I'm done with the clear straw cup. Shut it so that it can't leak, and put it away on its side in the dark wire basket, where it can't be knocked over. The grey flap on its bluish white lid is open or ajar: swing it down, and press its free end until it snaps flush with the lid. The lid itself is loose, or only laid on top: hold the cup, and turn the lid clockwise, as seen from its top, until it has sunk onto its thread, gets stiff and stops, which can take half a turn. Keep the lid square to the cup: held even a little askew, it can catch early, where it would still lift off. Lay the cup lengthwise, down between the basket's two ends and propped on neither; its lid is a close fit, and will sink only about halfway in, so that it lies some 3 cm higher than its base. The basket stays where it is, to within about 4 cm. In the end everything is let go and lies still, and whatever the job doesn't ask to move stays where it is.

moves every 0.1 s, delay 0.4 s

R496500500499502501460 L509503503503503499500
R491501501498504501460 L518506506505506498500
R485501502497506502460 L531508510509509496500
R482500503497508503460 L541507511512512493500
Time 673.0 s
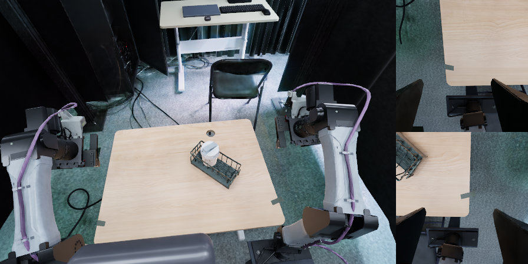C551 R579647358493589545599502511087 L403648336494587549600502509087

R485497504498509503460 L539505508511511492500
R483495504499511504481 L541506507510511492500
R480495505498513504500 L544508510511512491500
R481496504498512504500 L542508508510511491500
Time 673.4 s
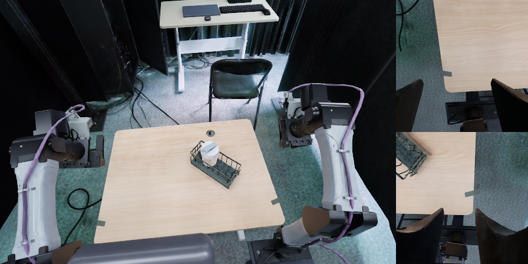C551 R576648358493591542599504510030 L407652339498584554600501502087

R480497505498513504500 L542509507510511491500
R479497505498514504500 L543509509510512491500
R480496505498513504500 L541508506509511491500
R480498505498514504500 L541510506509512491500
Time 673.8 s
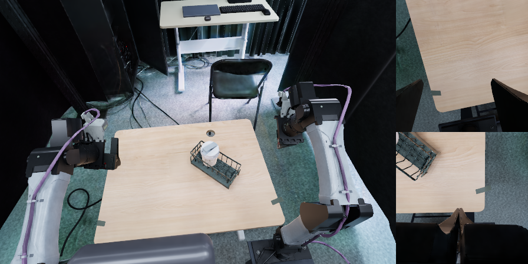C551 R570649358492592538600507502000 L419655344509577563599497489087

R480500506498514504500 L542511507510512491500
R480500505498513504500 L540511505508512492500
R480501505498513504500 L541513504508512492500
R479502505498513504500 L542514506509513492500
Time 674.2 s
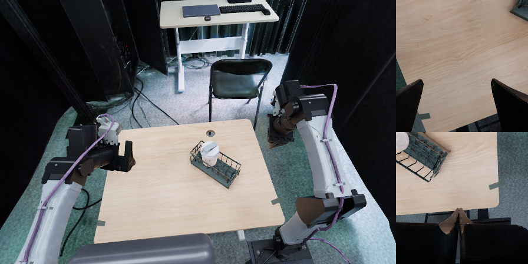C551 R563650359493594533599510492000 L431659348522568570597493476087

R479503505498513503500 L540514504508512492500
R479505505497513504500 L539517503507513492500
R479506505497513504500 L540518504508513492500
R480507505497513504500 L540519503508513493500
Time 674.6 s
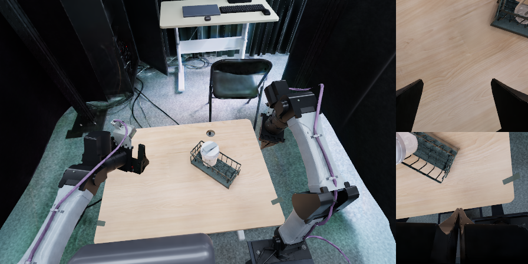C551 R556652360493595530597513482000 L443664353535557574593491464087

R478509505497513504500 L540523503506513493500
R478512506497513504500 L540527504505513494500
R477515506497512504500 L539530504505513494500
R477518505496512504500 L540531503505514495500
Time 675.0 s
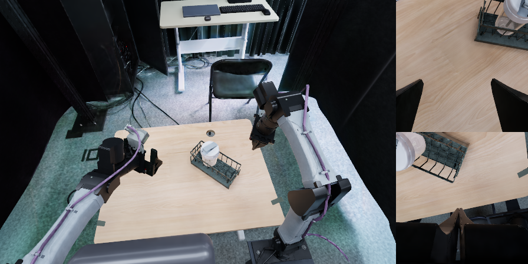C551 R550655360492596525594515471000 L455669357547545576587491451087

R477519504495512504500 L539531503505514495500
R477519503494512504500 L540531502505514495500
R478517503495512504500 L538531501505514495500
R479515503495510504500 L535529500504513496500
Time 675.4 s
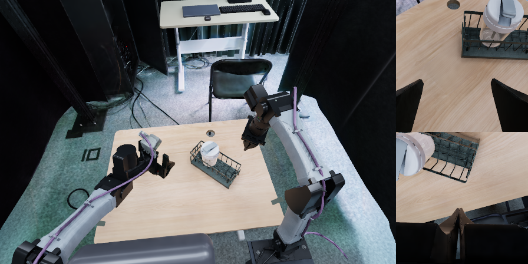C551 R543658361491597523590518461000 L467675361559532574580493440087

R482513502496509504500 L530526498502512497500
R485511502497507504500 L525521497502511498500
R488509501497506503500 L520515497502509498500
R489508501497505502500 L517513496502508499500
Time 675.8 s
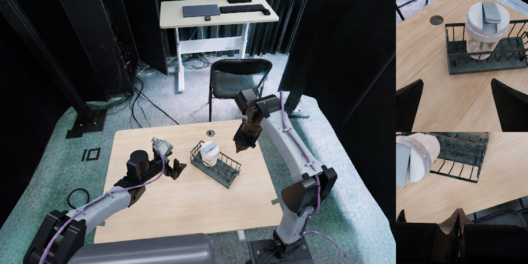C551 R537664362491598520586518451000 L479683365569521569571496430087

R490507501498504502500 L516512496501507499500
R490507501498503502500 L515511496501507499500
R491506501498503502500 L514509496502506499500
R492506501498502502500 L513507497502506499500
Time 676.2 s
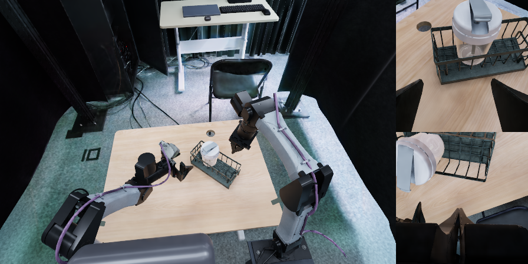C551 R534666362490598518582518446000 L486689366575516565566497425087

R492507501498502502500 L513507497502506499500
R492507501498502502500 L513507497502506499500
R492506501 L511504497502505499500
R493505501 L509502497501504500500
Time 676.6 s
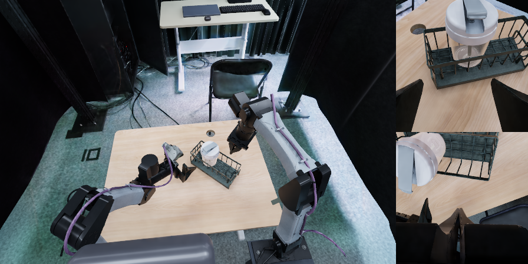C551 R533667362490598517580518443000 L489691366577514562563497423087

R494504501 L507500497501504500500
R495503501 L506499497501504500500
R495503501 L506499497501503500500
R496503501 L506499498501503500500
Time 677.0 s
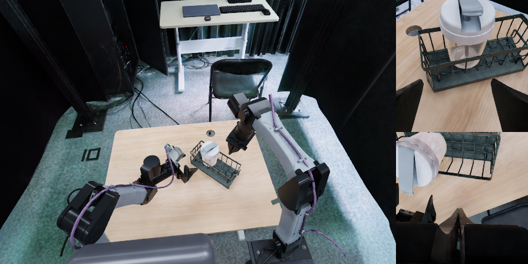C551 R532668363489598516579518442000 L491693367578512561561498421087

R498502500 L505499498
L504499499
L503498500
L502497501
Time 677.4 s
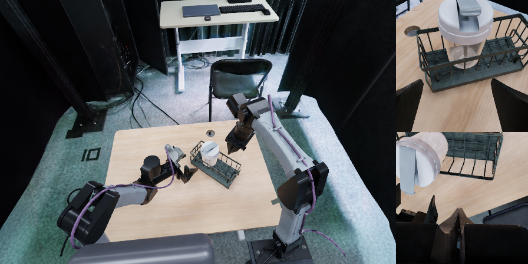C551 R531669363488598516579519442000 L491694366579512560561498420087

L501497502
L501496502
L500497502
L500497502
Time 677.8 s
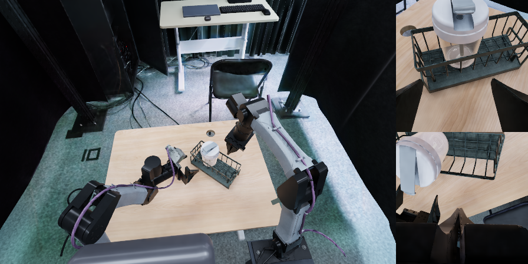C551 R530669363488598515579519441000 L492694365580513558559498419087

L500498502
hold
hold
hold
hold
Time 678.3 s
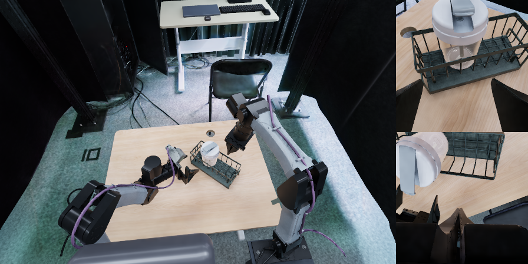C551 R530669363488598515579519441000 L492694365580512558559498419087

L509503505501500498500
L518505511502500497500
L525508514501500497500
L525508515500499497500
L515504512499497497500
L511502512498496498500
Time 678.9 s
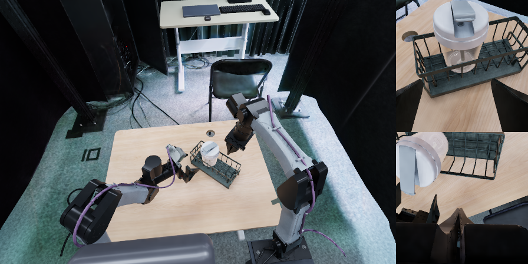C551 R530669363488598515579519441000 L494693367581509558558500419087

L510500512498496499500
L512500513498497499500
L508503509497497499500
L505506507496497500500
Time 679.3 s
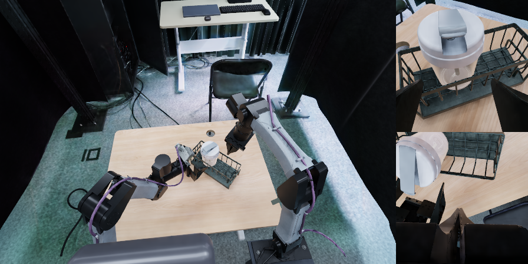C551 R530669363488598515579519441000 L502695370583506555556501417087

L504506506496497500500
L505505507497497499500
L506505507497497499500
L506505507496497500500
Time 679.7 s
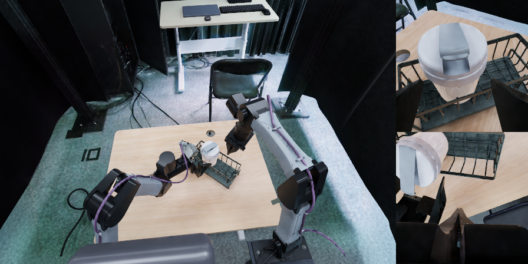C551 R530669363488598515579519441000 L506694374583505556556501417087

L505504507497497500500
L502503505497497499500
L500505503497497500500
L499505502496497500500
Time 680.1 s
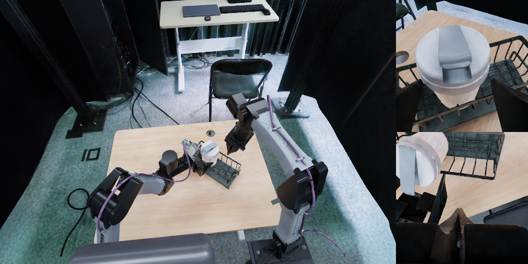C551 R530669363488598515579519441000 L509695375583505556556501417087

L499504502497497499500
L499504501497497499500
L499504501497497499500
L499503501497498500500
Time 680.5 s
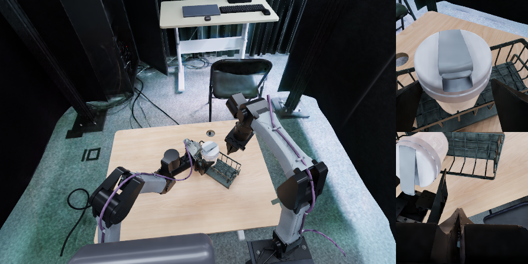C551 R530669363488598515579519441000 L510695376583505556556501417087

L499503501
L499502500
hold
hold
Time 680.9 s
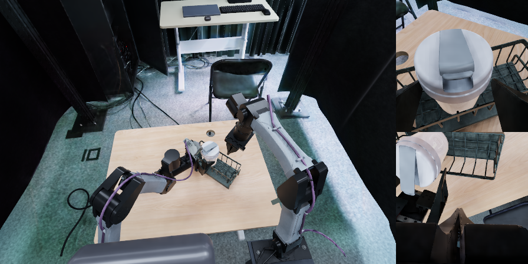C551 R530669363488598515579519441000 L510695377582506557557500418087

hold
hold
hold
hold
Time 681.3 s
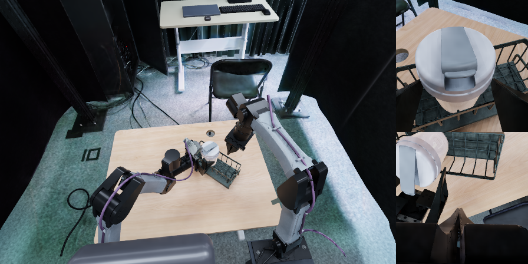C551 R530669363488598515579519441000 L510696377581507558558498419087

L500499500501500500468
L500499500501500500468
L500499500501500500482
L500499500501500500483
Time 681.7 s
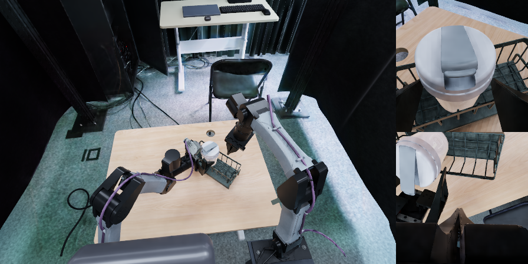C551 R530669363488598515579519441000 L510696377581507558558498419087

L500499500501500500483
L500499500501500500483
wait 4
L504496497500499500490
L508493494500497500490
L516492488500494500490
L520492484500490499490
L523493480500488499490
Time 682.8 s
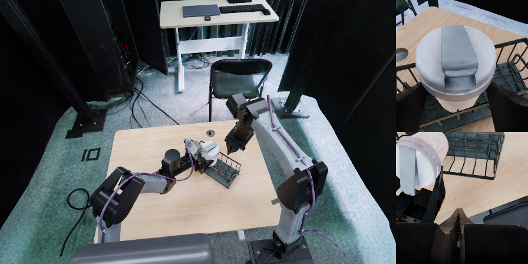C551 R530669363488598515579519441000 L510696377581507558558498419073

L521493481500486499490
L514494485499484499490
L508493490499484499490
L505493493499486498490
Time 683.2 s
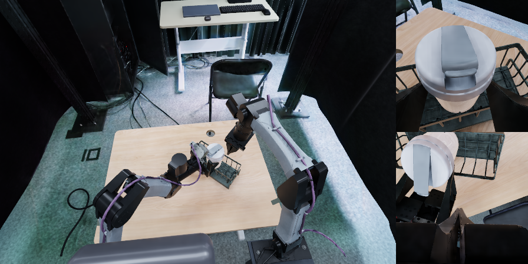C551 R530669363488598515579519441000 L517696372578507562562500421073

L504494495499488498490
L505494496499490498490
L505494497499492498490
L504494500499493498490
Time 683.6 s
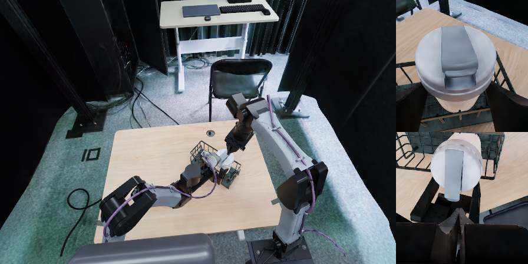C551 R530669363488598515579519441000 L525696366571507570570501428073

L504494501499494498490
L503497502499495498490
L503501502499496498490
L502503502499497498490
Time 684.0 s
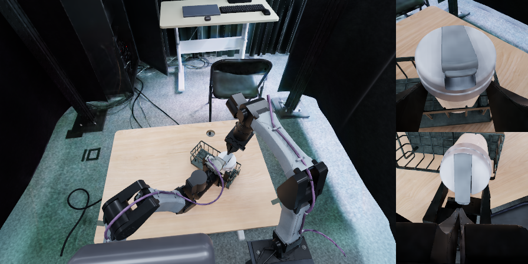C551 R530669363488598515579519441000 L527696363566507575575501434073

L502502502
L501501502
L501501502
L502501502
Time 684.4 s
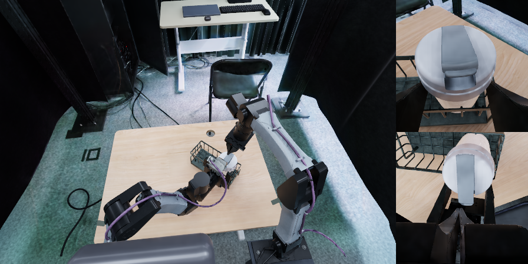C551 R530669363488598515579519441000 L528696362563507577578501437073

L502501502
L501500502
hold
hold
hold
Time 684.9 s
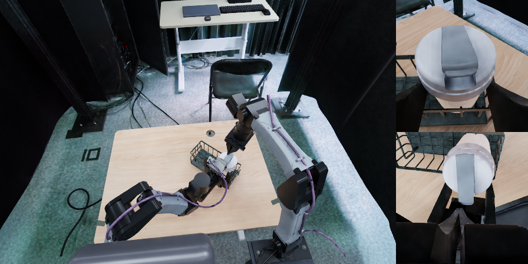C551 R530669363488598515579519441000 L528696362562507578578501438073

hold
hold
hold
R498510496
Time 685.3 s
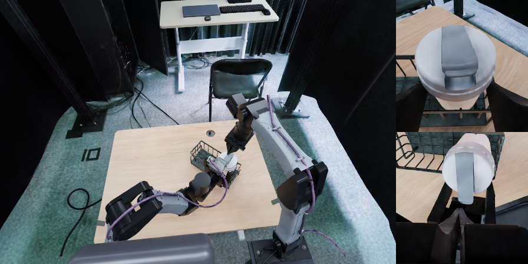C551 R530669363488598515579519441000 L528696362562507578579500438073

R496520493
R497515491
R499507491
R499502494505501502500
R499504493504502501500
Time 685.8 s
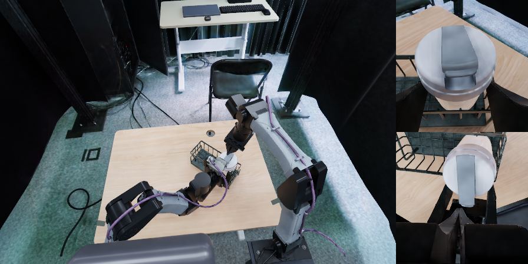C551 R530673363488598514579518441000 L528696362562507578579499438073

R500503493503501501500
R501503495
R501505495
R501507495
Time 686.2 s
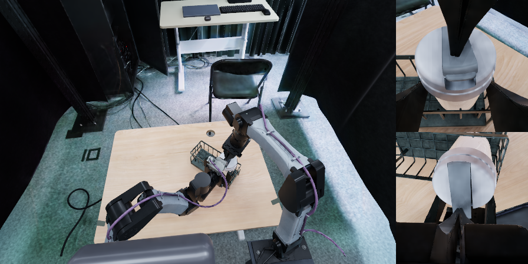C551 R529680361489598513580517442000 L528696362562507578579499438073

R501509495
R501510496
R502509496
R501503498
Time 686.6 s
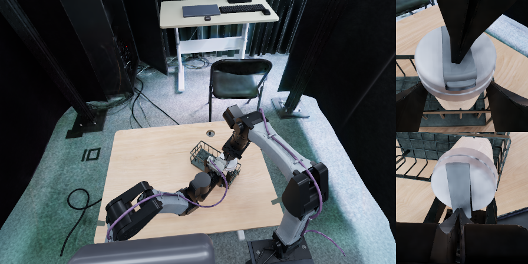C551 R528681361487598516579520442000 L528696362562507578579499438073

R501503498
R501503498
R501503498
R501503498
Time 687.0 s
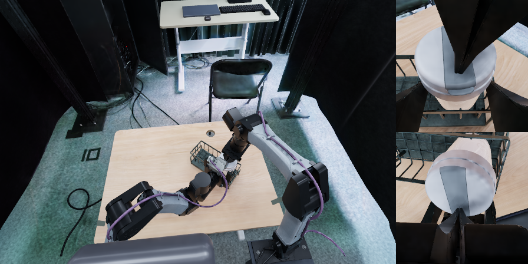C551 R528683360488598516579519442000 L528696362562507578579499438073

R501503498
R501503498
R501503498
R501495499499499499500
R501486499499497498500
R501486501499490497540
R498489507501483498540
R499494507500476497540
R500497506499473496540
R499496506499472497540
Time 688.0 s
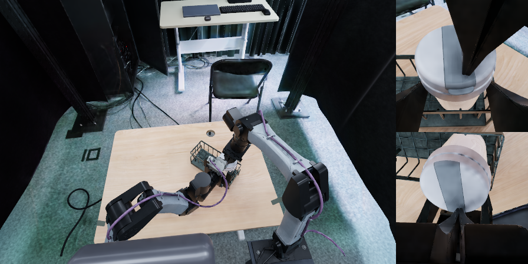C551 R529682359489599513580516442007 L528696362562507578579499438073

R499496506500471497523
R499495506500471498506
R498496505499470498500
R498496505499470498500
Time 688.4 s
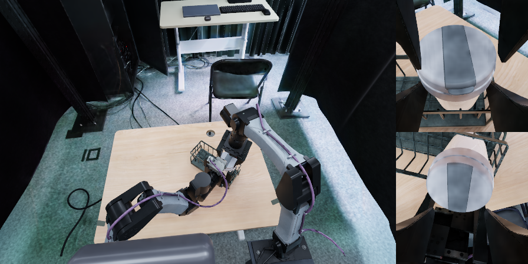C551 R529682361491599508590511459073 L528696362562507578579499438073

R498497505499470498500
R498496505499470498500
R498496506499470497500
R499497506499471497500
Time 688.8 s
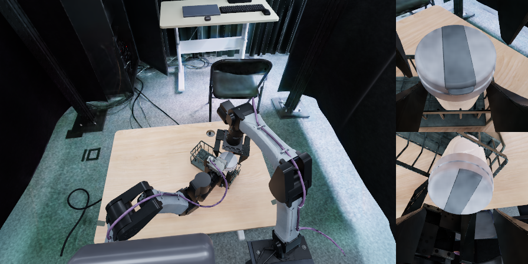C551 R529682362494600504598507484086 L528696362562507578579499438073

R500498507499471497500
R501498506500475497500
R501498506500479498500
R501497505501486499500
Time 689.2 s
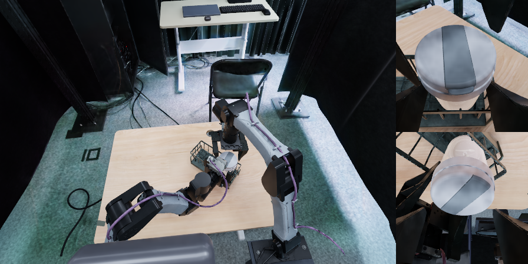C551 R529682363496600499599504511086 L528696362562507578579499438073

R501497505501491499500
R500497503501495500500
R500497503501497500500
R499498502
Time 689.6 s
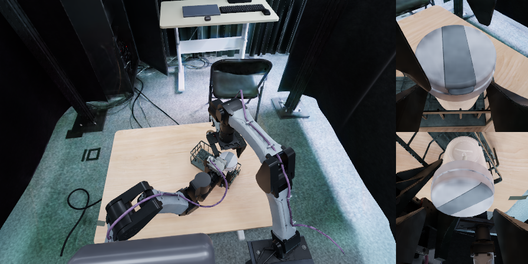C551 R528682364500600496594502533086 L528696362562507578579499438073

R499498502
R499498502
hold
hold
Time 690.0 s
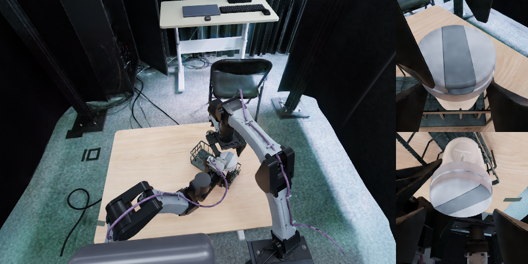C551 R528682365500600496593501537086 L528696362562507578579499438073

hold
hold
R501502500
R501504499
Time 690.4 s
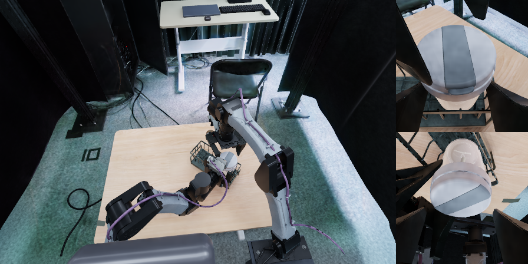C551 R528681365500600497592501538086 L528696362562507578579499438073

R502507498
R502509498
R502509497
R502508497
R503505497
R503503497
R502503497
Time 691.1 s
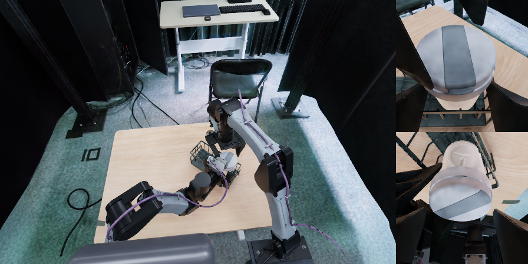C551 R528684365500600496592501539086 L528696362562507578579499438073

R503502497
R503498497
R503495497
R502494497
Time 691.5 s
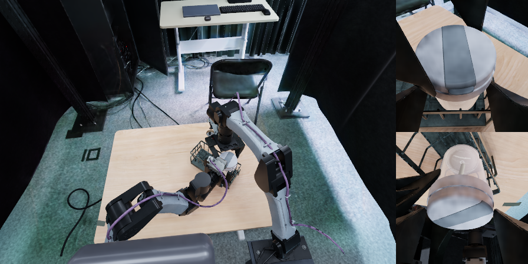C551 R528687366501600495592501539086 L528696362562507578579499438073

R502493497
R502493497
R502492498
R501493499
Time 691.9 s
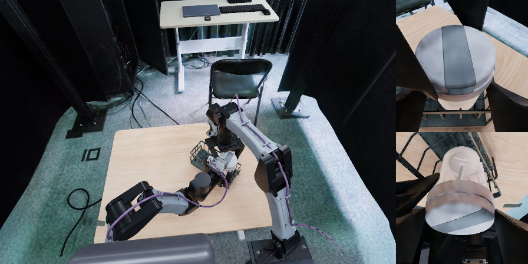C551 R528689365501600495592501539086 L528696363562507578579499438073

R501495500
hold
hold
hold
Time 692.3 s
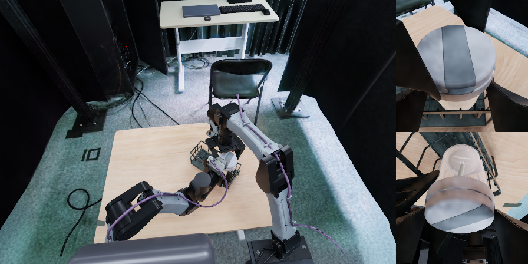C551 R528688365501600496592501539086 L528696363562507578579499438073

R501501500500500500474
R500501500500500500474
R500501500500500500481
R499501500499500500482
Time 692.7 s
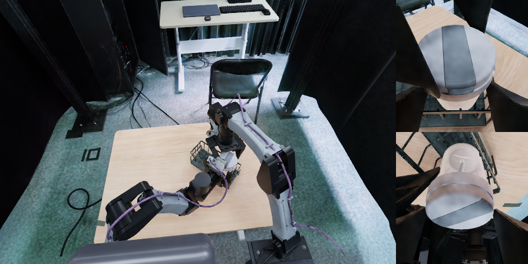C551 R528687365500600497592501539086 L528696363562507578579499438073

R499501500499500500482
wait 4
R500501500500510500490
R500502501500520500490
R500504500500529500490
R501505500499535500490
R501506499499537500490
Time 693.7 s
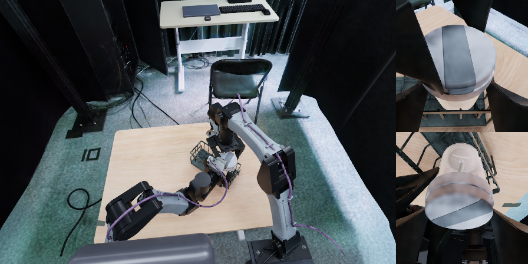C551 R529687365501600497592501538080 L528696363562507578579499438073

R501508499499538500490
R502509499499539500490
R502510499499539500490
R502511499498540499490
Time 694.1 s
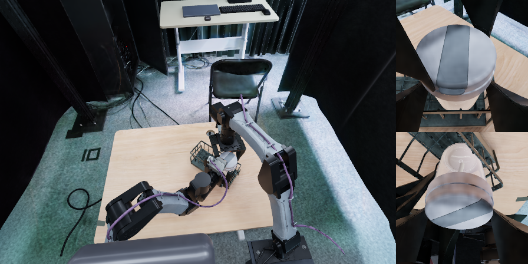C551 R529687365500600497599500516080 L528696363562507579579499438073

R502511499497540499490
R502512499497540499490
R502512499497540498490
R502513498497541498490
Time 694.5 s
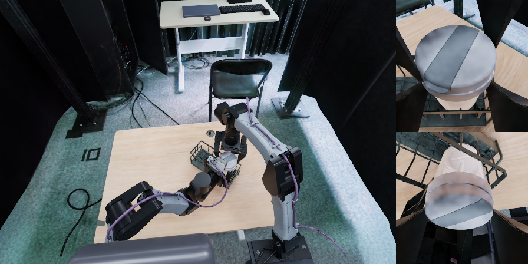C551 R530687365498600499598502482080 L528696362562507578578500438073

R502513498497542498490
R500500500500500500490 L498501501
R500500500500500500490 L497501503
R499500500500495500490 L496501503500497500485
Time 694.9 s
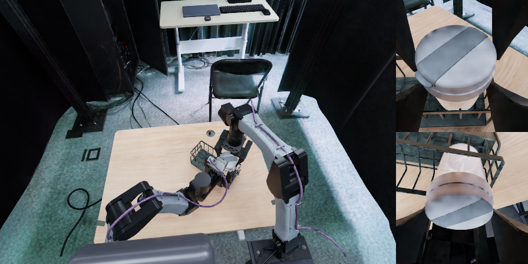C551 R531687364497600500588502453080 L528696362563507578578500437073

L497501502500498500485
R499501500500491500490 L498501502500499500486
R498502500500485500490
R498504500500478500490
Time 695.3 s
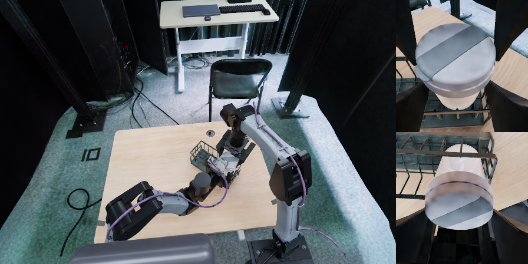C551 R532687364498600502583502444080 L529696362564507577577500436071

R497506501500475499490 L499501501
R497506501499479499490 L498501501
R497508501499485499490 L499502501
R498509500499490499490 L499502501
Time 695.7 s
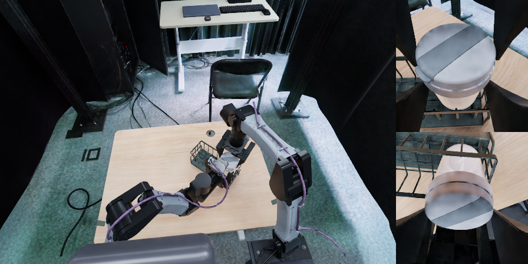C551 R532687364498600502586503448080 L529696361563506577577500437071

R498511500498493499490
R500500500500500500490
hold
hold
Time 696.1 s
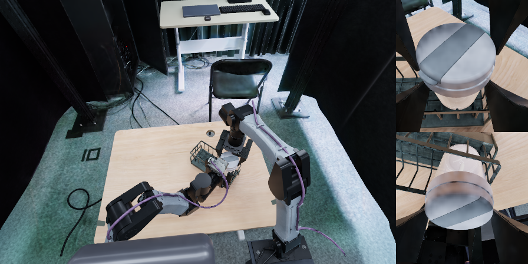C551 R532686364498600503592503462080 L529696362563506578578500437070

hold
hold
hold
hold
hold
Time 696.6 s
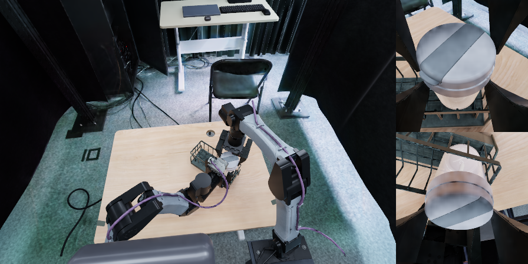C551 R532686364498600503593503463080 L529696362563506578578500437070

hold
hold
hold
hold
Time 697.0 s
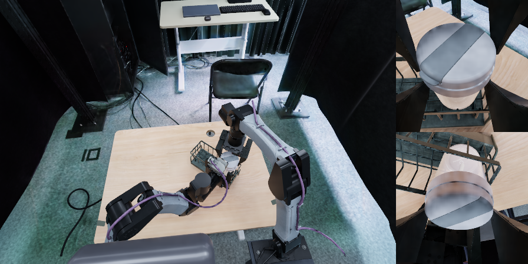C551 R532686364498600503593503463080 L529696362563506577578500437070

hold
R500500500500509501490
R500502500500518501490
R501504499499527502490
R501504498499532502490
R501505498499536502490
R501507498498538502490
R501509498498539502490
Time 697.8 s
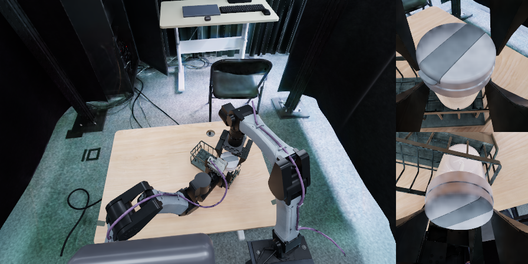C551 R532687364498600503590503457080 L529696362563506577577500437070

R500510498497541503490
R499511496496541503490 L500499501500498501491
R498512494495539503490 L500499501501498501494
R498513492494538503490
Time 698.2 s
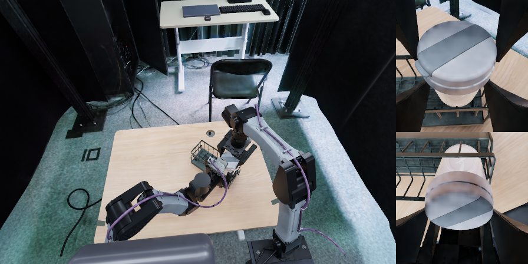C551 R533687364498600506575506434080 L529696361564506577577499436067

R498513492494537503490 L501498500
R498514491493537503490 L502498500
R498515490493537503490 L502498500
R498515490493527502490 L502498500
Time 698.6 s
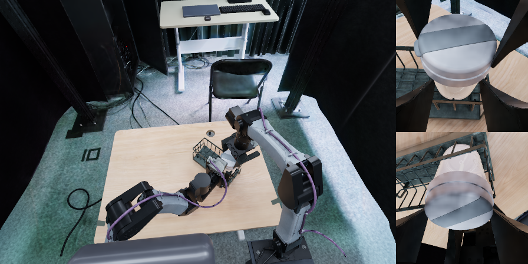C551 R534686365498600510546510412080 L529696362563507577578499437057

R498516490493516501490 L502498500
R498516490493508500490 L502498500
R498517490494504499490 L503498500
R500500500500500500490 L503498500
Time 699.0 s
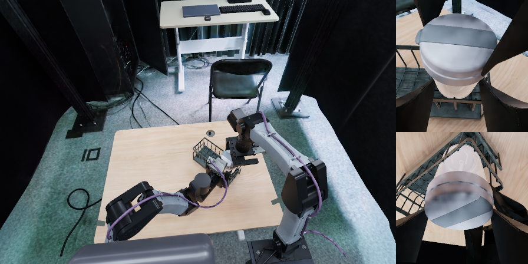C551 R534687364497599511513511401080 L528696362562507578578499438057

L503498500
L503498500
L502498500
L502498500
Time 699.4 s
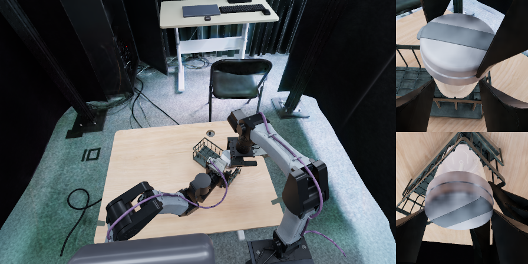C551 R534687364497599511504511401080 L528696362562507578579499438056

L502498500
L501498500
hold
hold
L501498499
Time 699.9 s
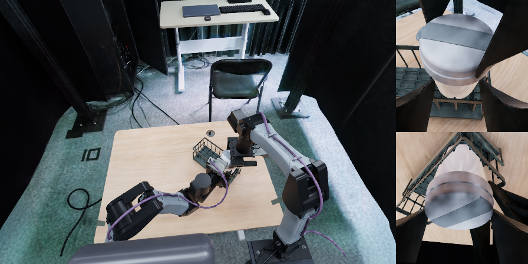C551 R534687364497599511504511401080 L528696362562507578578500438056

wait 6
R501500506505500503514 L500500500
R502500512509501506509 L500500500
R503500509508501506507
R507502503503502502500 L502500498
R509499502501503499500 L502501498
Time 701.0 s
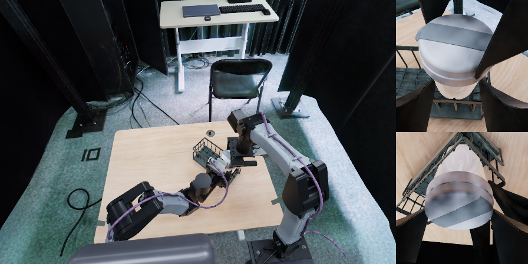C551 R534687364497599511504511401080 L528696362562507578579500438056

R509494502502503498500 L502501498
R509494502502503498500 L501501498
R508490503502503498500 L501501498
R508487503502503498500 L501501498
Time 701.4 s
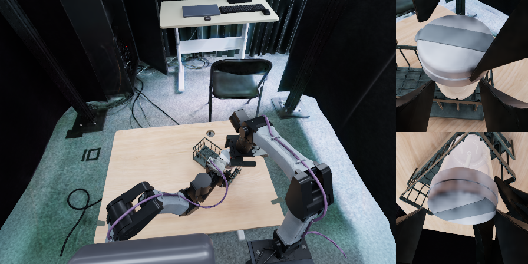C551 R532686366489598517505517402087 L528696363560507579580500439056

R507486506504503499500 L500503499
R506487508505495499500 L500503499
R507489507505487498500 L500503499
R506489507506470495500 L500503499
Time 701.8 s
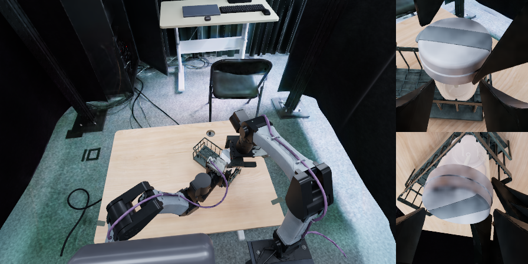C551 R532686365490598515506515401087 L528696362561506579579500439056

R505493505507456492500 L499503499
R504498504507445490500 L499503499
R505502502506441488500 L500503499
R505501503507438487500 L500503499
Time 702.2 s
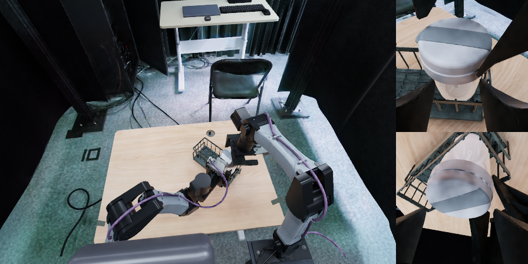C551 R533683365489598516514518403087 L528696362561506579579500439056

R505501503507437488500 L499502500
R505500503508437488500 L499502500
R504501502508436487500 L499502499
R503500502508436487500 L500502499
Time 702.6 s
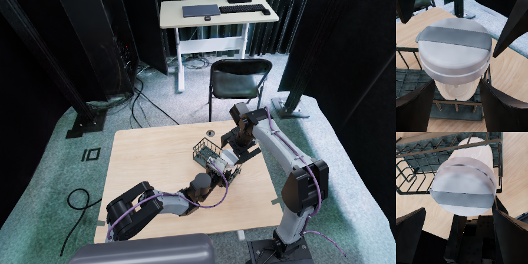C551 R533682367489598516562519424087 L528696362561506579579500439056

R504500504508436487500 L499502499
R503500506500450488500 L499502500
R502501507492464489500 L499502500
R498503511494476492500 L499502500
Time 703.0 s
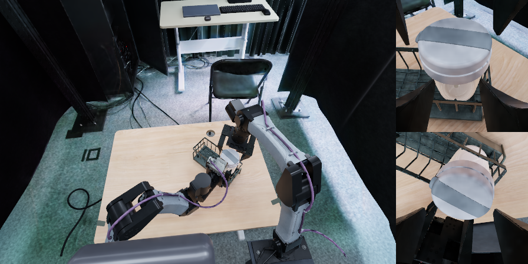C551 R533681367489598515596515477087 L528696362562506579579500438056

R496504512499482496500 L499502499
R497500508502488498500 L500502499
R498497505503494499500 L499502499
R500499504502498499500 L499502500
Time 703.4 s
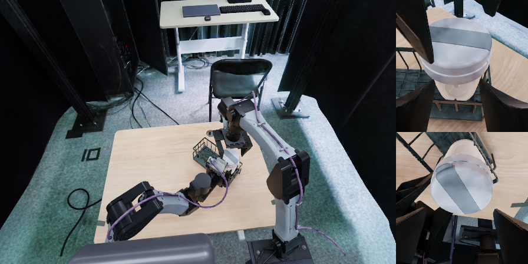C551 R532681367493600505596505526087 L528696362562506579579500438056

R500500504 L499502500
R500500504
R500500504
R501501504
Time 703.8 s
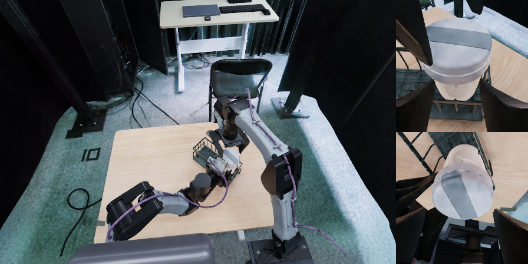C551 R531681369494600504592504538087 L528696362562506579579500438056

R501501503
R500501503
R500501502
hold
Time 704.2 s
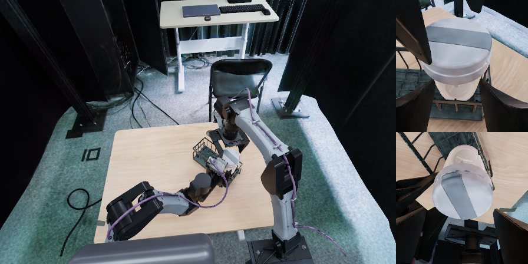C551 R531681369494600504592504539087 L528696362562506579579500438056

hold
hold
R500504499498500499500
R500507499497500498500
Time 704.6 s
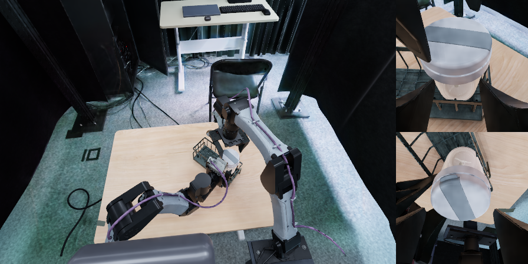C551 R531681370495600505592503539087 L528696362562506579579500438056

R500508499497500498500
R501508497496500498500
R502507497496500498500
R502507497496500498500
R501508497496500497500
R501507497496500497500
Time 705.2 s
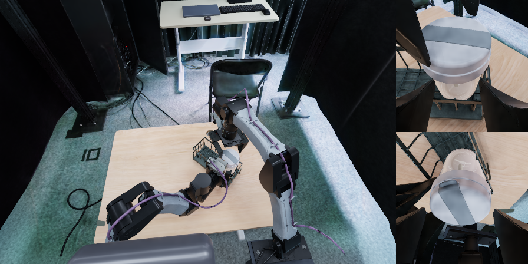C551 R531683370496600503592502539087 L528696362562506578578500438056

R501506497496500497500
R501504498
R501501499
R501499499
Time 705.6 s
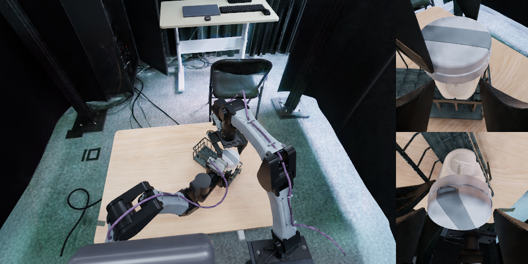C551 R531686370499600500592502539087 L528696362562506578578500438056

R501499498
R501500498
R502500498
R501500498
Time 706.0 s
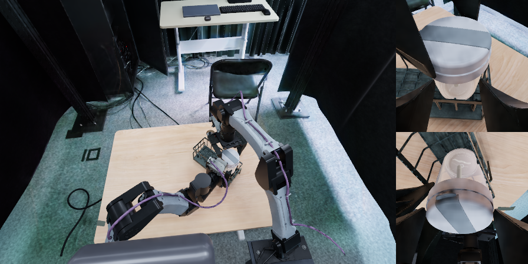C551 R531688370500600497592501539087 L528696362562506578578500438056

hold
hold
R500500499500501500473
R500500499500501500473
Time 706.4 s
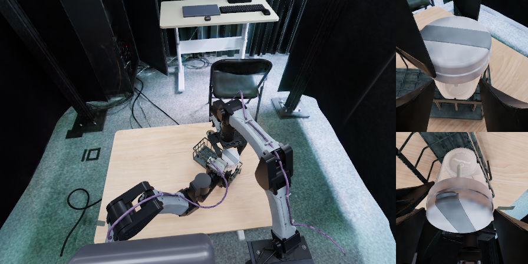C551 R531688369501600497592501539087 L528696362562506578578500438056

R500500499500501501478
R500500499500500501479
R501500498500500500479
hold
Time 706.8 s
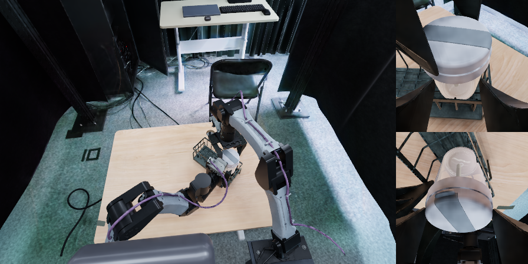C551 R531688369501600497592500539083 L528696362562506578579500438056

R501500498
hold
hold
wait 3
R500501500
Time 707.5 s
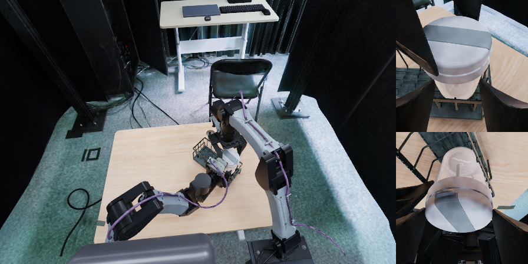C551 R531688369501600497592500539083 L528696362562506578579500438056

hold
hold
hold
R500505500
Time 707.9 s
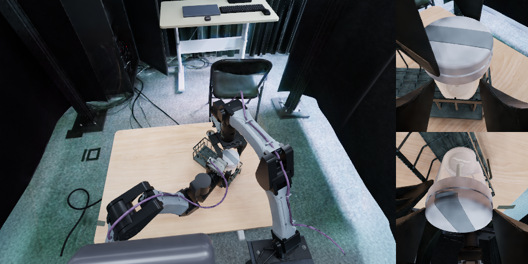C551 R531688369501600497592500539083 L528696362562506578579500438056

R500506500
R501506500499510500490
R501506501499520500490
R500507501498529500490
R500507501498535500490
R499508501498537500490
R499508501499538501490
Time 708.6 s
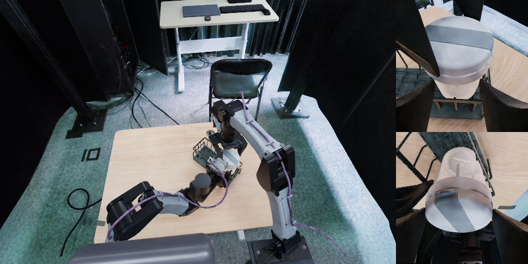C551 R531688369501600498593500536083 L528696362562506578578500438056

R498508501499539501490
R497508501498540501490
R496509502498539501490 L499499501
R496509502498539501490
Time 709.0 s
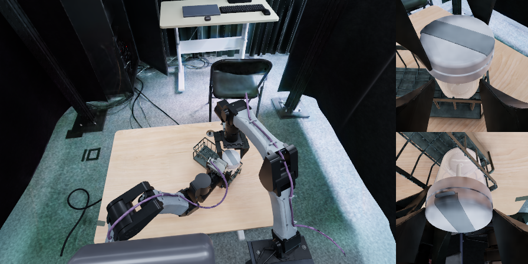C551 R533687368501600498600499508083 L529696362563506578578500437056

R497509502498539501490 L499499502
R497509502498539501490 L499499502
R497509502498539500490 L499499502
R496509501497539500490 L499499502
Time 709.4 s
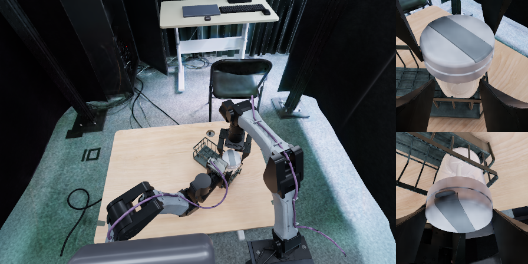C551 R535687368500600499596499473083 L529696361563506577578500437056

R496510502497539501490 L499499502
R496510502498539501490 L499499502
R496510501498539501490 L499499502
R496510502497539500490 L499499502
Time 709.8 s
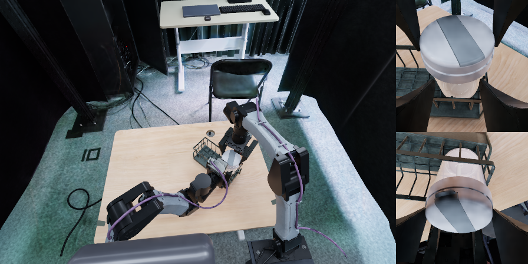C551 R535688367499600500580500440083 L529696361563506577578500437056

R496510501497539500490 L499499502
R497510502497538501490 L499499502
R497510502497538500490
R497510501497538500490
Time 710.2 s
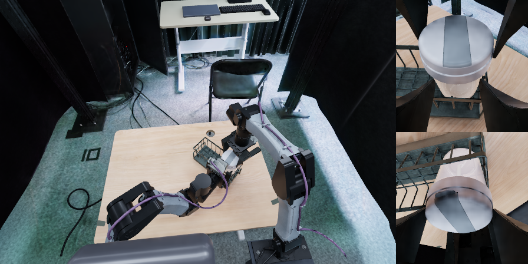C551 R536687366499600501554501416083 L529696361563506578578500437056

R497510502497528500490
R498510502498518499490
R498510502498509499490
R498511501498505499490
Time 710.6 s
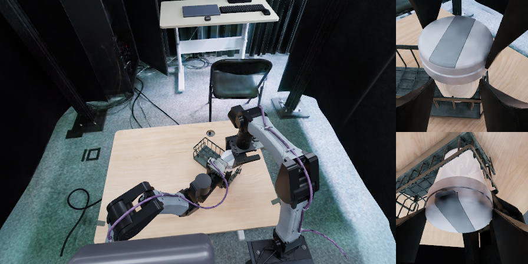C551 R536688365498600501521501402083 L529696362562506578578500438056

R500500500500500500490
hold
hold
hold
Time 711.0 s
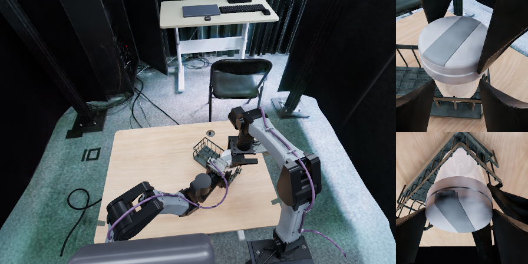C551 R535688365498600501503501400083 L529696362562506578579500438056

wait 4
R501501500501499501514 L501500500
R501501499502499501506 L500501500
R501500498502499501505
R502501498
R502496498
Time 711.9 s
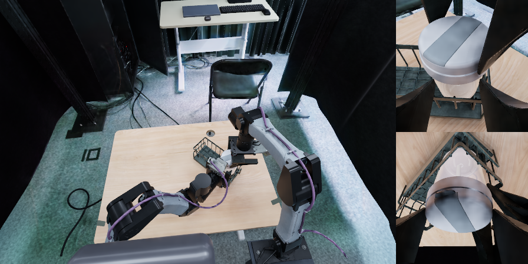C551 R535688365498600501503501400083 L528696362562506578579500438056

R502491498
R501490499
R501487500
R500484502
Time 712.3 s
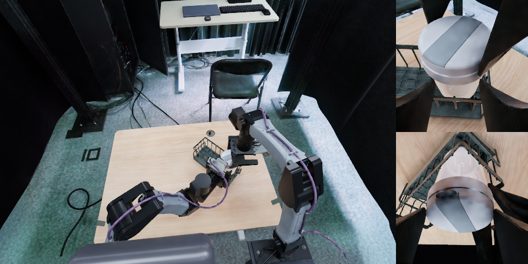C551 R535688365497600503503503400086 L528696362562506578578500438056

R500484503
R499485504502492501500
R499486505503484501500
R498489506503468501500
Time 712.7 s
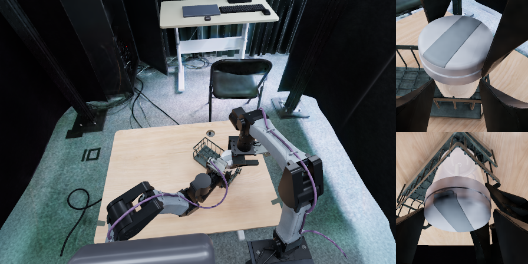C551 R536687364498600502504502400087 L529696362562506578578500437056

R498493506503456500500
R499496505502447499500
R500496504502443499500
R500496504502441499500
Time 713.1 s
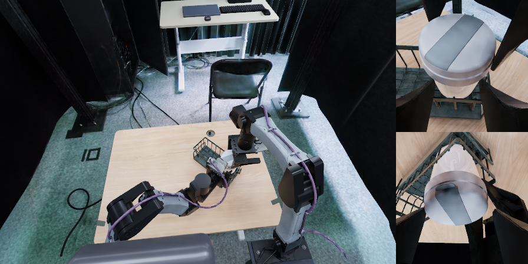C551 R536684364497600502513502401087 L529696362562506578578500437056

R500496504503441500500
R500496505502453500500
R498495505501466499500
R496495508501476500500
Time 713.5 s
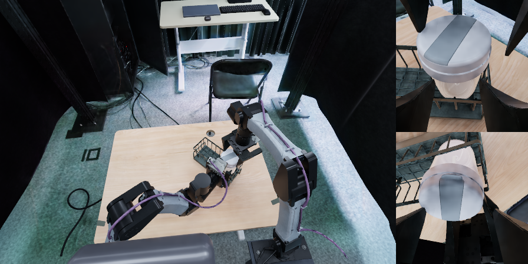C551 R535684365498600500559502419087 L529696362562506578578500438056

R495496509502481500500
R496497508502487500500
R496497506502492501500
R497496506502496501500
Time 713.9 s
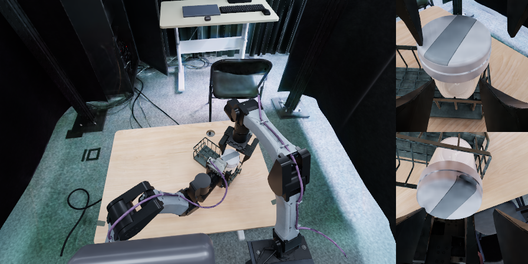C551 R535683366498600498588501452087 L529696362562506578578500438056

R497496506
R497496506
R497497506
R497498505
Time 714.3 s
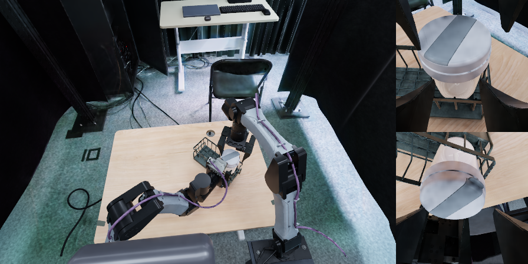C551 R535683366499600498593500464087 L529696362562506578578500438056

R498499503
hold
hold
hold
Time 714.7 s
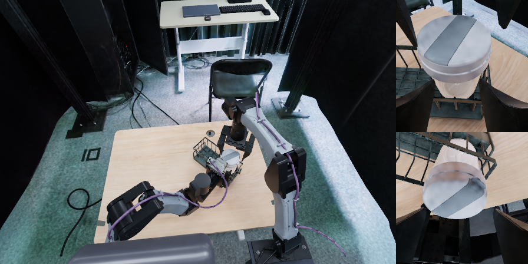C551 R534683367498600499594501465087 L529696362562506578578500438056

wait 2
R498501500499501499500
R496502502498502499500
R496506502
R498508502
R500508500
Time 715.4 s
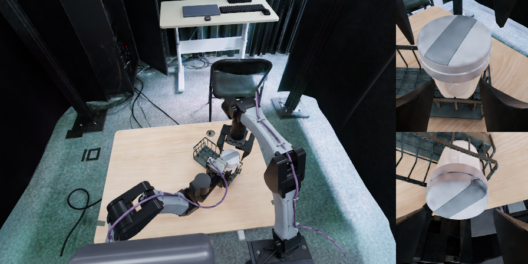C551 R534682368498600499594502465087 L528696362562506578578500438056

R500510500
R501512498499503499500
R501512497499503499500
R502508497
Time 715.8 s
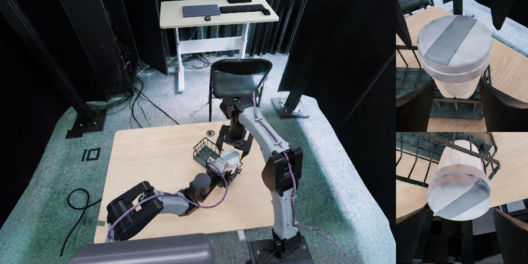C551 R533683368499600498594501466087 L528696362562506578578500438056

R502504497
R501502497
R501502497
R501502497
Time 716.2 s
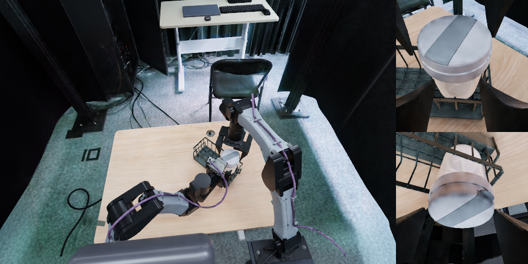C551 R533686369499600497594500465087 L528696362562506578578500438056

R502499498
R501499499
hold
hold
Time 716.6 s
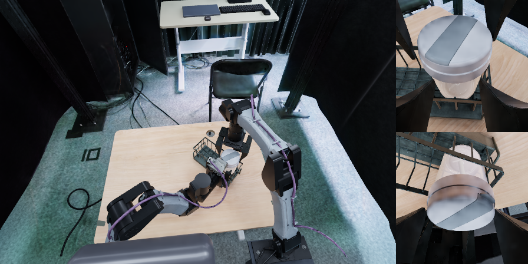C551 R533687369499600497594500465087 L528696362562506578578500438056

hold
hold
R500499500500500500474
R500499500500500500474
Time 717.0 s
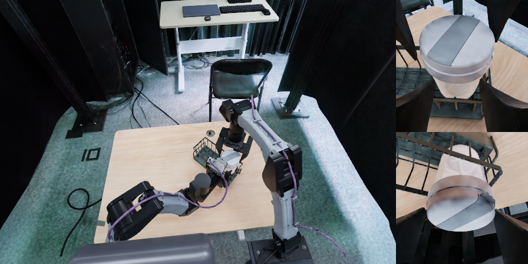C551 R533687368500600497593499464087 L528696362562506578578500438056

R500499500500500500480
R500499500500500500480
R500499500500499500480
hold
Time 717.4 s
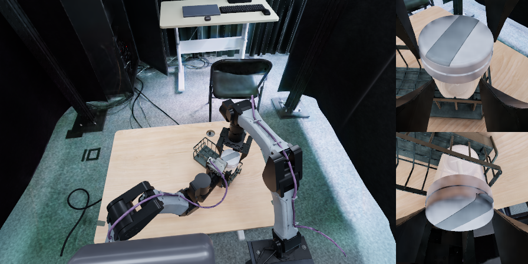C551 R533687368500600497593499463082 L528696362562506578578500438056

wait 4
R500501500
hold
hold
hold
R500508500
R500510500
R500510499500509500490
R500511500499519500490
R501511500498528500490
R500512500497533500490
R500513500497536500490
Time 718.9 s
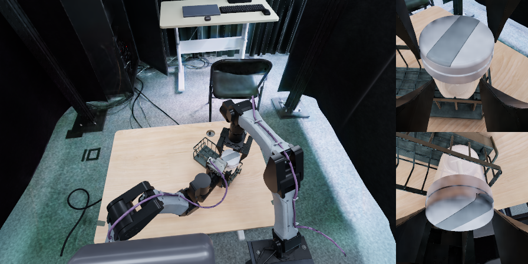C551 R533687368499600498593500463082 L528696362562506578578500438056

R500514500497537500490
R500514499496538500490
R500515499496538500490
R500515500496538500490
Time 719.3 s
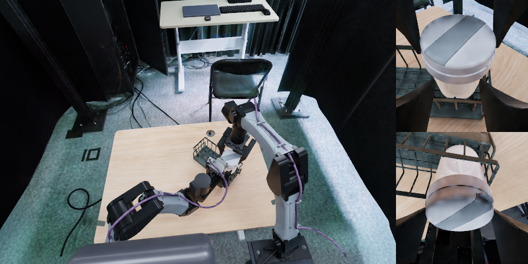C551 R534687367499600501583501445082 L528696362562506578578500438056

R500515499496538500490
R500515499495539500490
R500516499495538500490
R500516499495538500490
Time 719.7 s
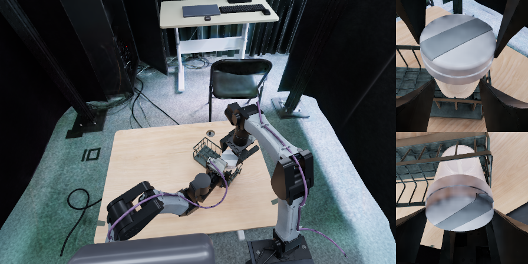C551 R535687367499600503561503421082 L528696362562506578578500438056

R501516499495538500490
R501516500495529500490
R500516500495519499490
R500516499495511499490
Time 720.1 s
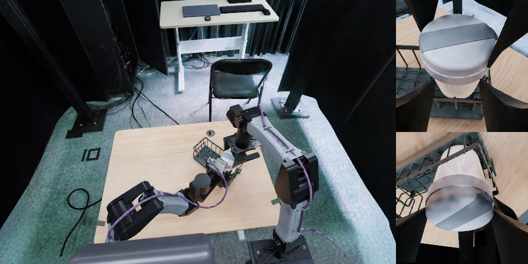C551 R535687366499600503531504405082 L528696362562506578578500438056

R500516499496507499490
R500500500500500500490
R500500500500500500490
hold
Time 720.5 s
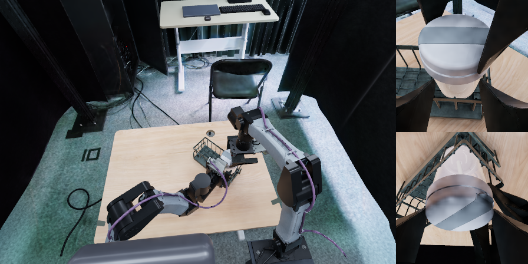C551 R535687365498600503507503400082 L528696362562506578578500438056

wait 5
R499501501502499501514
R499500502505497501507
R499501501504497501505
R501502498
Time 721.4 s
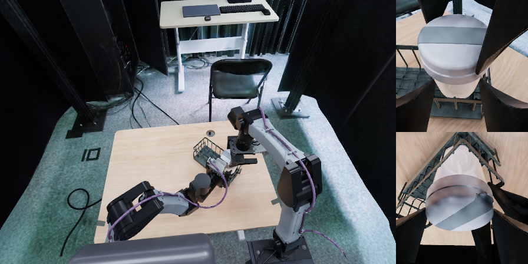C551 R535687365498600503505503400082 L528696362562506578578500438056

R502498498
R502493498
R502493498
R501489499
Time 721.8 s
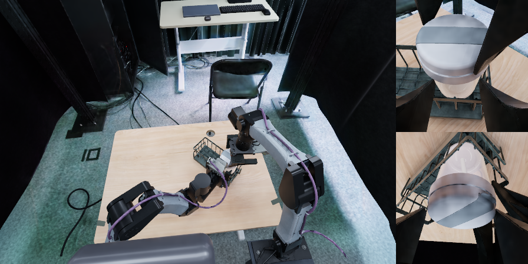C551 R534687366496600507506507400087 L528696362562506578578500438056

R500486501
R500486502
R500488502502491500500
R500490502502483499500
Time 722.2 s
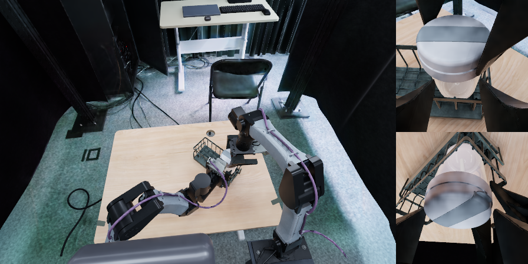C551 R534687366496600506506506400087 L528696362562506578578500438056

R500492502502461498500
R501496502502443496500
R501502501502429494500
R502505499501422493500
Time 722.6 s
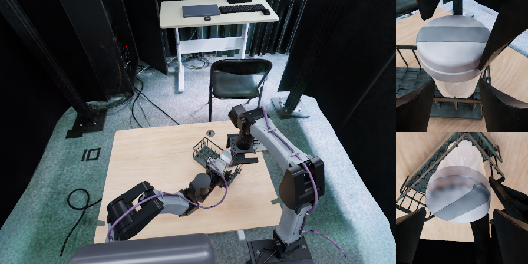C551 R534684366496600507510507401087 L528696362562506578578500438056

R504504499501418492500
R503503499502416493500
R503503500502415493500
R504502500502416493500
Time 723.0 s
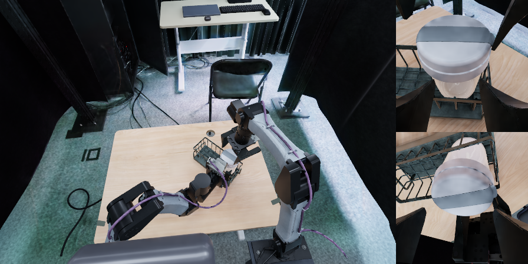C551 R533681367495600507557509419087 L528696362562506578578500438056

R503502503499435494500
R501503505496455494500
R499504508497471496500
R497505508499478497500
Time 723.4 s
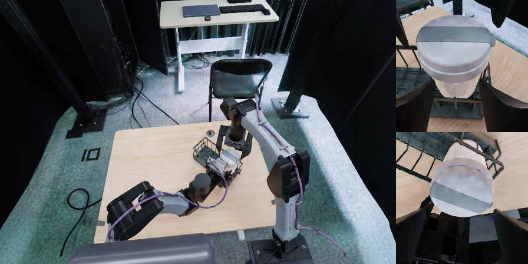C551 R532681367495600505599505486087 L528696362562506578578500438056

R498503506500485498500
R499502504500491498500
R501503503499495498500
R501504503499497498500
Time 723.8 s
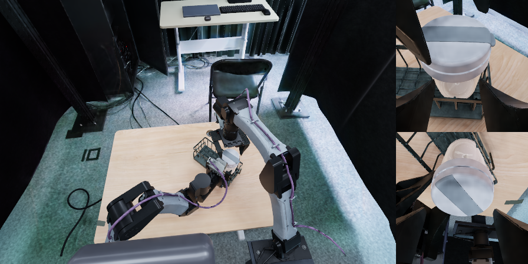C551 R531682368498600501595502531087 L528696362562506578578500438056

R501504503
R501504503
R501504502
R501502502
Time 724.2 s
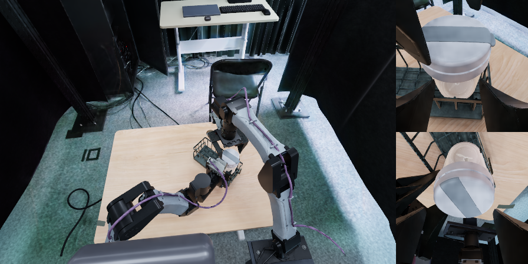C551 R530681368497600502592502540087 L528696362562506578578500438056

hold
hold
hold
hold
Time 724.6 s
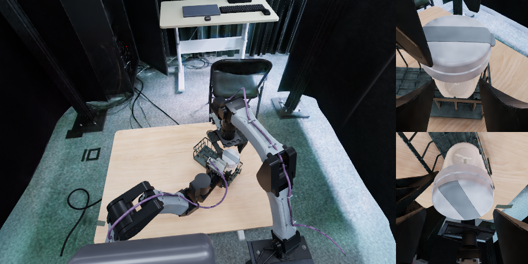C551 R530682369499600501591501541087 L528696362562506578578500438056

hold
R501501499498502499500
R503503499496504499500
R502506500496504499500
R502507500497504500500
R501507500498503500500
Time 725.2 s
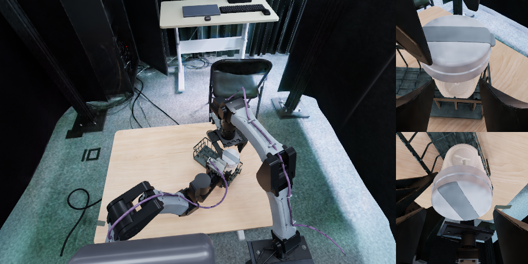C551 R530682369499600501591500541087 L528696362562506578578500438056

R501507499499503501500
R501507498499503501500
R502510497498503500500
R502508497498503500500
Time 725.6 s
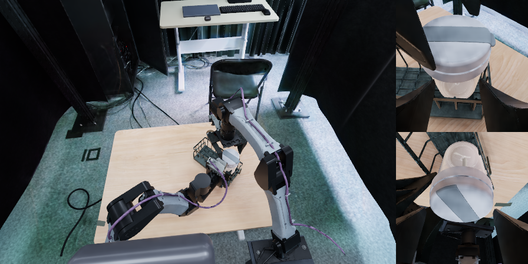C551 R531684369501600498591500541087 L528696362562506578578500438056

R502506497499503501500
R502504497499503501500
R502502496499503501500
R502500497499503501500
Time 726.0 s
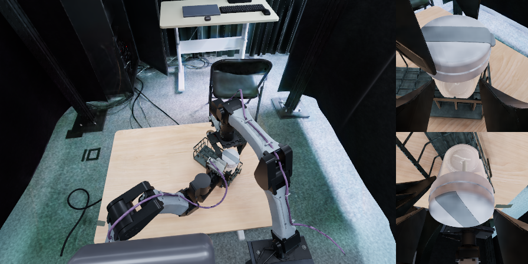C551 R531686369501600497591500541087 L528696362562506578578500438056

R502500497499503501500
R502500497499503501500
R502500497499503501500
R502500497500503501500
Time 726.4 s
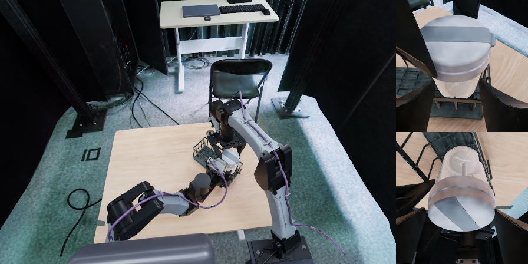C551 R531687369502600497591500541087 L528696362562506578578500438056

R501499498
R500500500500500500500
R500500500
hold
hold
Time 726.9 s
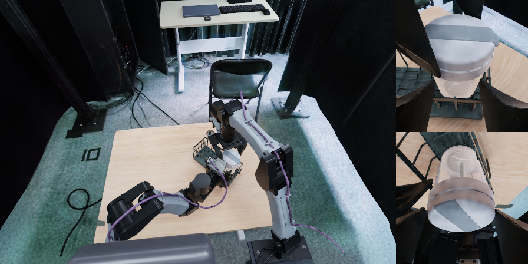C551 R532687369502600497592499540087 L528696362562506578578500438056

R500500500500500500474
R500500500500500500474
R499500500500500500479
R499500500500500500479
R499500500500500500479
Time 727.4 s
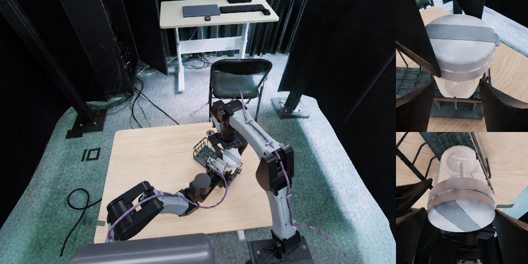C551 R532687369502600497592499539085 L528696362562506578578500438056

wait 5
R500502500
hold
hold
hold
R500507500
R500508500
R500508500499510500490
R501508500499520500490
R501509500499529500490
R501509500498534500490
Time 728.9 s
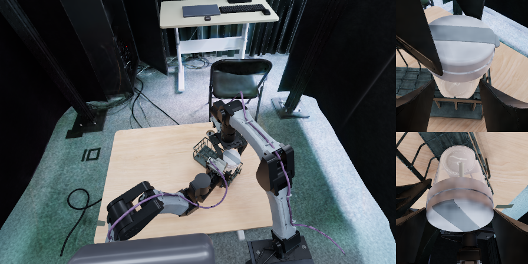C551 R532688369502600498592499539083 L528696362562506578578500438056

R501510500498536500490
R501510500498537500490
R501509500498537500490
R501510500498537500490
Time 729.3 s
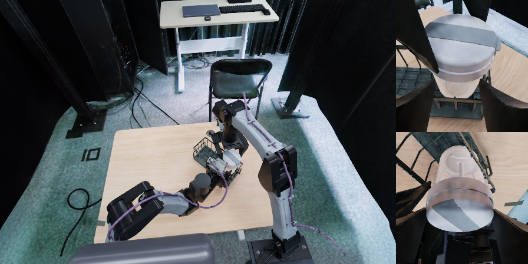C551 R533687369501600499597499523083 L528696362562506578578500438056

R501510500497538499490
R501510500497538499490
R501510500497538499490
R501510500498538499490
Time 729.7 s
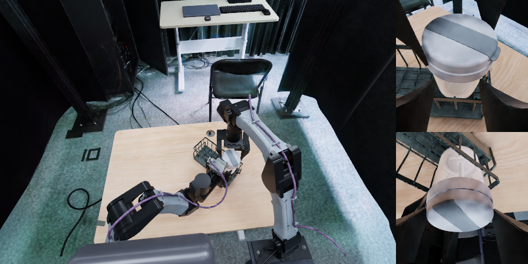C551 R534687368500600500599500489083 L528696362562506578578500438056

R501510500498538499490
R500510500497538499490
R500511499497538499490
R501511500497538499490
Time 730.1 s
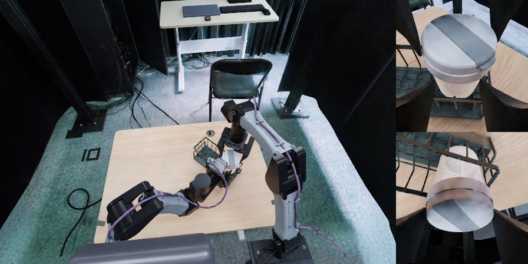C551 R534687368499600500589501455083 L528696362562506578578500438056

R500511500498537499490
R500511499497537499490
R500511499497538498490
R501511500497538498490
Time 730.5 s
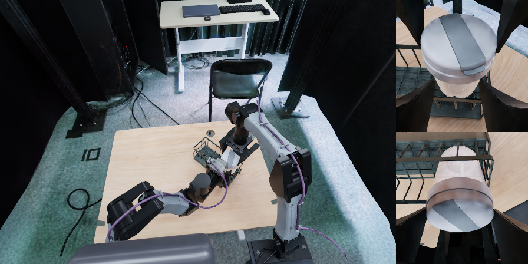C551 R535687367499600501568501427083 L529696362562506578578500438056

R501511499497538499490
R500511499498537499490
R500511500498527498490
R500511500497517498490
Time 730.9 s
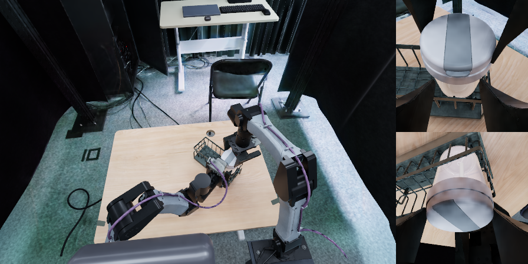C551 R536687366498600501538502407083 L529696362562506578578500438056

R500511501498508497490
R500511500498504497490
R500500500500500500490
R500500500500500500490
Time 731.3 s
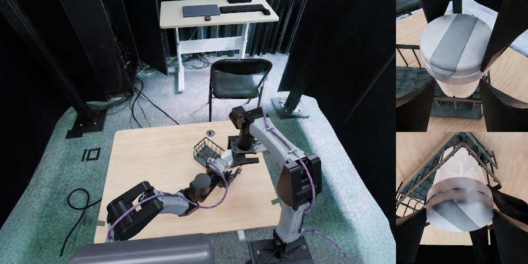C551 R536687365497600501507501400083 L529696362562506578578500438056

hold
hold
hold
hold
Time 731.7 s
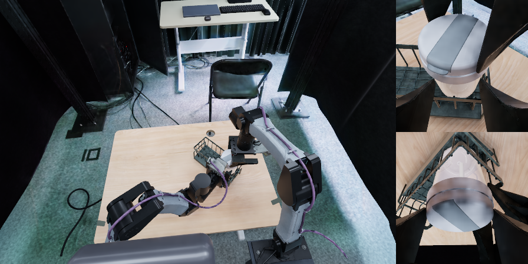C551 R535687365497600501502501400083 L529696362562506578578500438056

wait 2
R500501501502500501514
R499501501503499502506
R500501500503499502505
hold
R503496500
R503491500
R503491500
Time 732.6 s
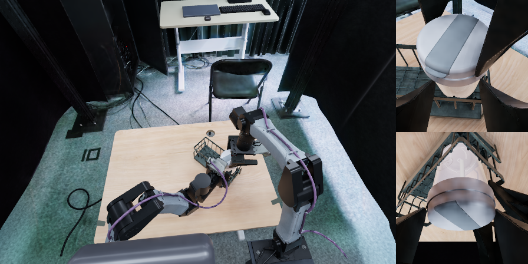C551 R534687365494600502502502400087 L529696362562506578578500438056

R503487502
R502484504
R502484505503499499500
R501486505503491498500
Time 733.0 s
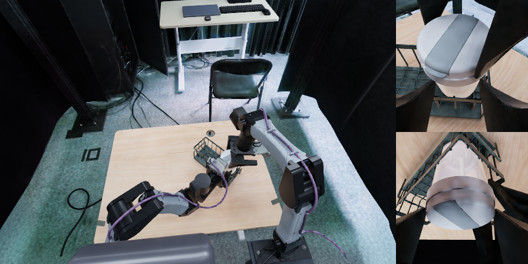C551 R534687365493600502502502400087 L529696362562506578578500438056

R502488505503483498500
R501491505504465498500
R502497504504451497500
R503499504504441496500
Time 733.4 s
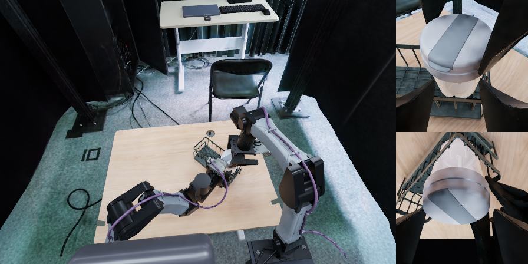C551 R534685364493600502502502400087 L529696362562506578578500438056

R505499503504436496500
R505498502505433496500
R505498502505432496500
R504497503503446495500
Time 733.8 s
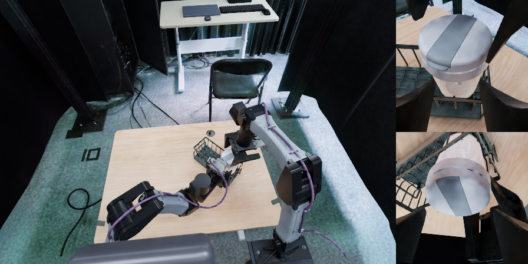C551 R533683365492600502532505405087 L529696362562506578578500438056

R502498504502460494500
R501499506502471495500
R502499508502477496500
R503499507503484496500
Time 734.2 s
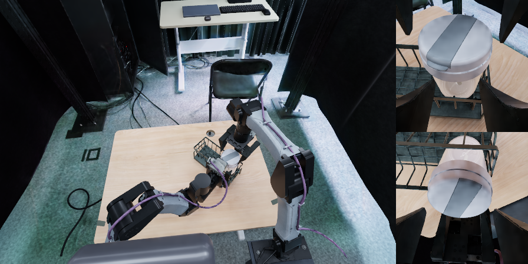C551 R534683367493600501579506439087 L529696362562506578578500438056

R503499506503489497500
R503499504502493497500
R503499504502494497500
R502499504502495497500
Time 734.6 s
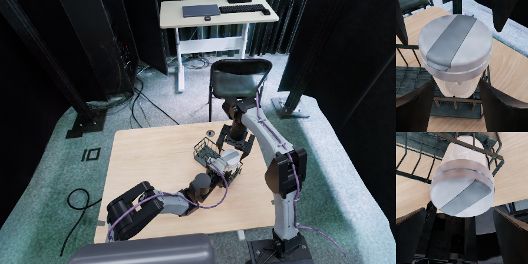C551 R533682368494600499593505463087 L529696362562506578578500438056

R502499504502496497500
R502499504501497497500
R502500503501498498500
R501501502
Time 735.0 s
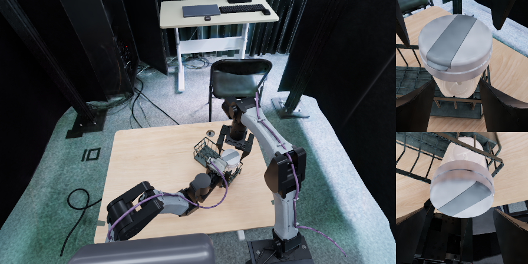C551 R533682368495600499595505468087 L529696362562506578578500438056

hold
hold
hold
hold
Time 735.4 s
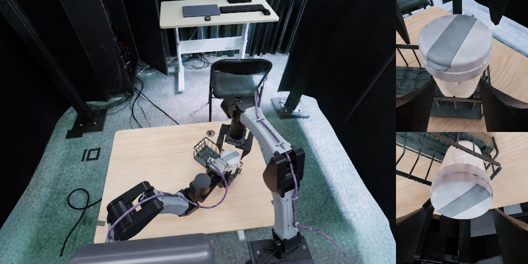C551 R533682369497600500596503471087 L529696362562506578578500438056

R500503499
R500506499499501499500
R500507499
R500509498498501499500
R500512498497501499500
R500512498497501499500
R500514498497502499500
R500515498497502499500
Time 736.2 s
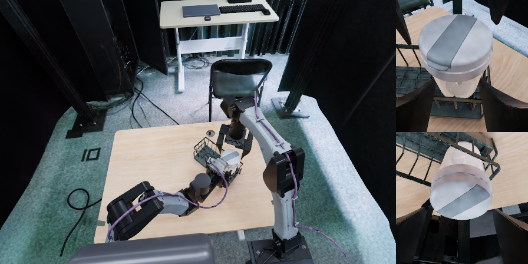C551 R534682369498600500596502471087 L529696362562506578578500438056

R500513497497502499500
R500510498498502499500
R500508498
R500507498
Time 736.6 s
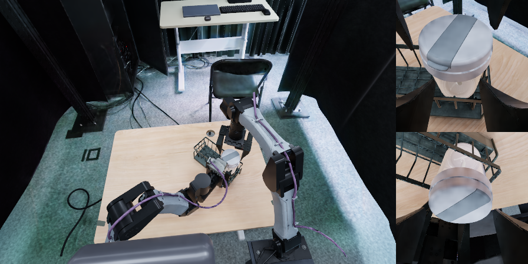C551 R534684369498600499596501471087 L528696362562506578578500438056

R500506498
R500506499
R500504499
R500503499
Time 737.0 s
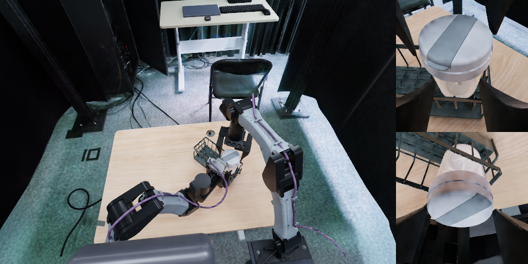C551 R533686369499600498596501472087 L528696362562506578578500438056

R500502500
hold
hold
R500500500500499500474
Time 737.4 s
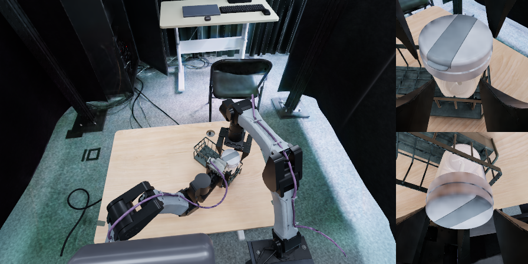C551 R534687368499600497596500470087 L528696362562506578578500438056

R500500500500499500474
R500500500500499500479
R500500500500499500480
R500500500500499500480
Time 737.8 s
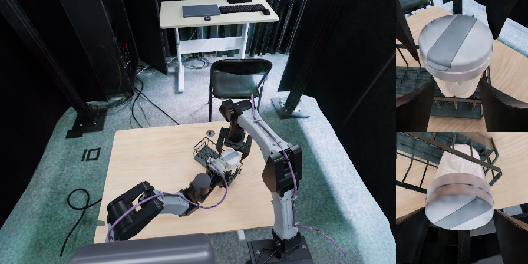C551 R534687368499600497595500470085 L528696362562506578578500438056

R500500500500499500480
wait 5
R500501500
hold
hold
hold
R500506500
R500507500
R501507500499509500490
R501507500499518500490
R501507499499527500490
R501506499499532500490
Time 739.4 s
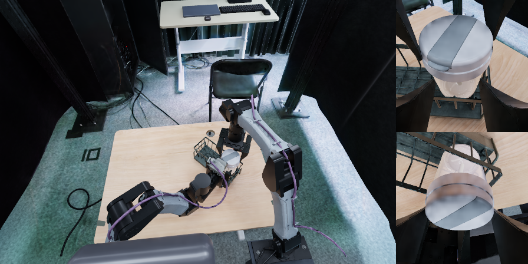C551 R533687368499600497595500470081 L528696362562506578578500438056

R500506499498535500490
R500506500498537501490
R500506500498538501490
R499506499498538501490
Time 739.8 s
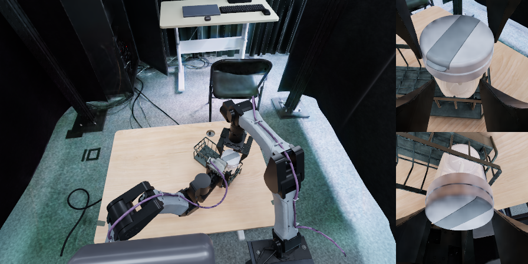C551 R534687368499600499592500460081 L528696362562506578578500438056

R499506499498538501490
R499506499498538501490
R500506499498538501490
R500506499497538501490
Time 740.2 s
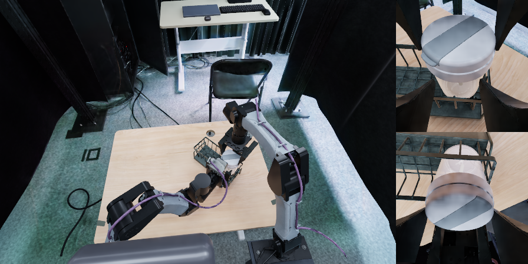C551 R535687367500600499576500435081 L529696362562506578578500438056

R500505499497538501490
R500506499497538501490
R501506498498538501490
R501506498498538501490
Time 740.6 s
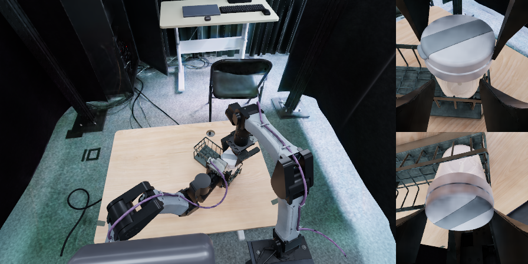C551 R535687366499600500552501415081 L529696362562506578578500438056

R501506498498529501490
R500506499497520501490
R500506498497512500490
R500506498498509500490
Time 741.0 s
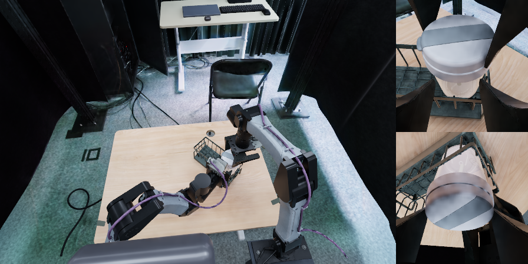C551 R535687366499600501523501403081 L529696362562506578578500438056

R500500500500500500490
R500500500500500500490
R500499500
hold
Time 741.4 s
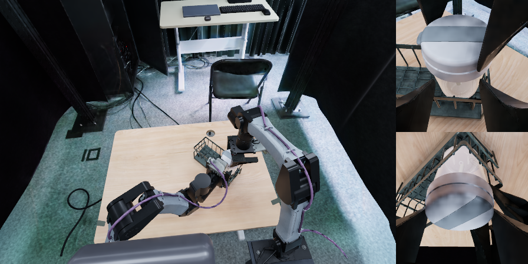C551 R535687366499600501507501400081 L529696362562506578578500438056

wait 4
R500499501501498500514
R499499501502495500507
R499499501502495500506
R500499500501496500500
R501494500
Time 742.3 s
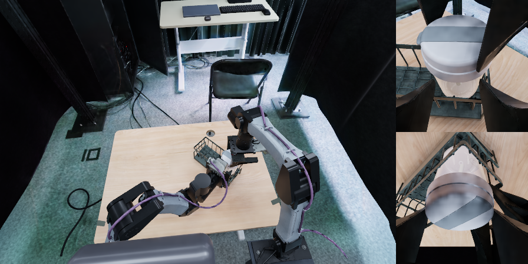C551 R535687366499600501507501400081 L529696362562506578578500438056

R501489500
R501489500
R501487502
R500484502
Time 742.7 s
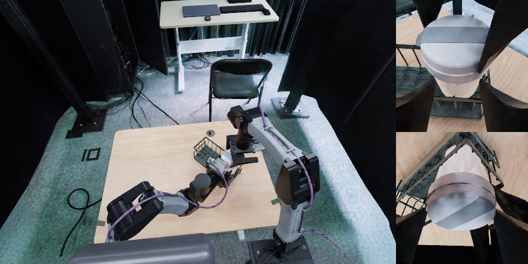C551 R535687366498600502511502401086 L529696362562506578578500438056

R500485503
R500487503502493500500
R501488502502485500500
R501490502502463499500
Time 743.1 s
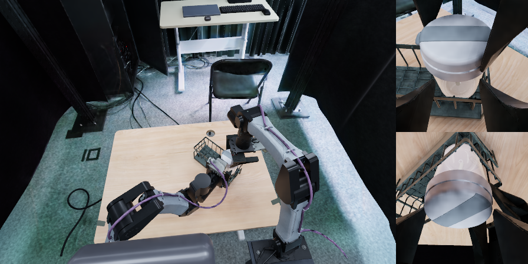C551 R535686366498600501512501401086 L529696362562506578578500438056

R501491501502445499500
R502492501502431499500
R503493499502424499500
R503492499502421499500
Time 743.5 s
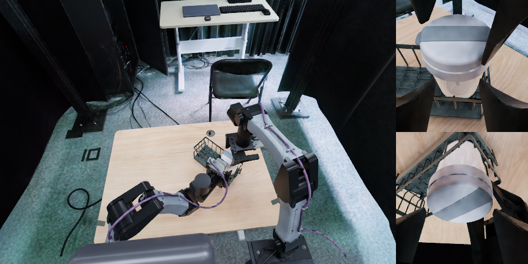C551 R534684366498600501522501402086 L529696362562506578578500438056

R504492499502419499500
R504492499503419499500
R505493500502418499500
R504492502501438499500
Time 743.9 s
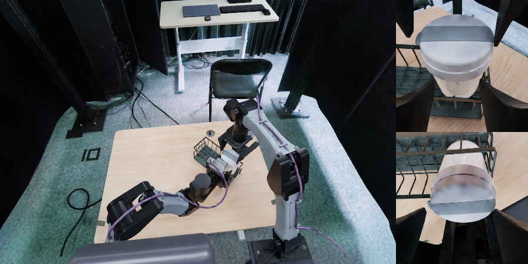C551 R534684368498600499576501435086 L529696362562506578578500438056

R502492505500457500500
R500493506501473500500
R498493506501480501500
R497493503501487501500
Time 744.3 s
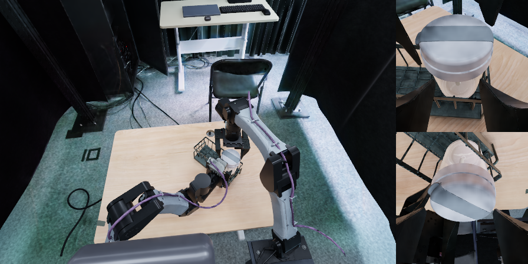C551 R532684367500600498600500508086 L529696362562506578578500438056

R498493503502493501500
R500493501502497501500
R500492501
R500492500
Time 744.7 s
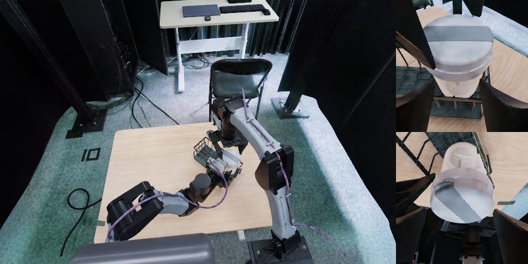C551 R531684369501600497592500539086 L529696362562506578578500438056

R500492500
R500493500
R500495500
R500496500
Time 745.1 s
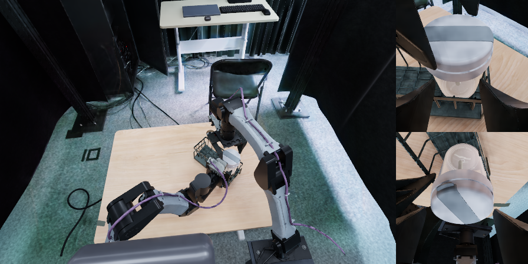C551 R531684369501600497590500543086 L529696362562506578578500438056

R500496500
R500497500
R500497500
R500497500
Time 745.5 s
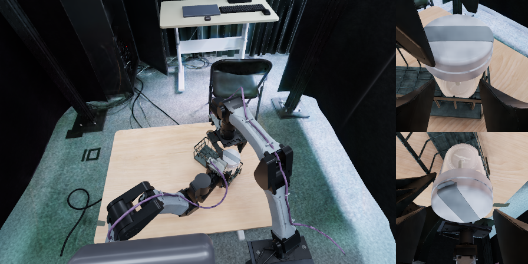C551 R531683369501600498590500543086 L529696362562506578578500438056

R500498500
hold
hold
hold
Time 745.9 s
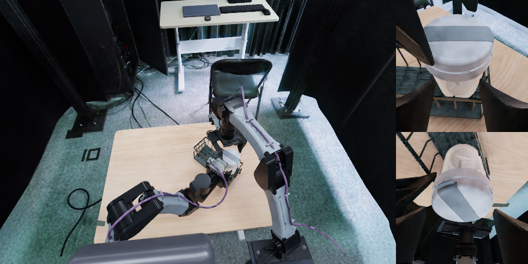C551 R531683369501600498590500543086 L529696362562506578578500438056

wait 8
R502499498499502501500
R504499497499504501500
R504501497499504501500
R505504496498505500500
R505510496497505500500
R503514497497504500500
R503513497497503500500
R502511497497502500500
R502511497
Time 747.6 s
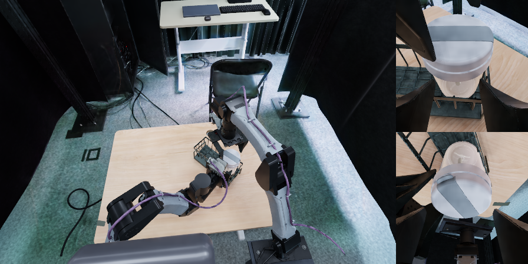C551 R531682369501600499591500542086 L529696362562506578578500438056

R502510498
R502509497
R502506497
R502506497
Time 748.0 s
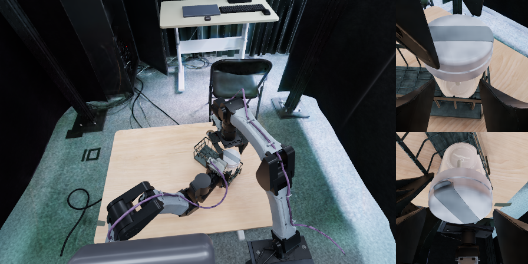C551 R532684369501600498591500541086 L529696362562506578578500438056

R502505498
R502505498
R502504498
R501503499
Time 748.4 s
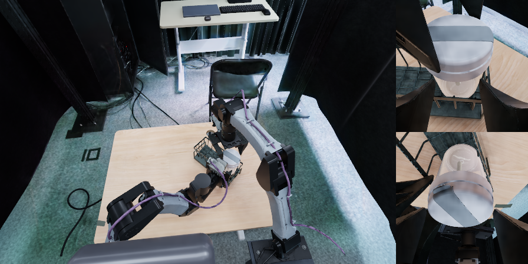C551 R532686369501600498591500541086 L529696362562506578578500438056

hold
hold
hold
R500500500501500500474
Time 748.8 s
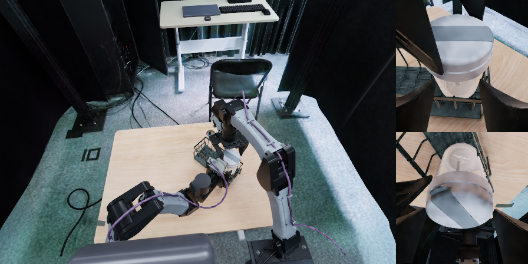C551 R532687368501600496592501540086 L529696362562506578578500438056

R500500500501500500474
R501500499500500500482
R500500500500500500482
R500500500500500500481
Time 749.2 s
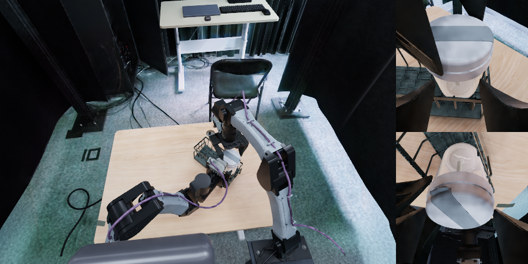C551 R532687368500600496592501539083 L529696362562506578578500438056

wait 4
R500498500 L500498500500500500531
R500496499 L500496500500500500531
R500493500 L501493499502501498519
R500490500 L503491497504502496500
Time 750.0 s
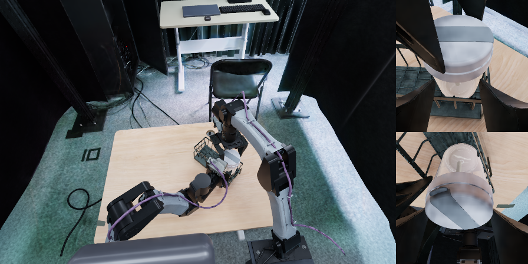C551 R532687368500600497592501539080 L529696362562506578578500438056

R499488502 L505492500504502497500
R498489504 L508492503503502498500
R498493504 L511492506503502498500
R498496503 L513492508503503498500
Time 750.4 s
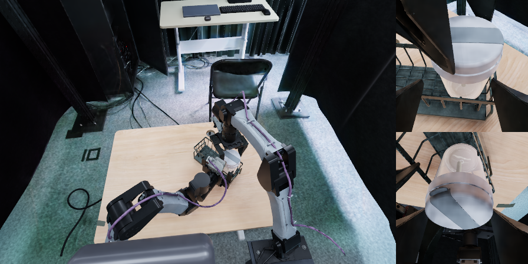C551 R532686367501600496592501539080 L527696363560505580580500440086

R499498503 L514492507502503498500
R498498503 L512492506502503499500
R498498503 L512492507502503499500
R498498503 L512492508502503499500
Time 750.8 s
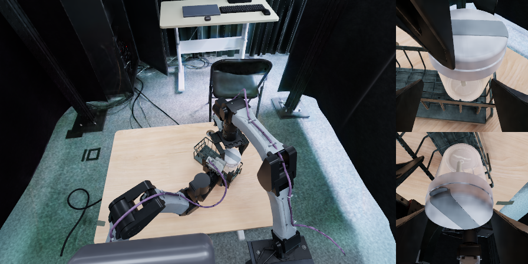C551 R532684367500600497592501539080 L528696364560503580580499440086

R499501503 L512492508502503499500
R499503502 L510492506502503499500
R499504501 L508492503501502499500
R500505501 L507492502501502499500
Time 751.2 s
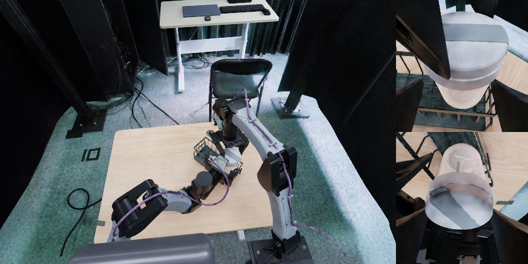C551 R532683368500600498592501539080 L530696366560503580580500440086

R500506500 L506492502502502499500
R500505500 L506492501502502498500
R500503499 L506492501502502498500
L506493501501502498500
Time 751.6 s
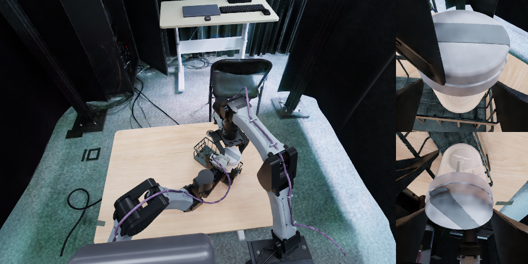C551 R532682368499600499592501539080 L531696368560503580580500440086

L505493500
L503493500
L502494500
L501494501
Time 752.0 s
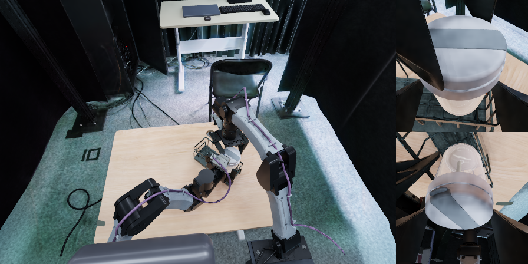C551 R532683368500600498592501539080 L532696368561503579579500439086

L501494501
L500494501
L500495501
L500496501
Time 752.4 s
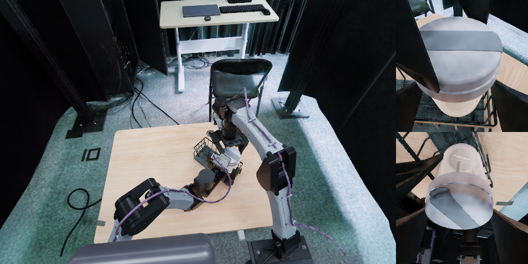C551 R532683368500600498592501539080 L533696368562503578578500438086

L500496501
L499496501
L499497501
L499497501
L499497501
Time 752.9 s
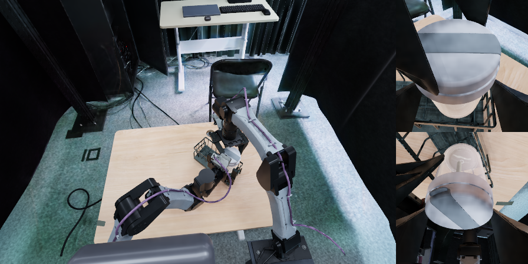C551 R532683368500600498592501539080 L533695368562502578578500438086

L499497500
L499498500
L499497500
L499498500
L500498500
L500498500
L500498500501500500469
L500498500501500500469
L500498500501500500482
L500498500501500500482
L500498500500500500482
hold
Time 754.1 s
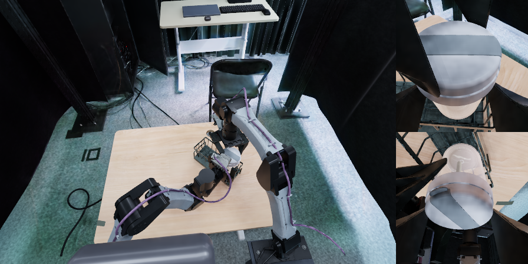C551 R532683368500600497592501539080 L533695368562502578578500438074

L500498500
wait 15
R501500501500508500490
R501500501500516500490
R501500500500524500490
R501500500500530500490
R500500500500500500490 L498497501
R500500500500500500490 L497496503502497499490
L497496503502497499490
L497497503502498499490
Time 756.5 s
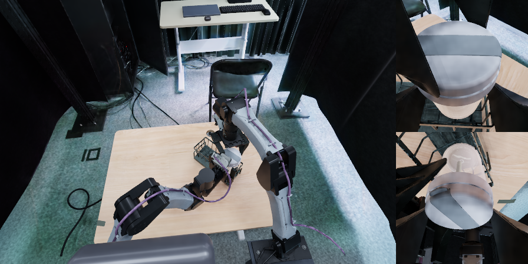C551 R533684368501600496594501535080 L534696367565503576576499435074

L497497503
L499499501501498500515
L500501500501498500515
L500501500501499500512
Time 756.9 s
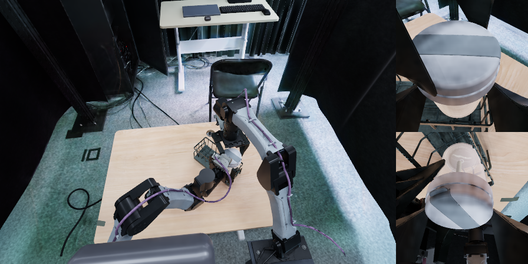C551 R533684368501600496595500532080 L534696367564504576577499436074

L504510496498502502500
L497510486498503502500
L489509477498503502500
L480510466497503503500
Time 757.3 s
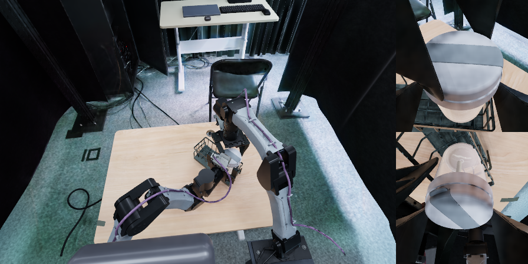C551 R533684368501600496595501532080 L533693368561500579579499439087

L476511461496503504500
R502500501 L482515469495504505500
R502500501 L482517469492504507500
R502500501 L480519466489505509500
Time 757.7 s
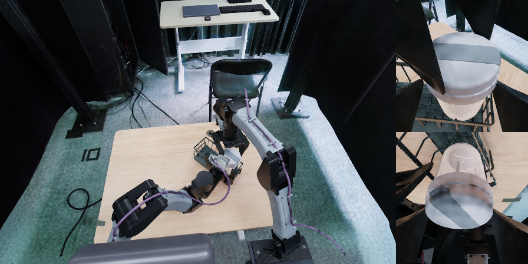C551 R532684367499600495595502532080 L530691366560497580580499440087

L475517463487505510500
R500497501502499502490 L474512463487505508500
R499494500503498503490 L474512463487504507500
R499491501505497505490 L473515463486504507500
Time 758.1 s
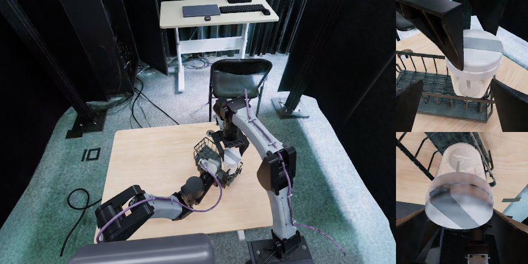C551 R533684367500600495595501532080 L520687360556498583583499444087

R498488502506497506490 L484521470487505506500
R498480501509496509490 L484521471487504506500
R497475501512495511490 L480524468485504508500
R497471501513494513490 L474521465485504508500
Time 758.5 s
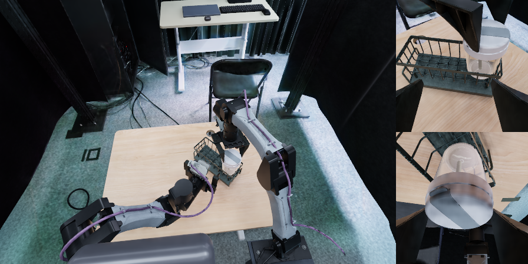C551 R533686367501600495595501532080 L508682352553507584584501446087

R496469500515492516490 L476514466486504506500
R496470500516491517490 L479516469486504506500
R497475499512492514490 L489523475488504505500
R496478499513491514490 L500528482490505503500
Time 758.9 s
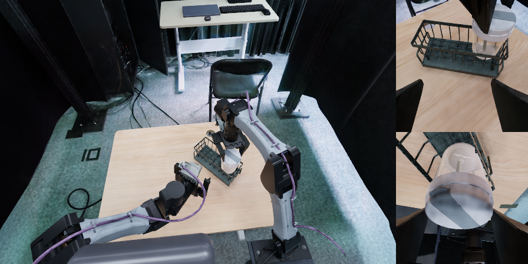C551 R533684368497600502593503536080 L499679345550517585586502449087

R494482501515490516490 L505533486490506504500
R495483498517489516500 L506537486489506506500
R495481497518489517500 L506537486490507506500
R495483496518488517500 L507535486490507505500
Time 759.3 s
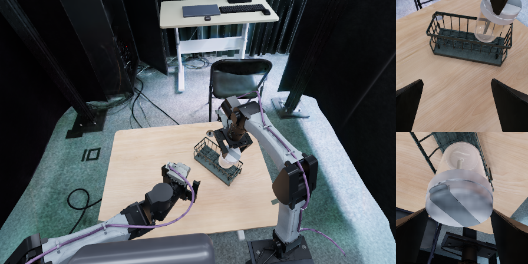C551 R532678369483597516590508543071 L490673340548520585587501451087

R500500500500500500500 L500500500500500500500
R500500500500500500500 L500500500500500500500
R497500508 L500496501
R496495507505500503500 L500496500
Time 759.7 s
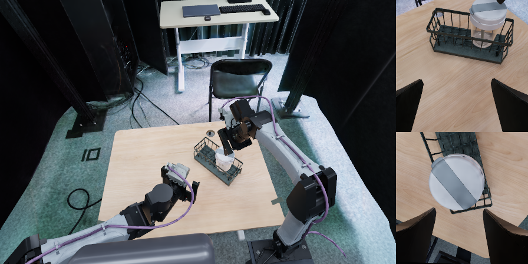C551 R531675370468589533585512552061 L489676339547523585587500451087

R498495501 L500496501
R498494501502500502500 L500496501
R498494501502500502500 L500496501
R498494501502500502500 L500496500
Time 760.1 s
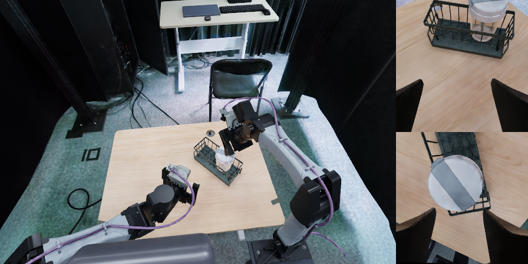C551 R531676370467588533584512553061 L489678338547525584587501451087

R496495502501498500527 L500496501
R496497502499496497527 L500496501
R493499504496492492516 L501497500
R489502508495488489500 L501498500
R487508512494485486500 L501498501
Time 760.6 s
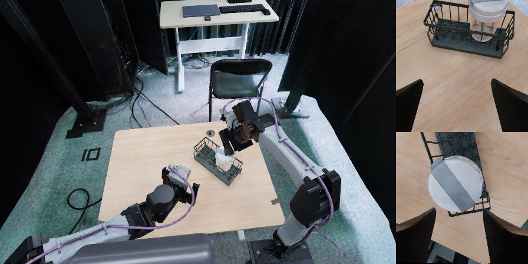C551 R531676370467588533584512553066 L489678338547525584587501451087

R490510511494485486500
R492507512497488489500
R493505511498489490500
R494504509497489490500
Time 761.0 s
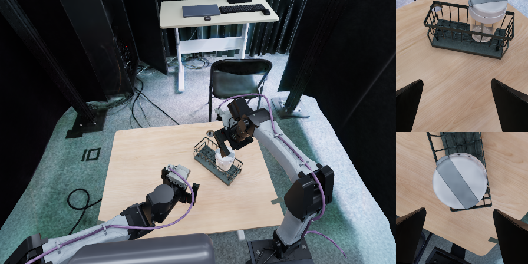C551 R529675370471592525581510558087 L489677338548525584587500451087

R493506509496488490500
R493508509496489491500
R493509509496490491500
R495507508498493494500
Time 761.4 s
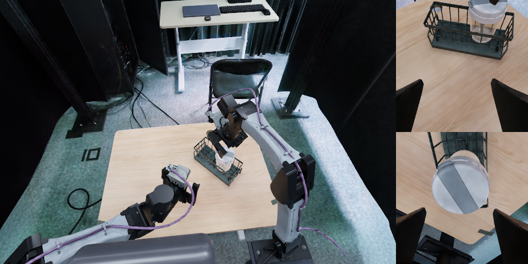C551 R527677371480597516575505566087 L490677339548525584587500451087

R496506507500495497500
R498504504500496498500
R498503504500497499500
R497503504
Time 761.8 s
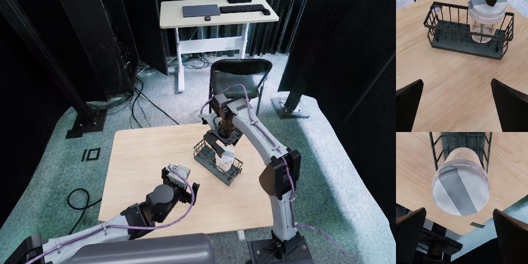C551 R525679372487599509569502573087 L490677339548525584587500451087

R497503503
R498504502
R499504501
R499502500
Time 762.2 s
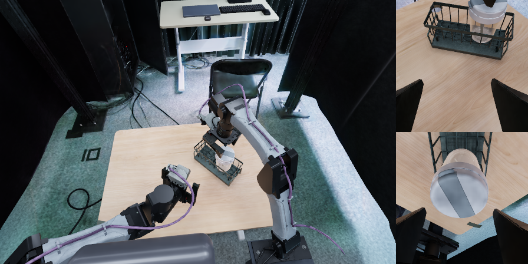C551 R525679373488599509567501574087 L490677339548525584587500451087

hold
hold
hold
hold
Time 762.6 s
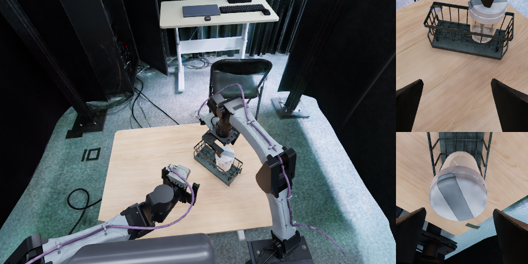C551 R525680374489599508566501575087 L490677339548525584587500451087

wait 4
R500503500499501499500
R500506499
R500509499498501498500
R500511498498501498500
R500511498498501498500
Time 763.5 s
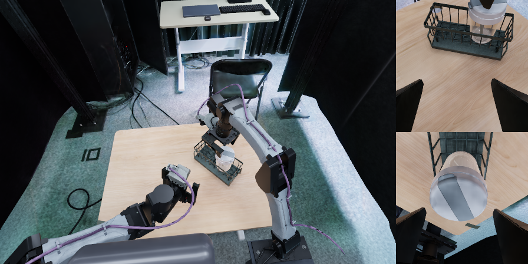C551 R525680374489599508566501576087 L490677339548524584587500451087

R500513498
R501515498
R502516497497501498500
R502514497
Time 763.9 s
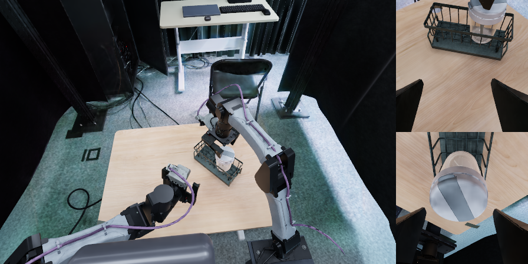C551 R525680373490599508565501576087 L490677339548524584587500451087

R501514498
R501514498
R502514497
R502513497
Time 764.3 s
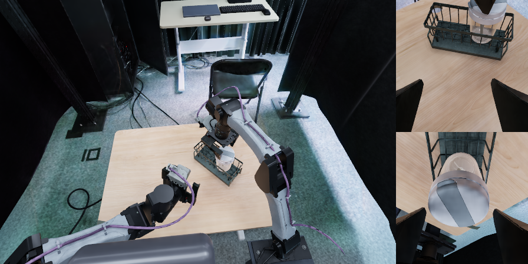C551 R524683373491599507565501576087 L490677339548524584587500451087

R502512496
R502511496
R500500500500500500500
hold
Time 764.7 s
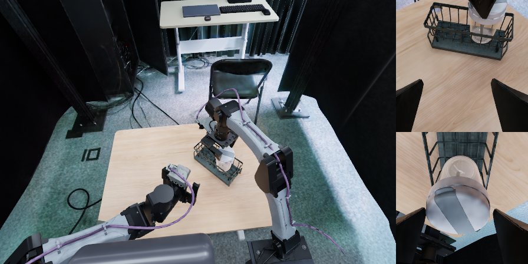C551 R524686374491599506565501576087 L490677339548524584587500451087

hold
R500502501
R500502500
hold
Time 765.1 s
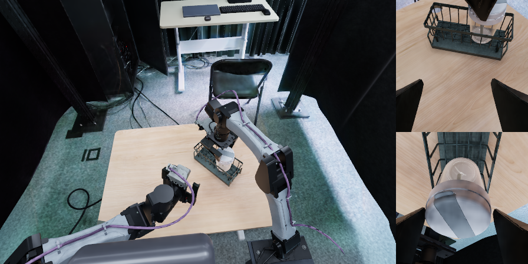C551 R524687374491599506565501576087 L490677339548524584587500451087

hold
hold
R501500499
R502500497
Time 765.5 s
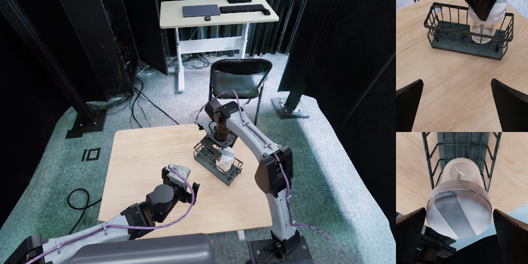C551 R524687374491599506565501576087 L490677339548524584587500451087

R502502497500501500500
R503504496
R503507496
R503506496
R502502497
R502501497
R502501497
R502500496
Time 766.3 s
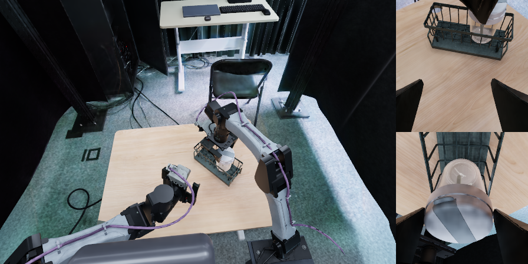C551 R524690373492600505565502576087 L490677339548524584587500451087

R502496497
R502494497
R502493497
R502493497
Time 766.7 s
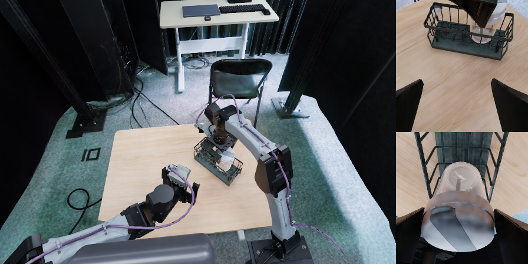C551 R524693373492600504565502576087 L490677339548524584587500451087

R502493497
R502492498
R501492499
R500494500
hold
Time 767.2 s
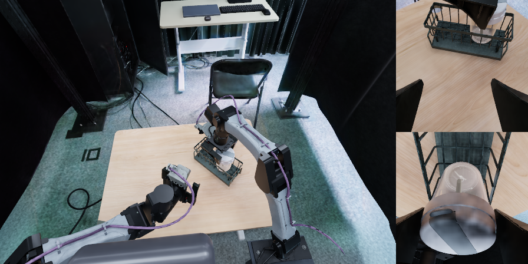C551 R524694373492600504565502576087 L490677339548524584587500451087

hold
hold
hold
hold
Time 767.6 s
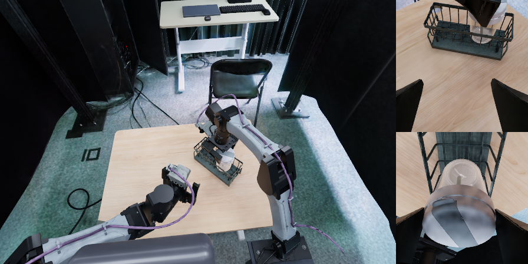C551 R524691373491599506565501576087 L490677339548524584587500451087

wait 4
R500501500499501500474
R500502500499500500474
R500501500499500500477
R500501500500500500477
R500501500500500499477
hold
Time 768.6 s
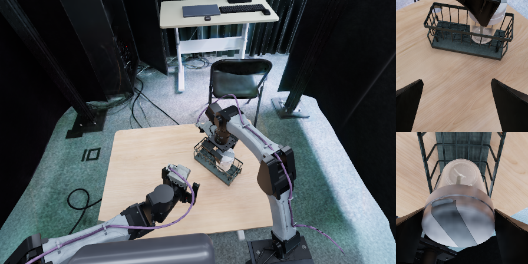C551 R525691373491599506566501575085 L490677339548524584587500451087

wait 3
R500496500502500503490
R500491501505500506490
R499484500510500511490
R499478501514500516490
R500478499515499519490
R501480497515499521490
R500483496515498521490
R500487494515497521490
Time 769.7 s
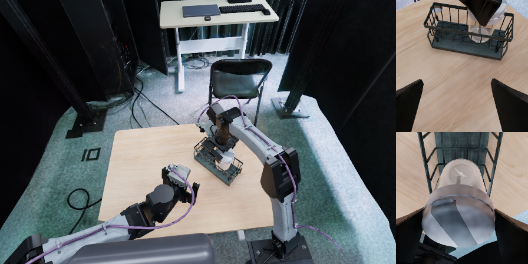C551 R524690374486598513566499575085 L490677339548524584587500451087

R500490494515497520490
R500492494515497520490
R499495495515497520490
R499498494515497520490
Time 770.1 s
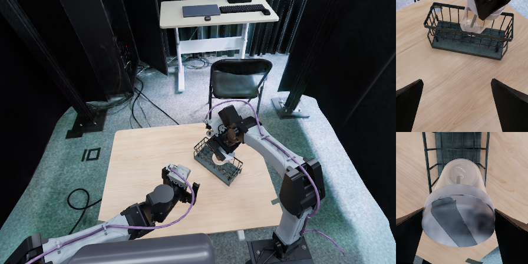C551 R524686375467589532567498574085 L490677339548524584587500451087

R499500494514498520490
R499502493514498520490
R499502493514498520490
R500503492513498520490
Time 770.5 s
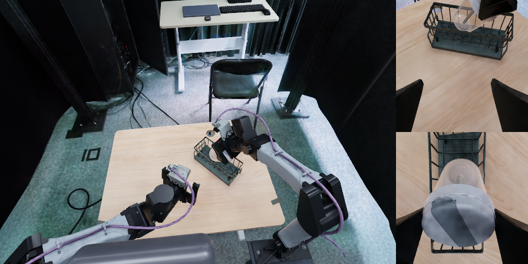C551 R524686375450572548567497574085 L490677339548524584587500451087

R500504492513498519490
R500504492512497519490
R500506492509497515490
R500512492504497512490
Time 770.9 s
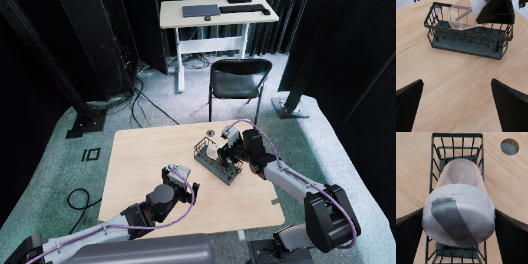C551 R524688375437549560567496574085 L490677339548524584587500451087

R499515492499497507490
R499515493497498503490
R499510496498498502490
R499509497
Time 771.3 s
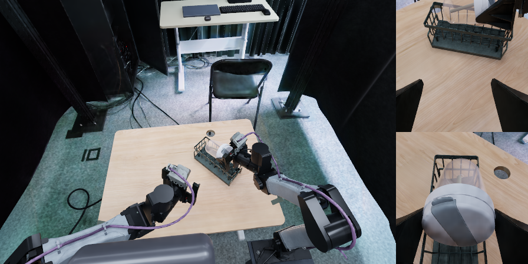C551 R524687375429523567568495573085 L490677339548524584587500451087

R500508496
R500506496
R500502497
R500502497
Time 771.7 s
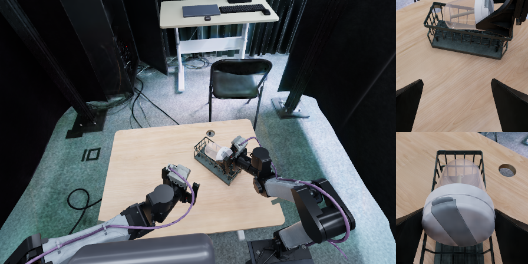C551 R524690374428521566568498574085 L490677339548524584587500451087

R500502497
R500502497
R500502498
R500501498
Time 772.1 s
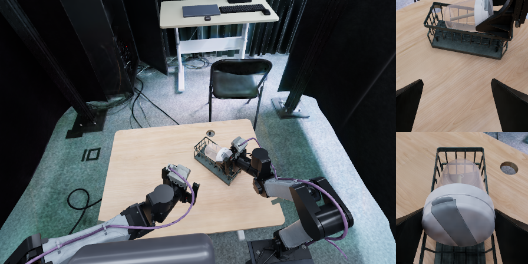C551 R524692374428522566568499574085 L490677339548524584587500451087

hold
hold
hold
hold
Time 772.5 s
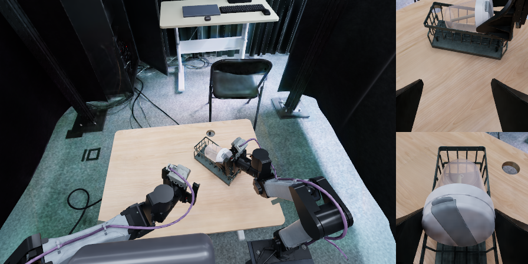C551 R524692374427521565567499575085 L490677339548524584587500451087

R501499501501500500514
R502499502
R502500502
R501502501
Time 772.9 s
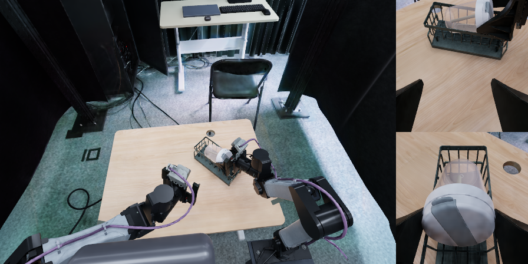C551 R524692373427521565566500575085 L490677339548524584587500451087

R504492496
R509482492
R515464487
R518448484504500501500
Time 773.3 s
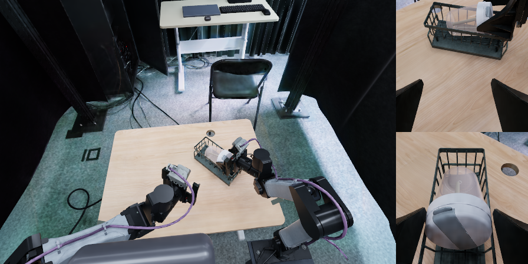C551 R525692374427520565566499575086 L490677339548524584587500451087

R516447486505499501500
R512449490506498501500
R505462497507498500500
R501474500507498500500
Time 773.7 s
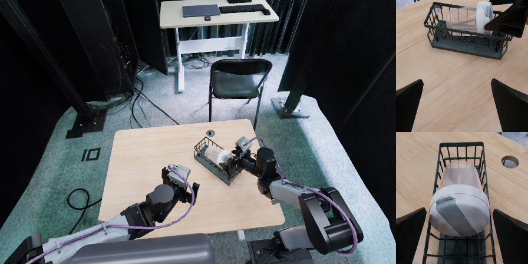C551 R529688370428524565567503574086 L490677339548524584587500451087

R499484502505498499500
R500487503504499499500
R500487503504499499500
R500487504504500499500
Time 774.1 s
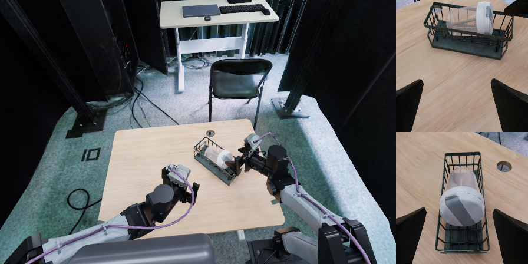C551 R533677366427522565567503574086 L490677339548524584587500451087

R500488503504500499500
R500492502503500499500
R500495501
hold
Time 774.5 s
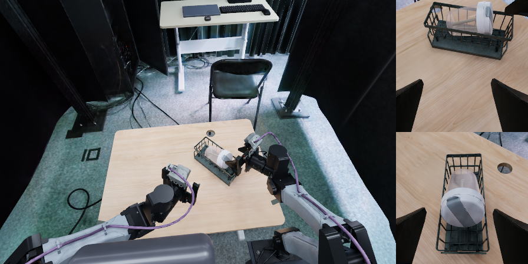C551 R533676366427522565567502575086 L490677339548524584587500451087

hold
hold
hold
hold
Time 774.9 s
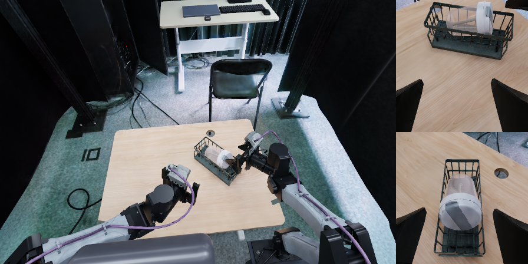C551 R533674366427521565566500575086 L490677339548524584587500451087

hold
hold
hold
hold
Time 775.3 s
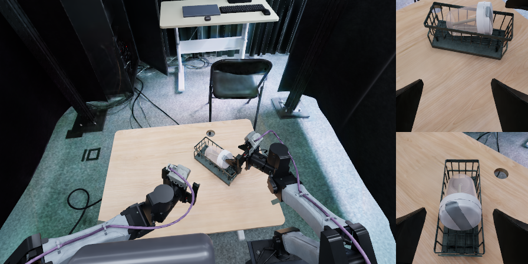C551 R533674366427521565566499575086 L490677339548524584587500451087

hold
hold
hold
hold
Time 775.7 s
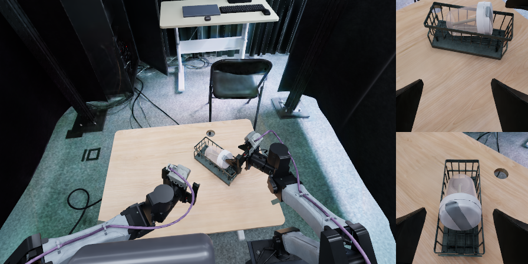C551 R533674366427521565566499575086 L490677339548524584587500451087

done
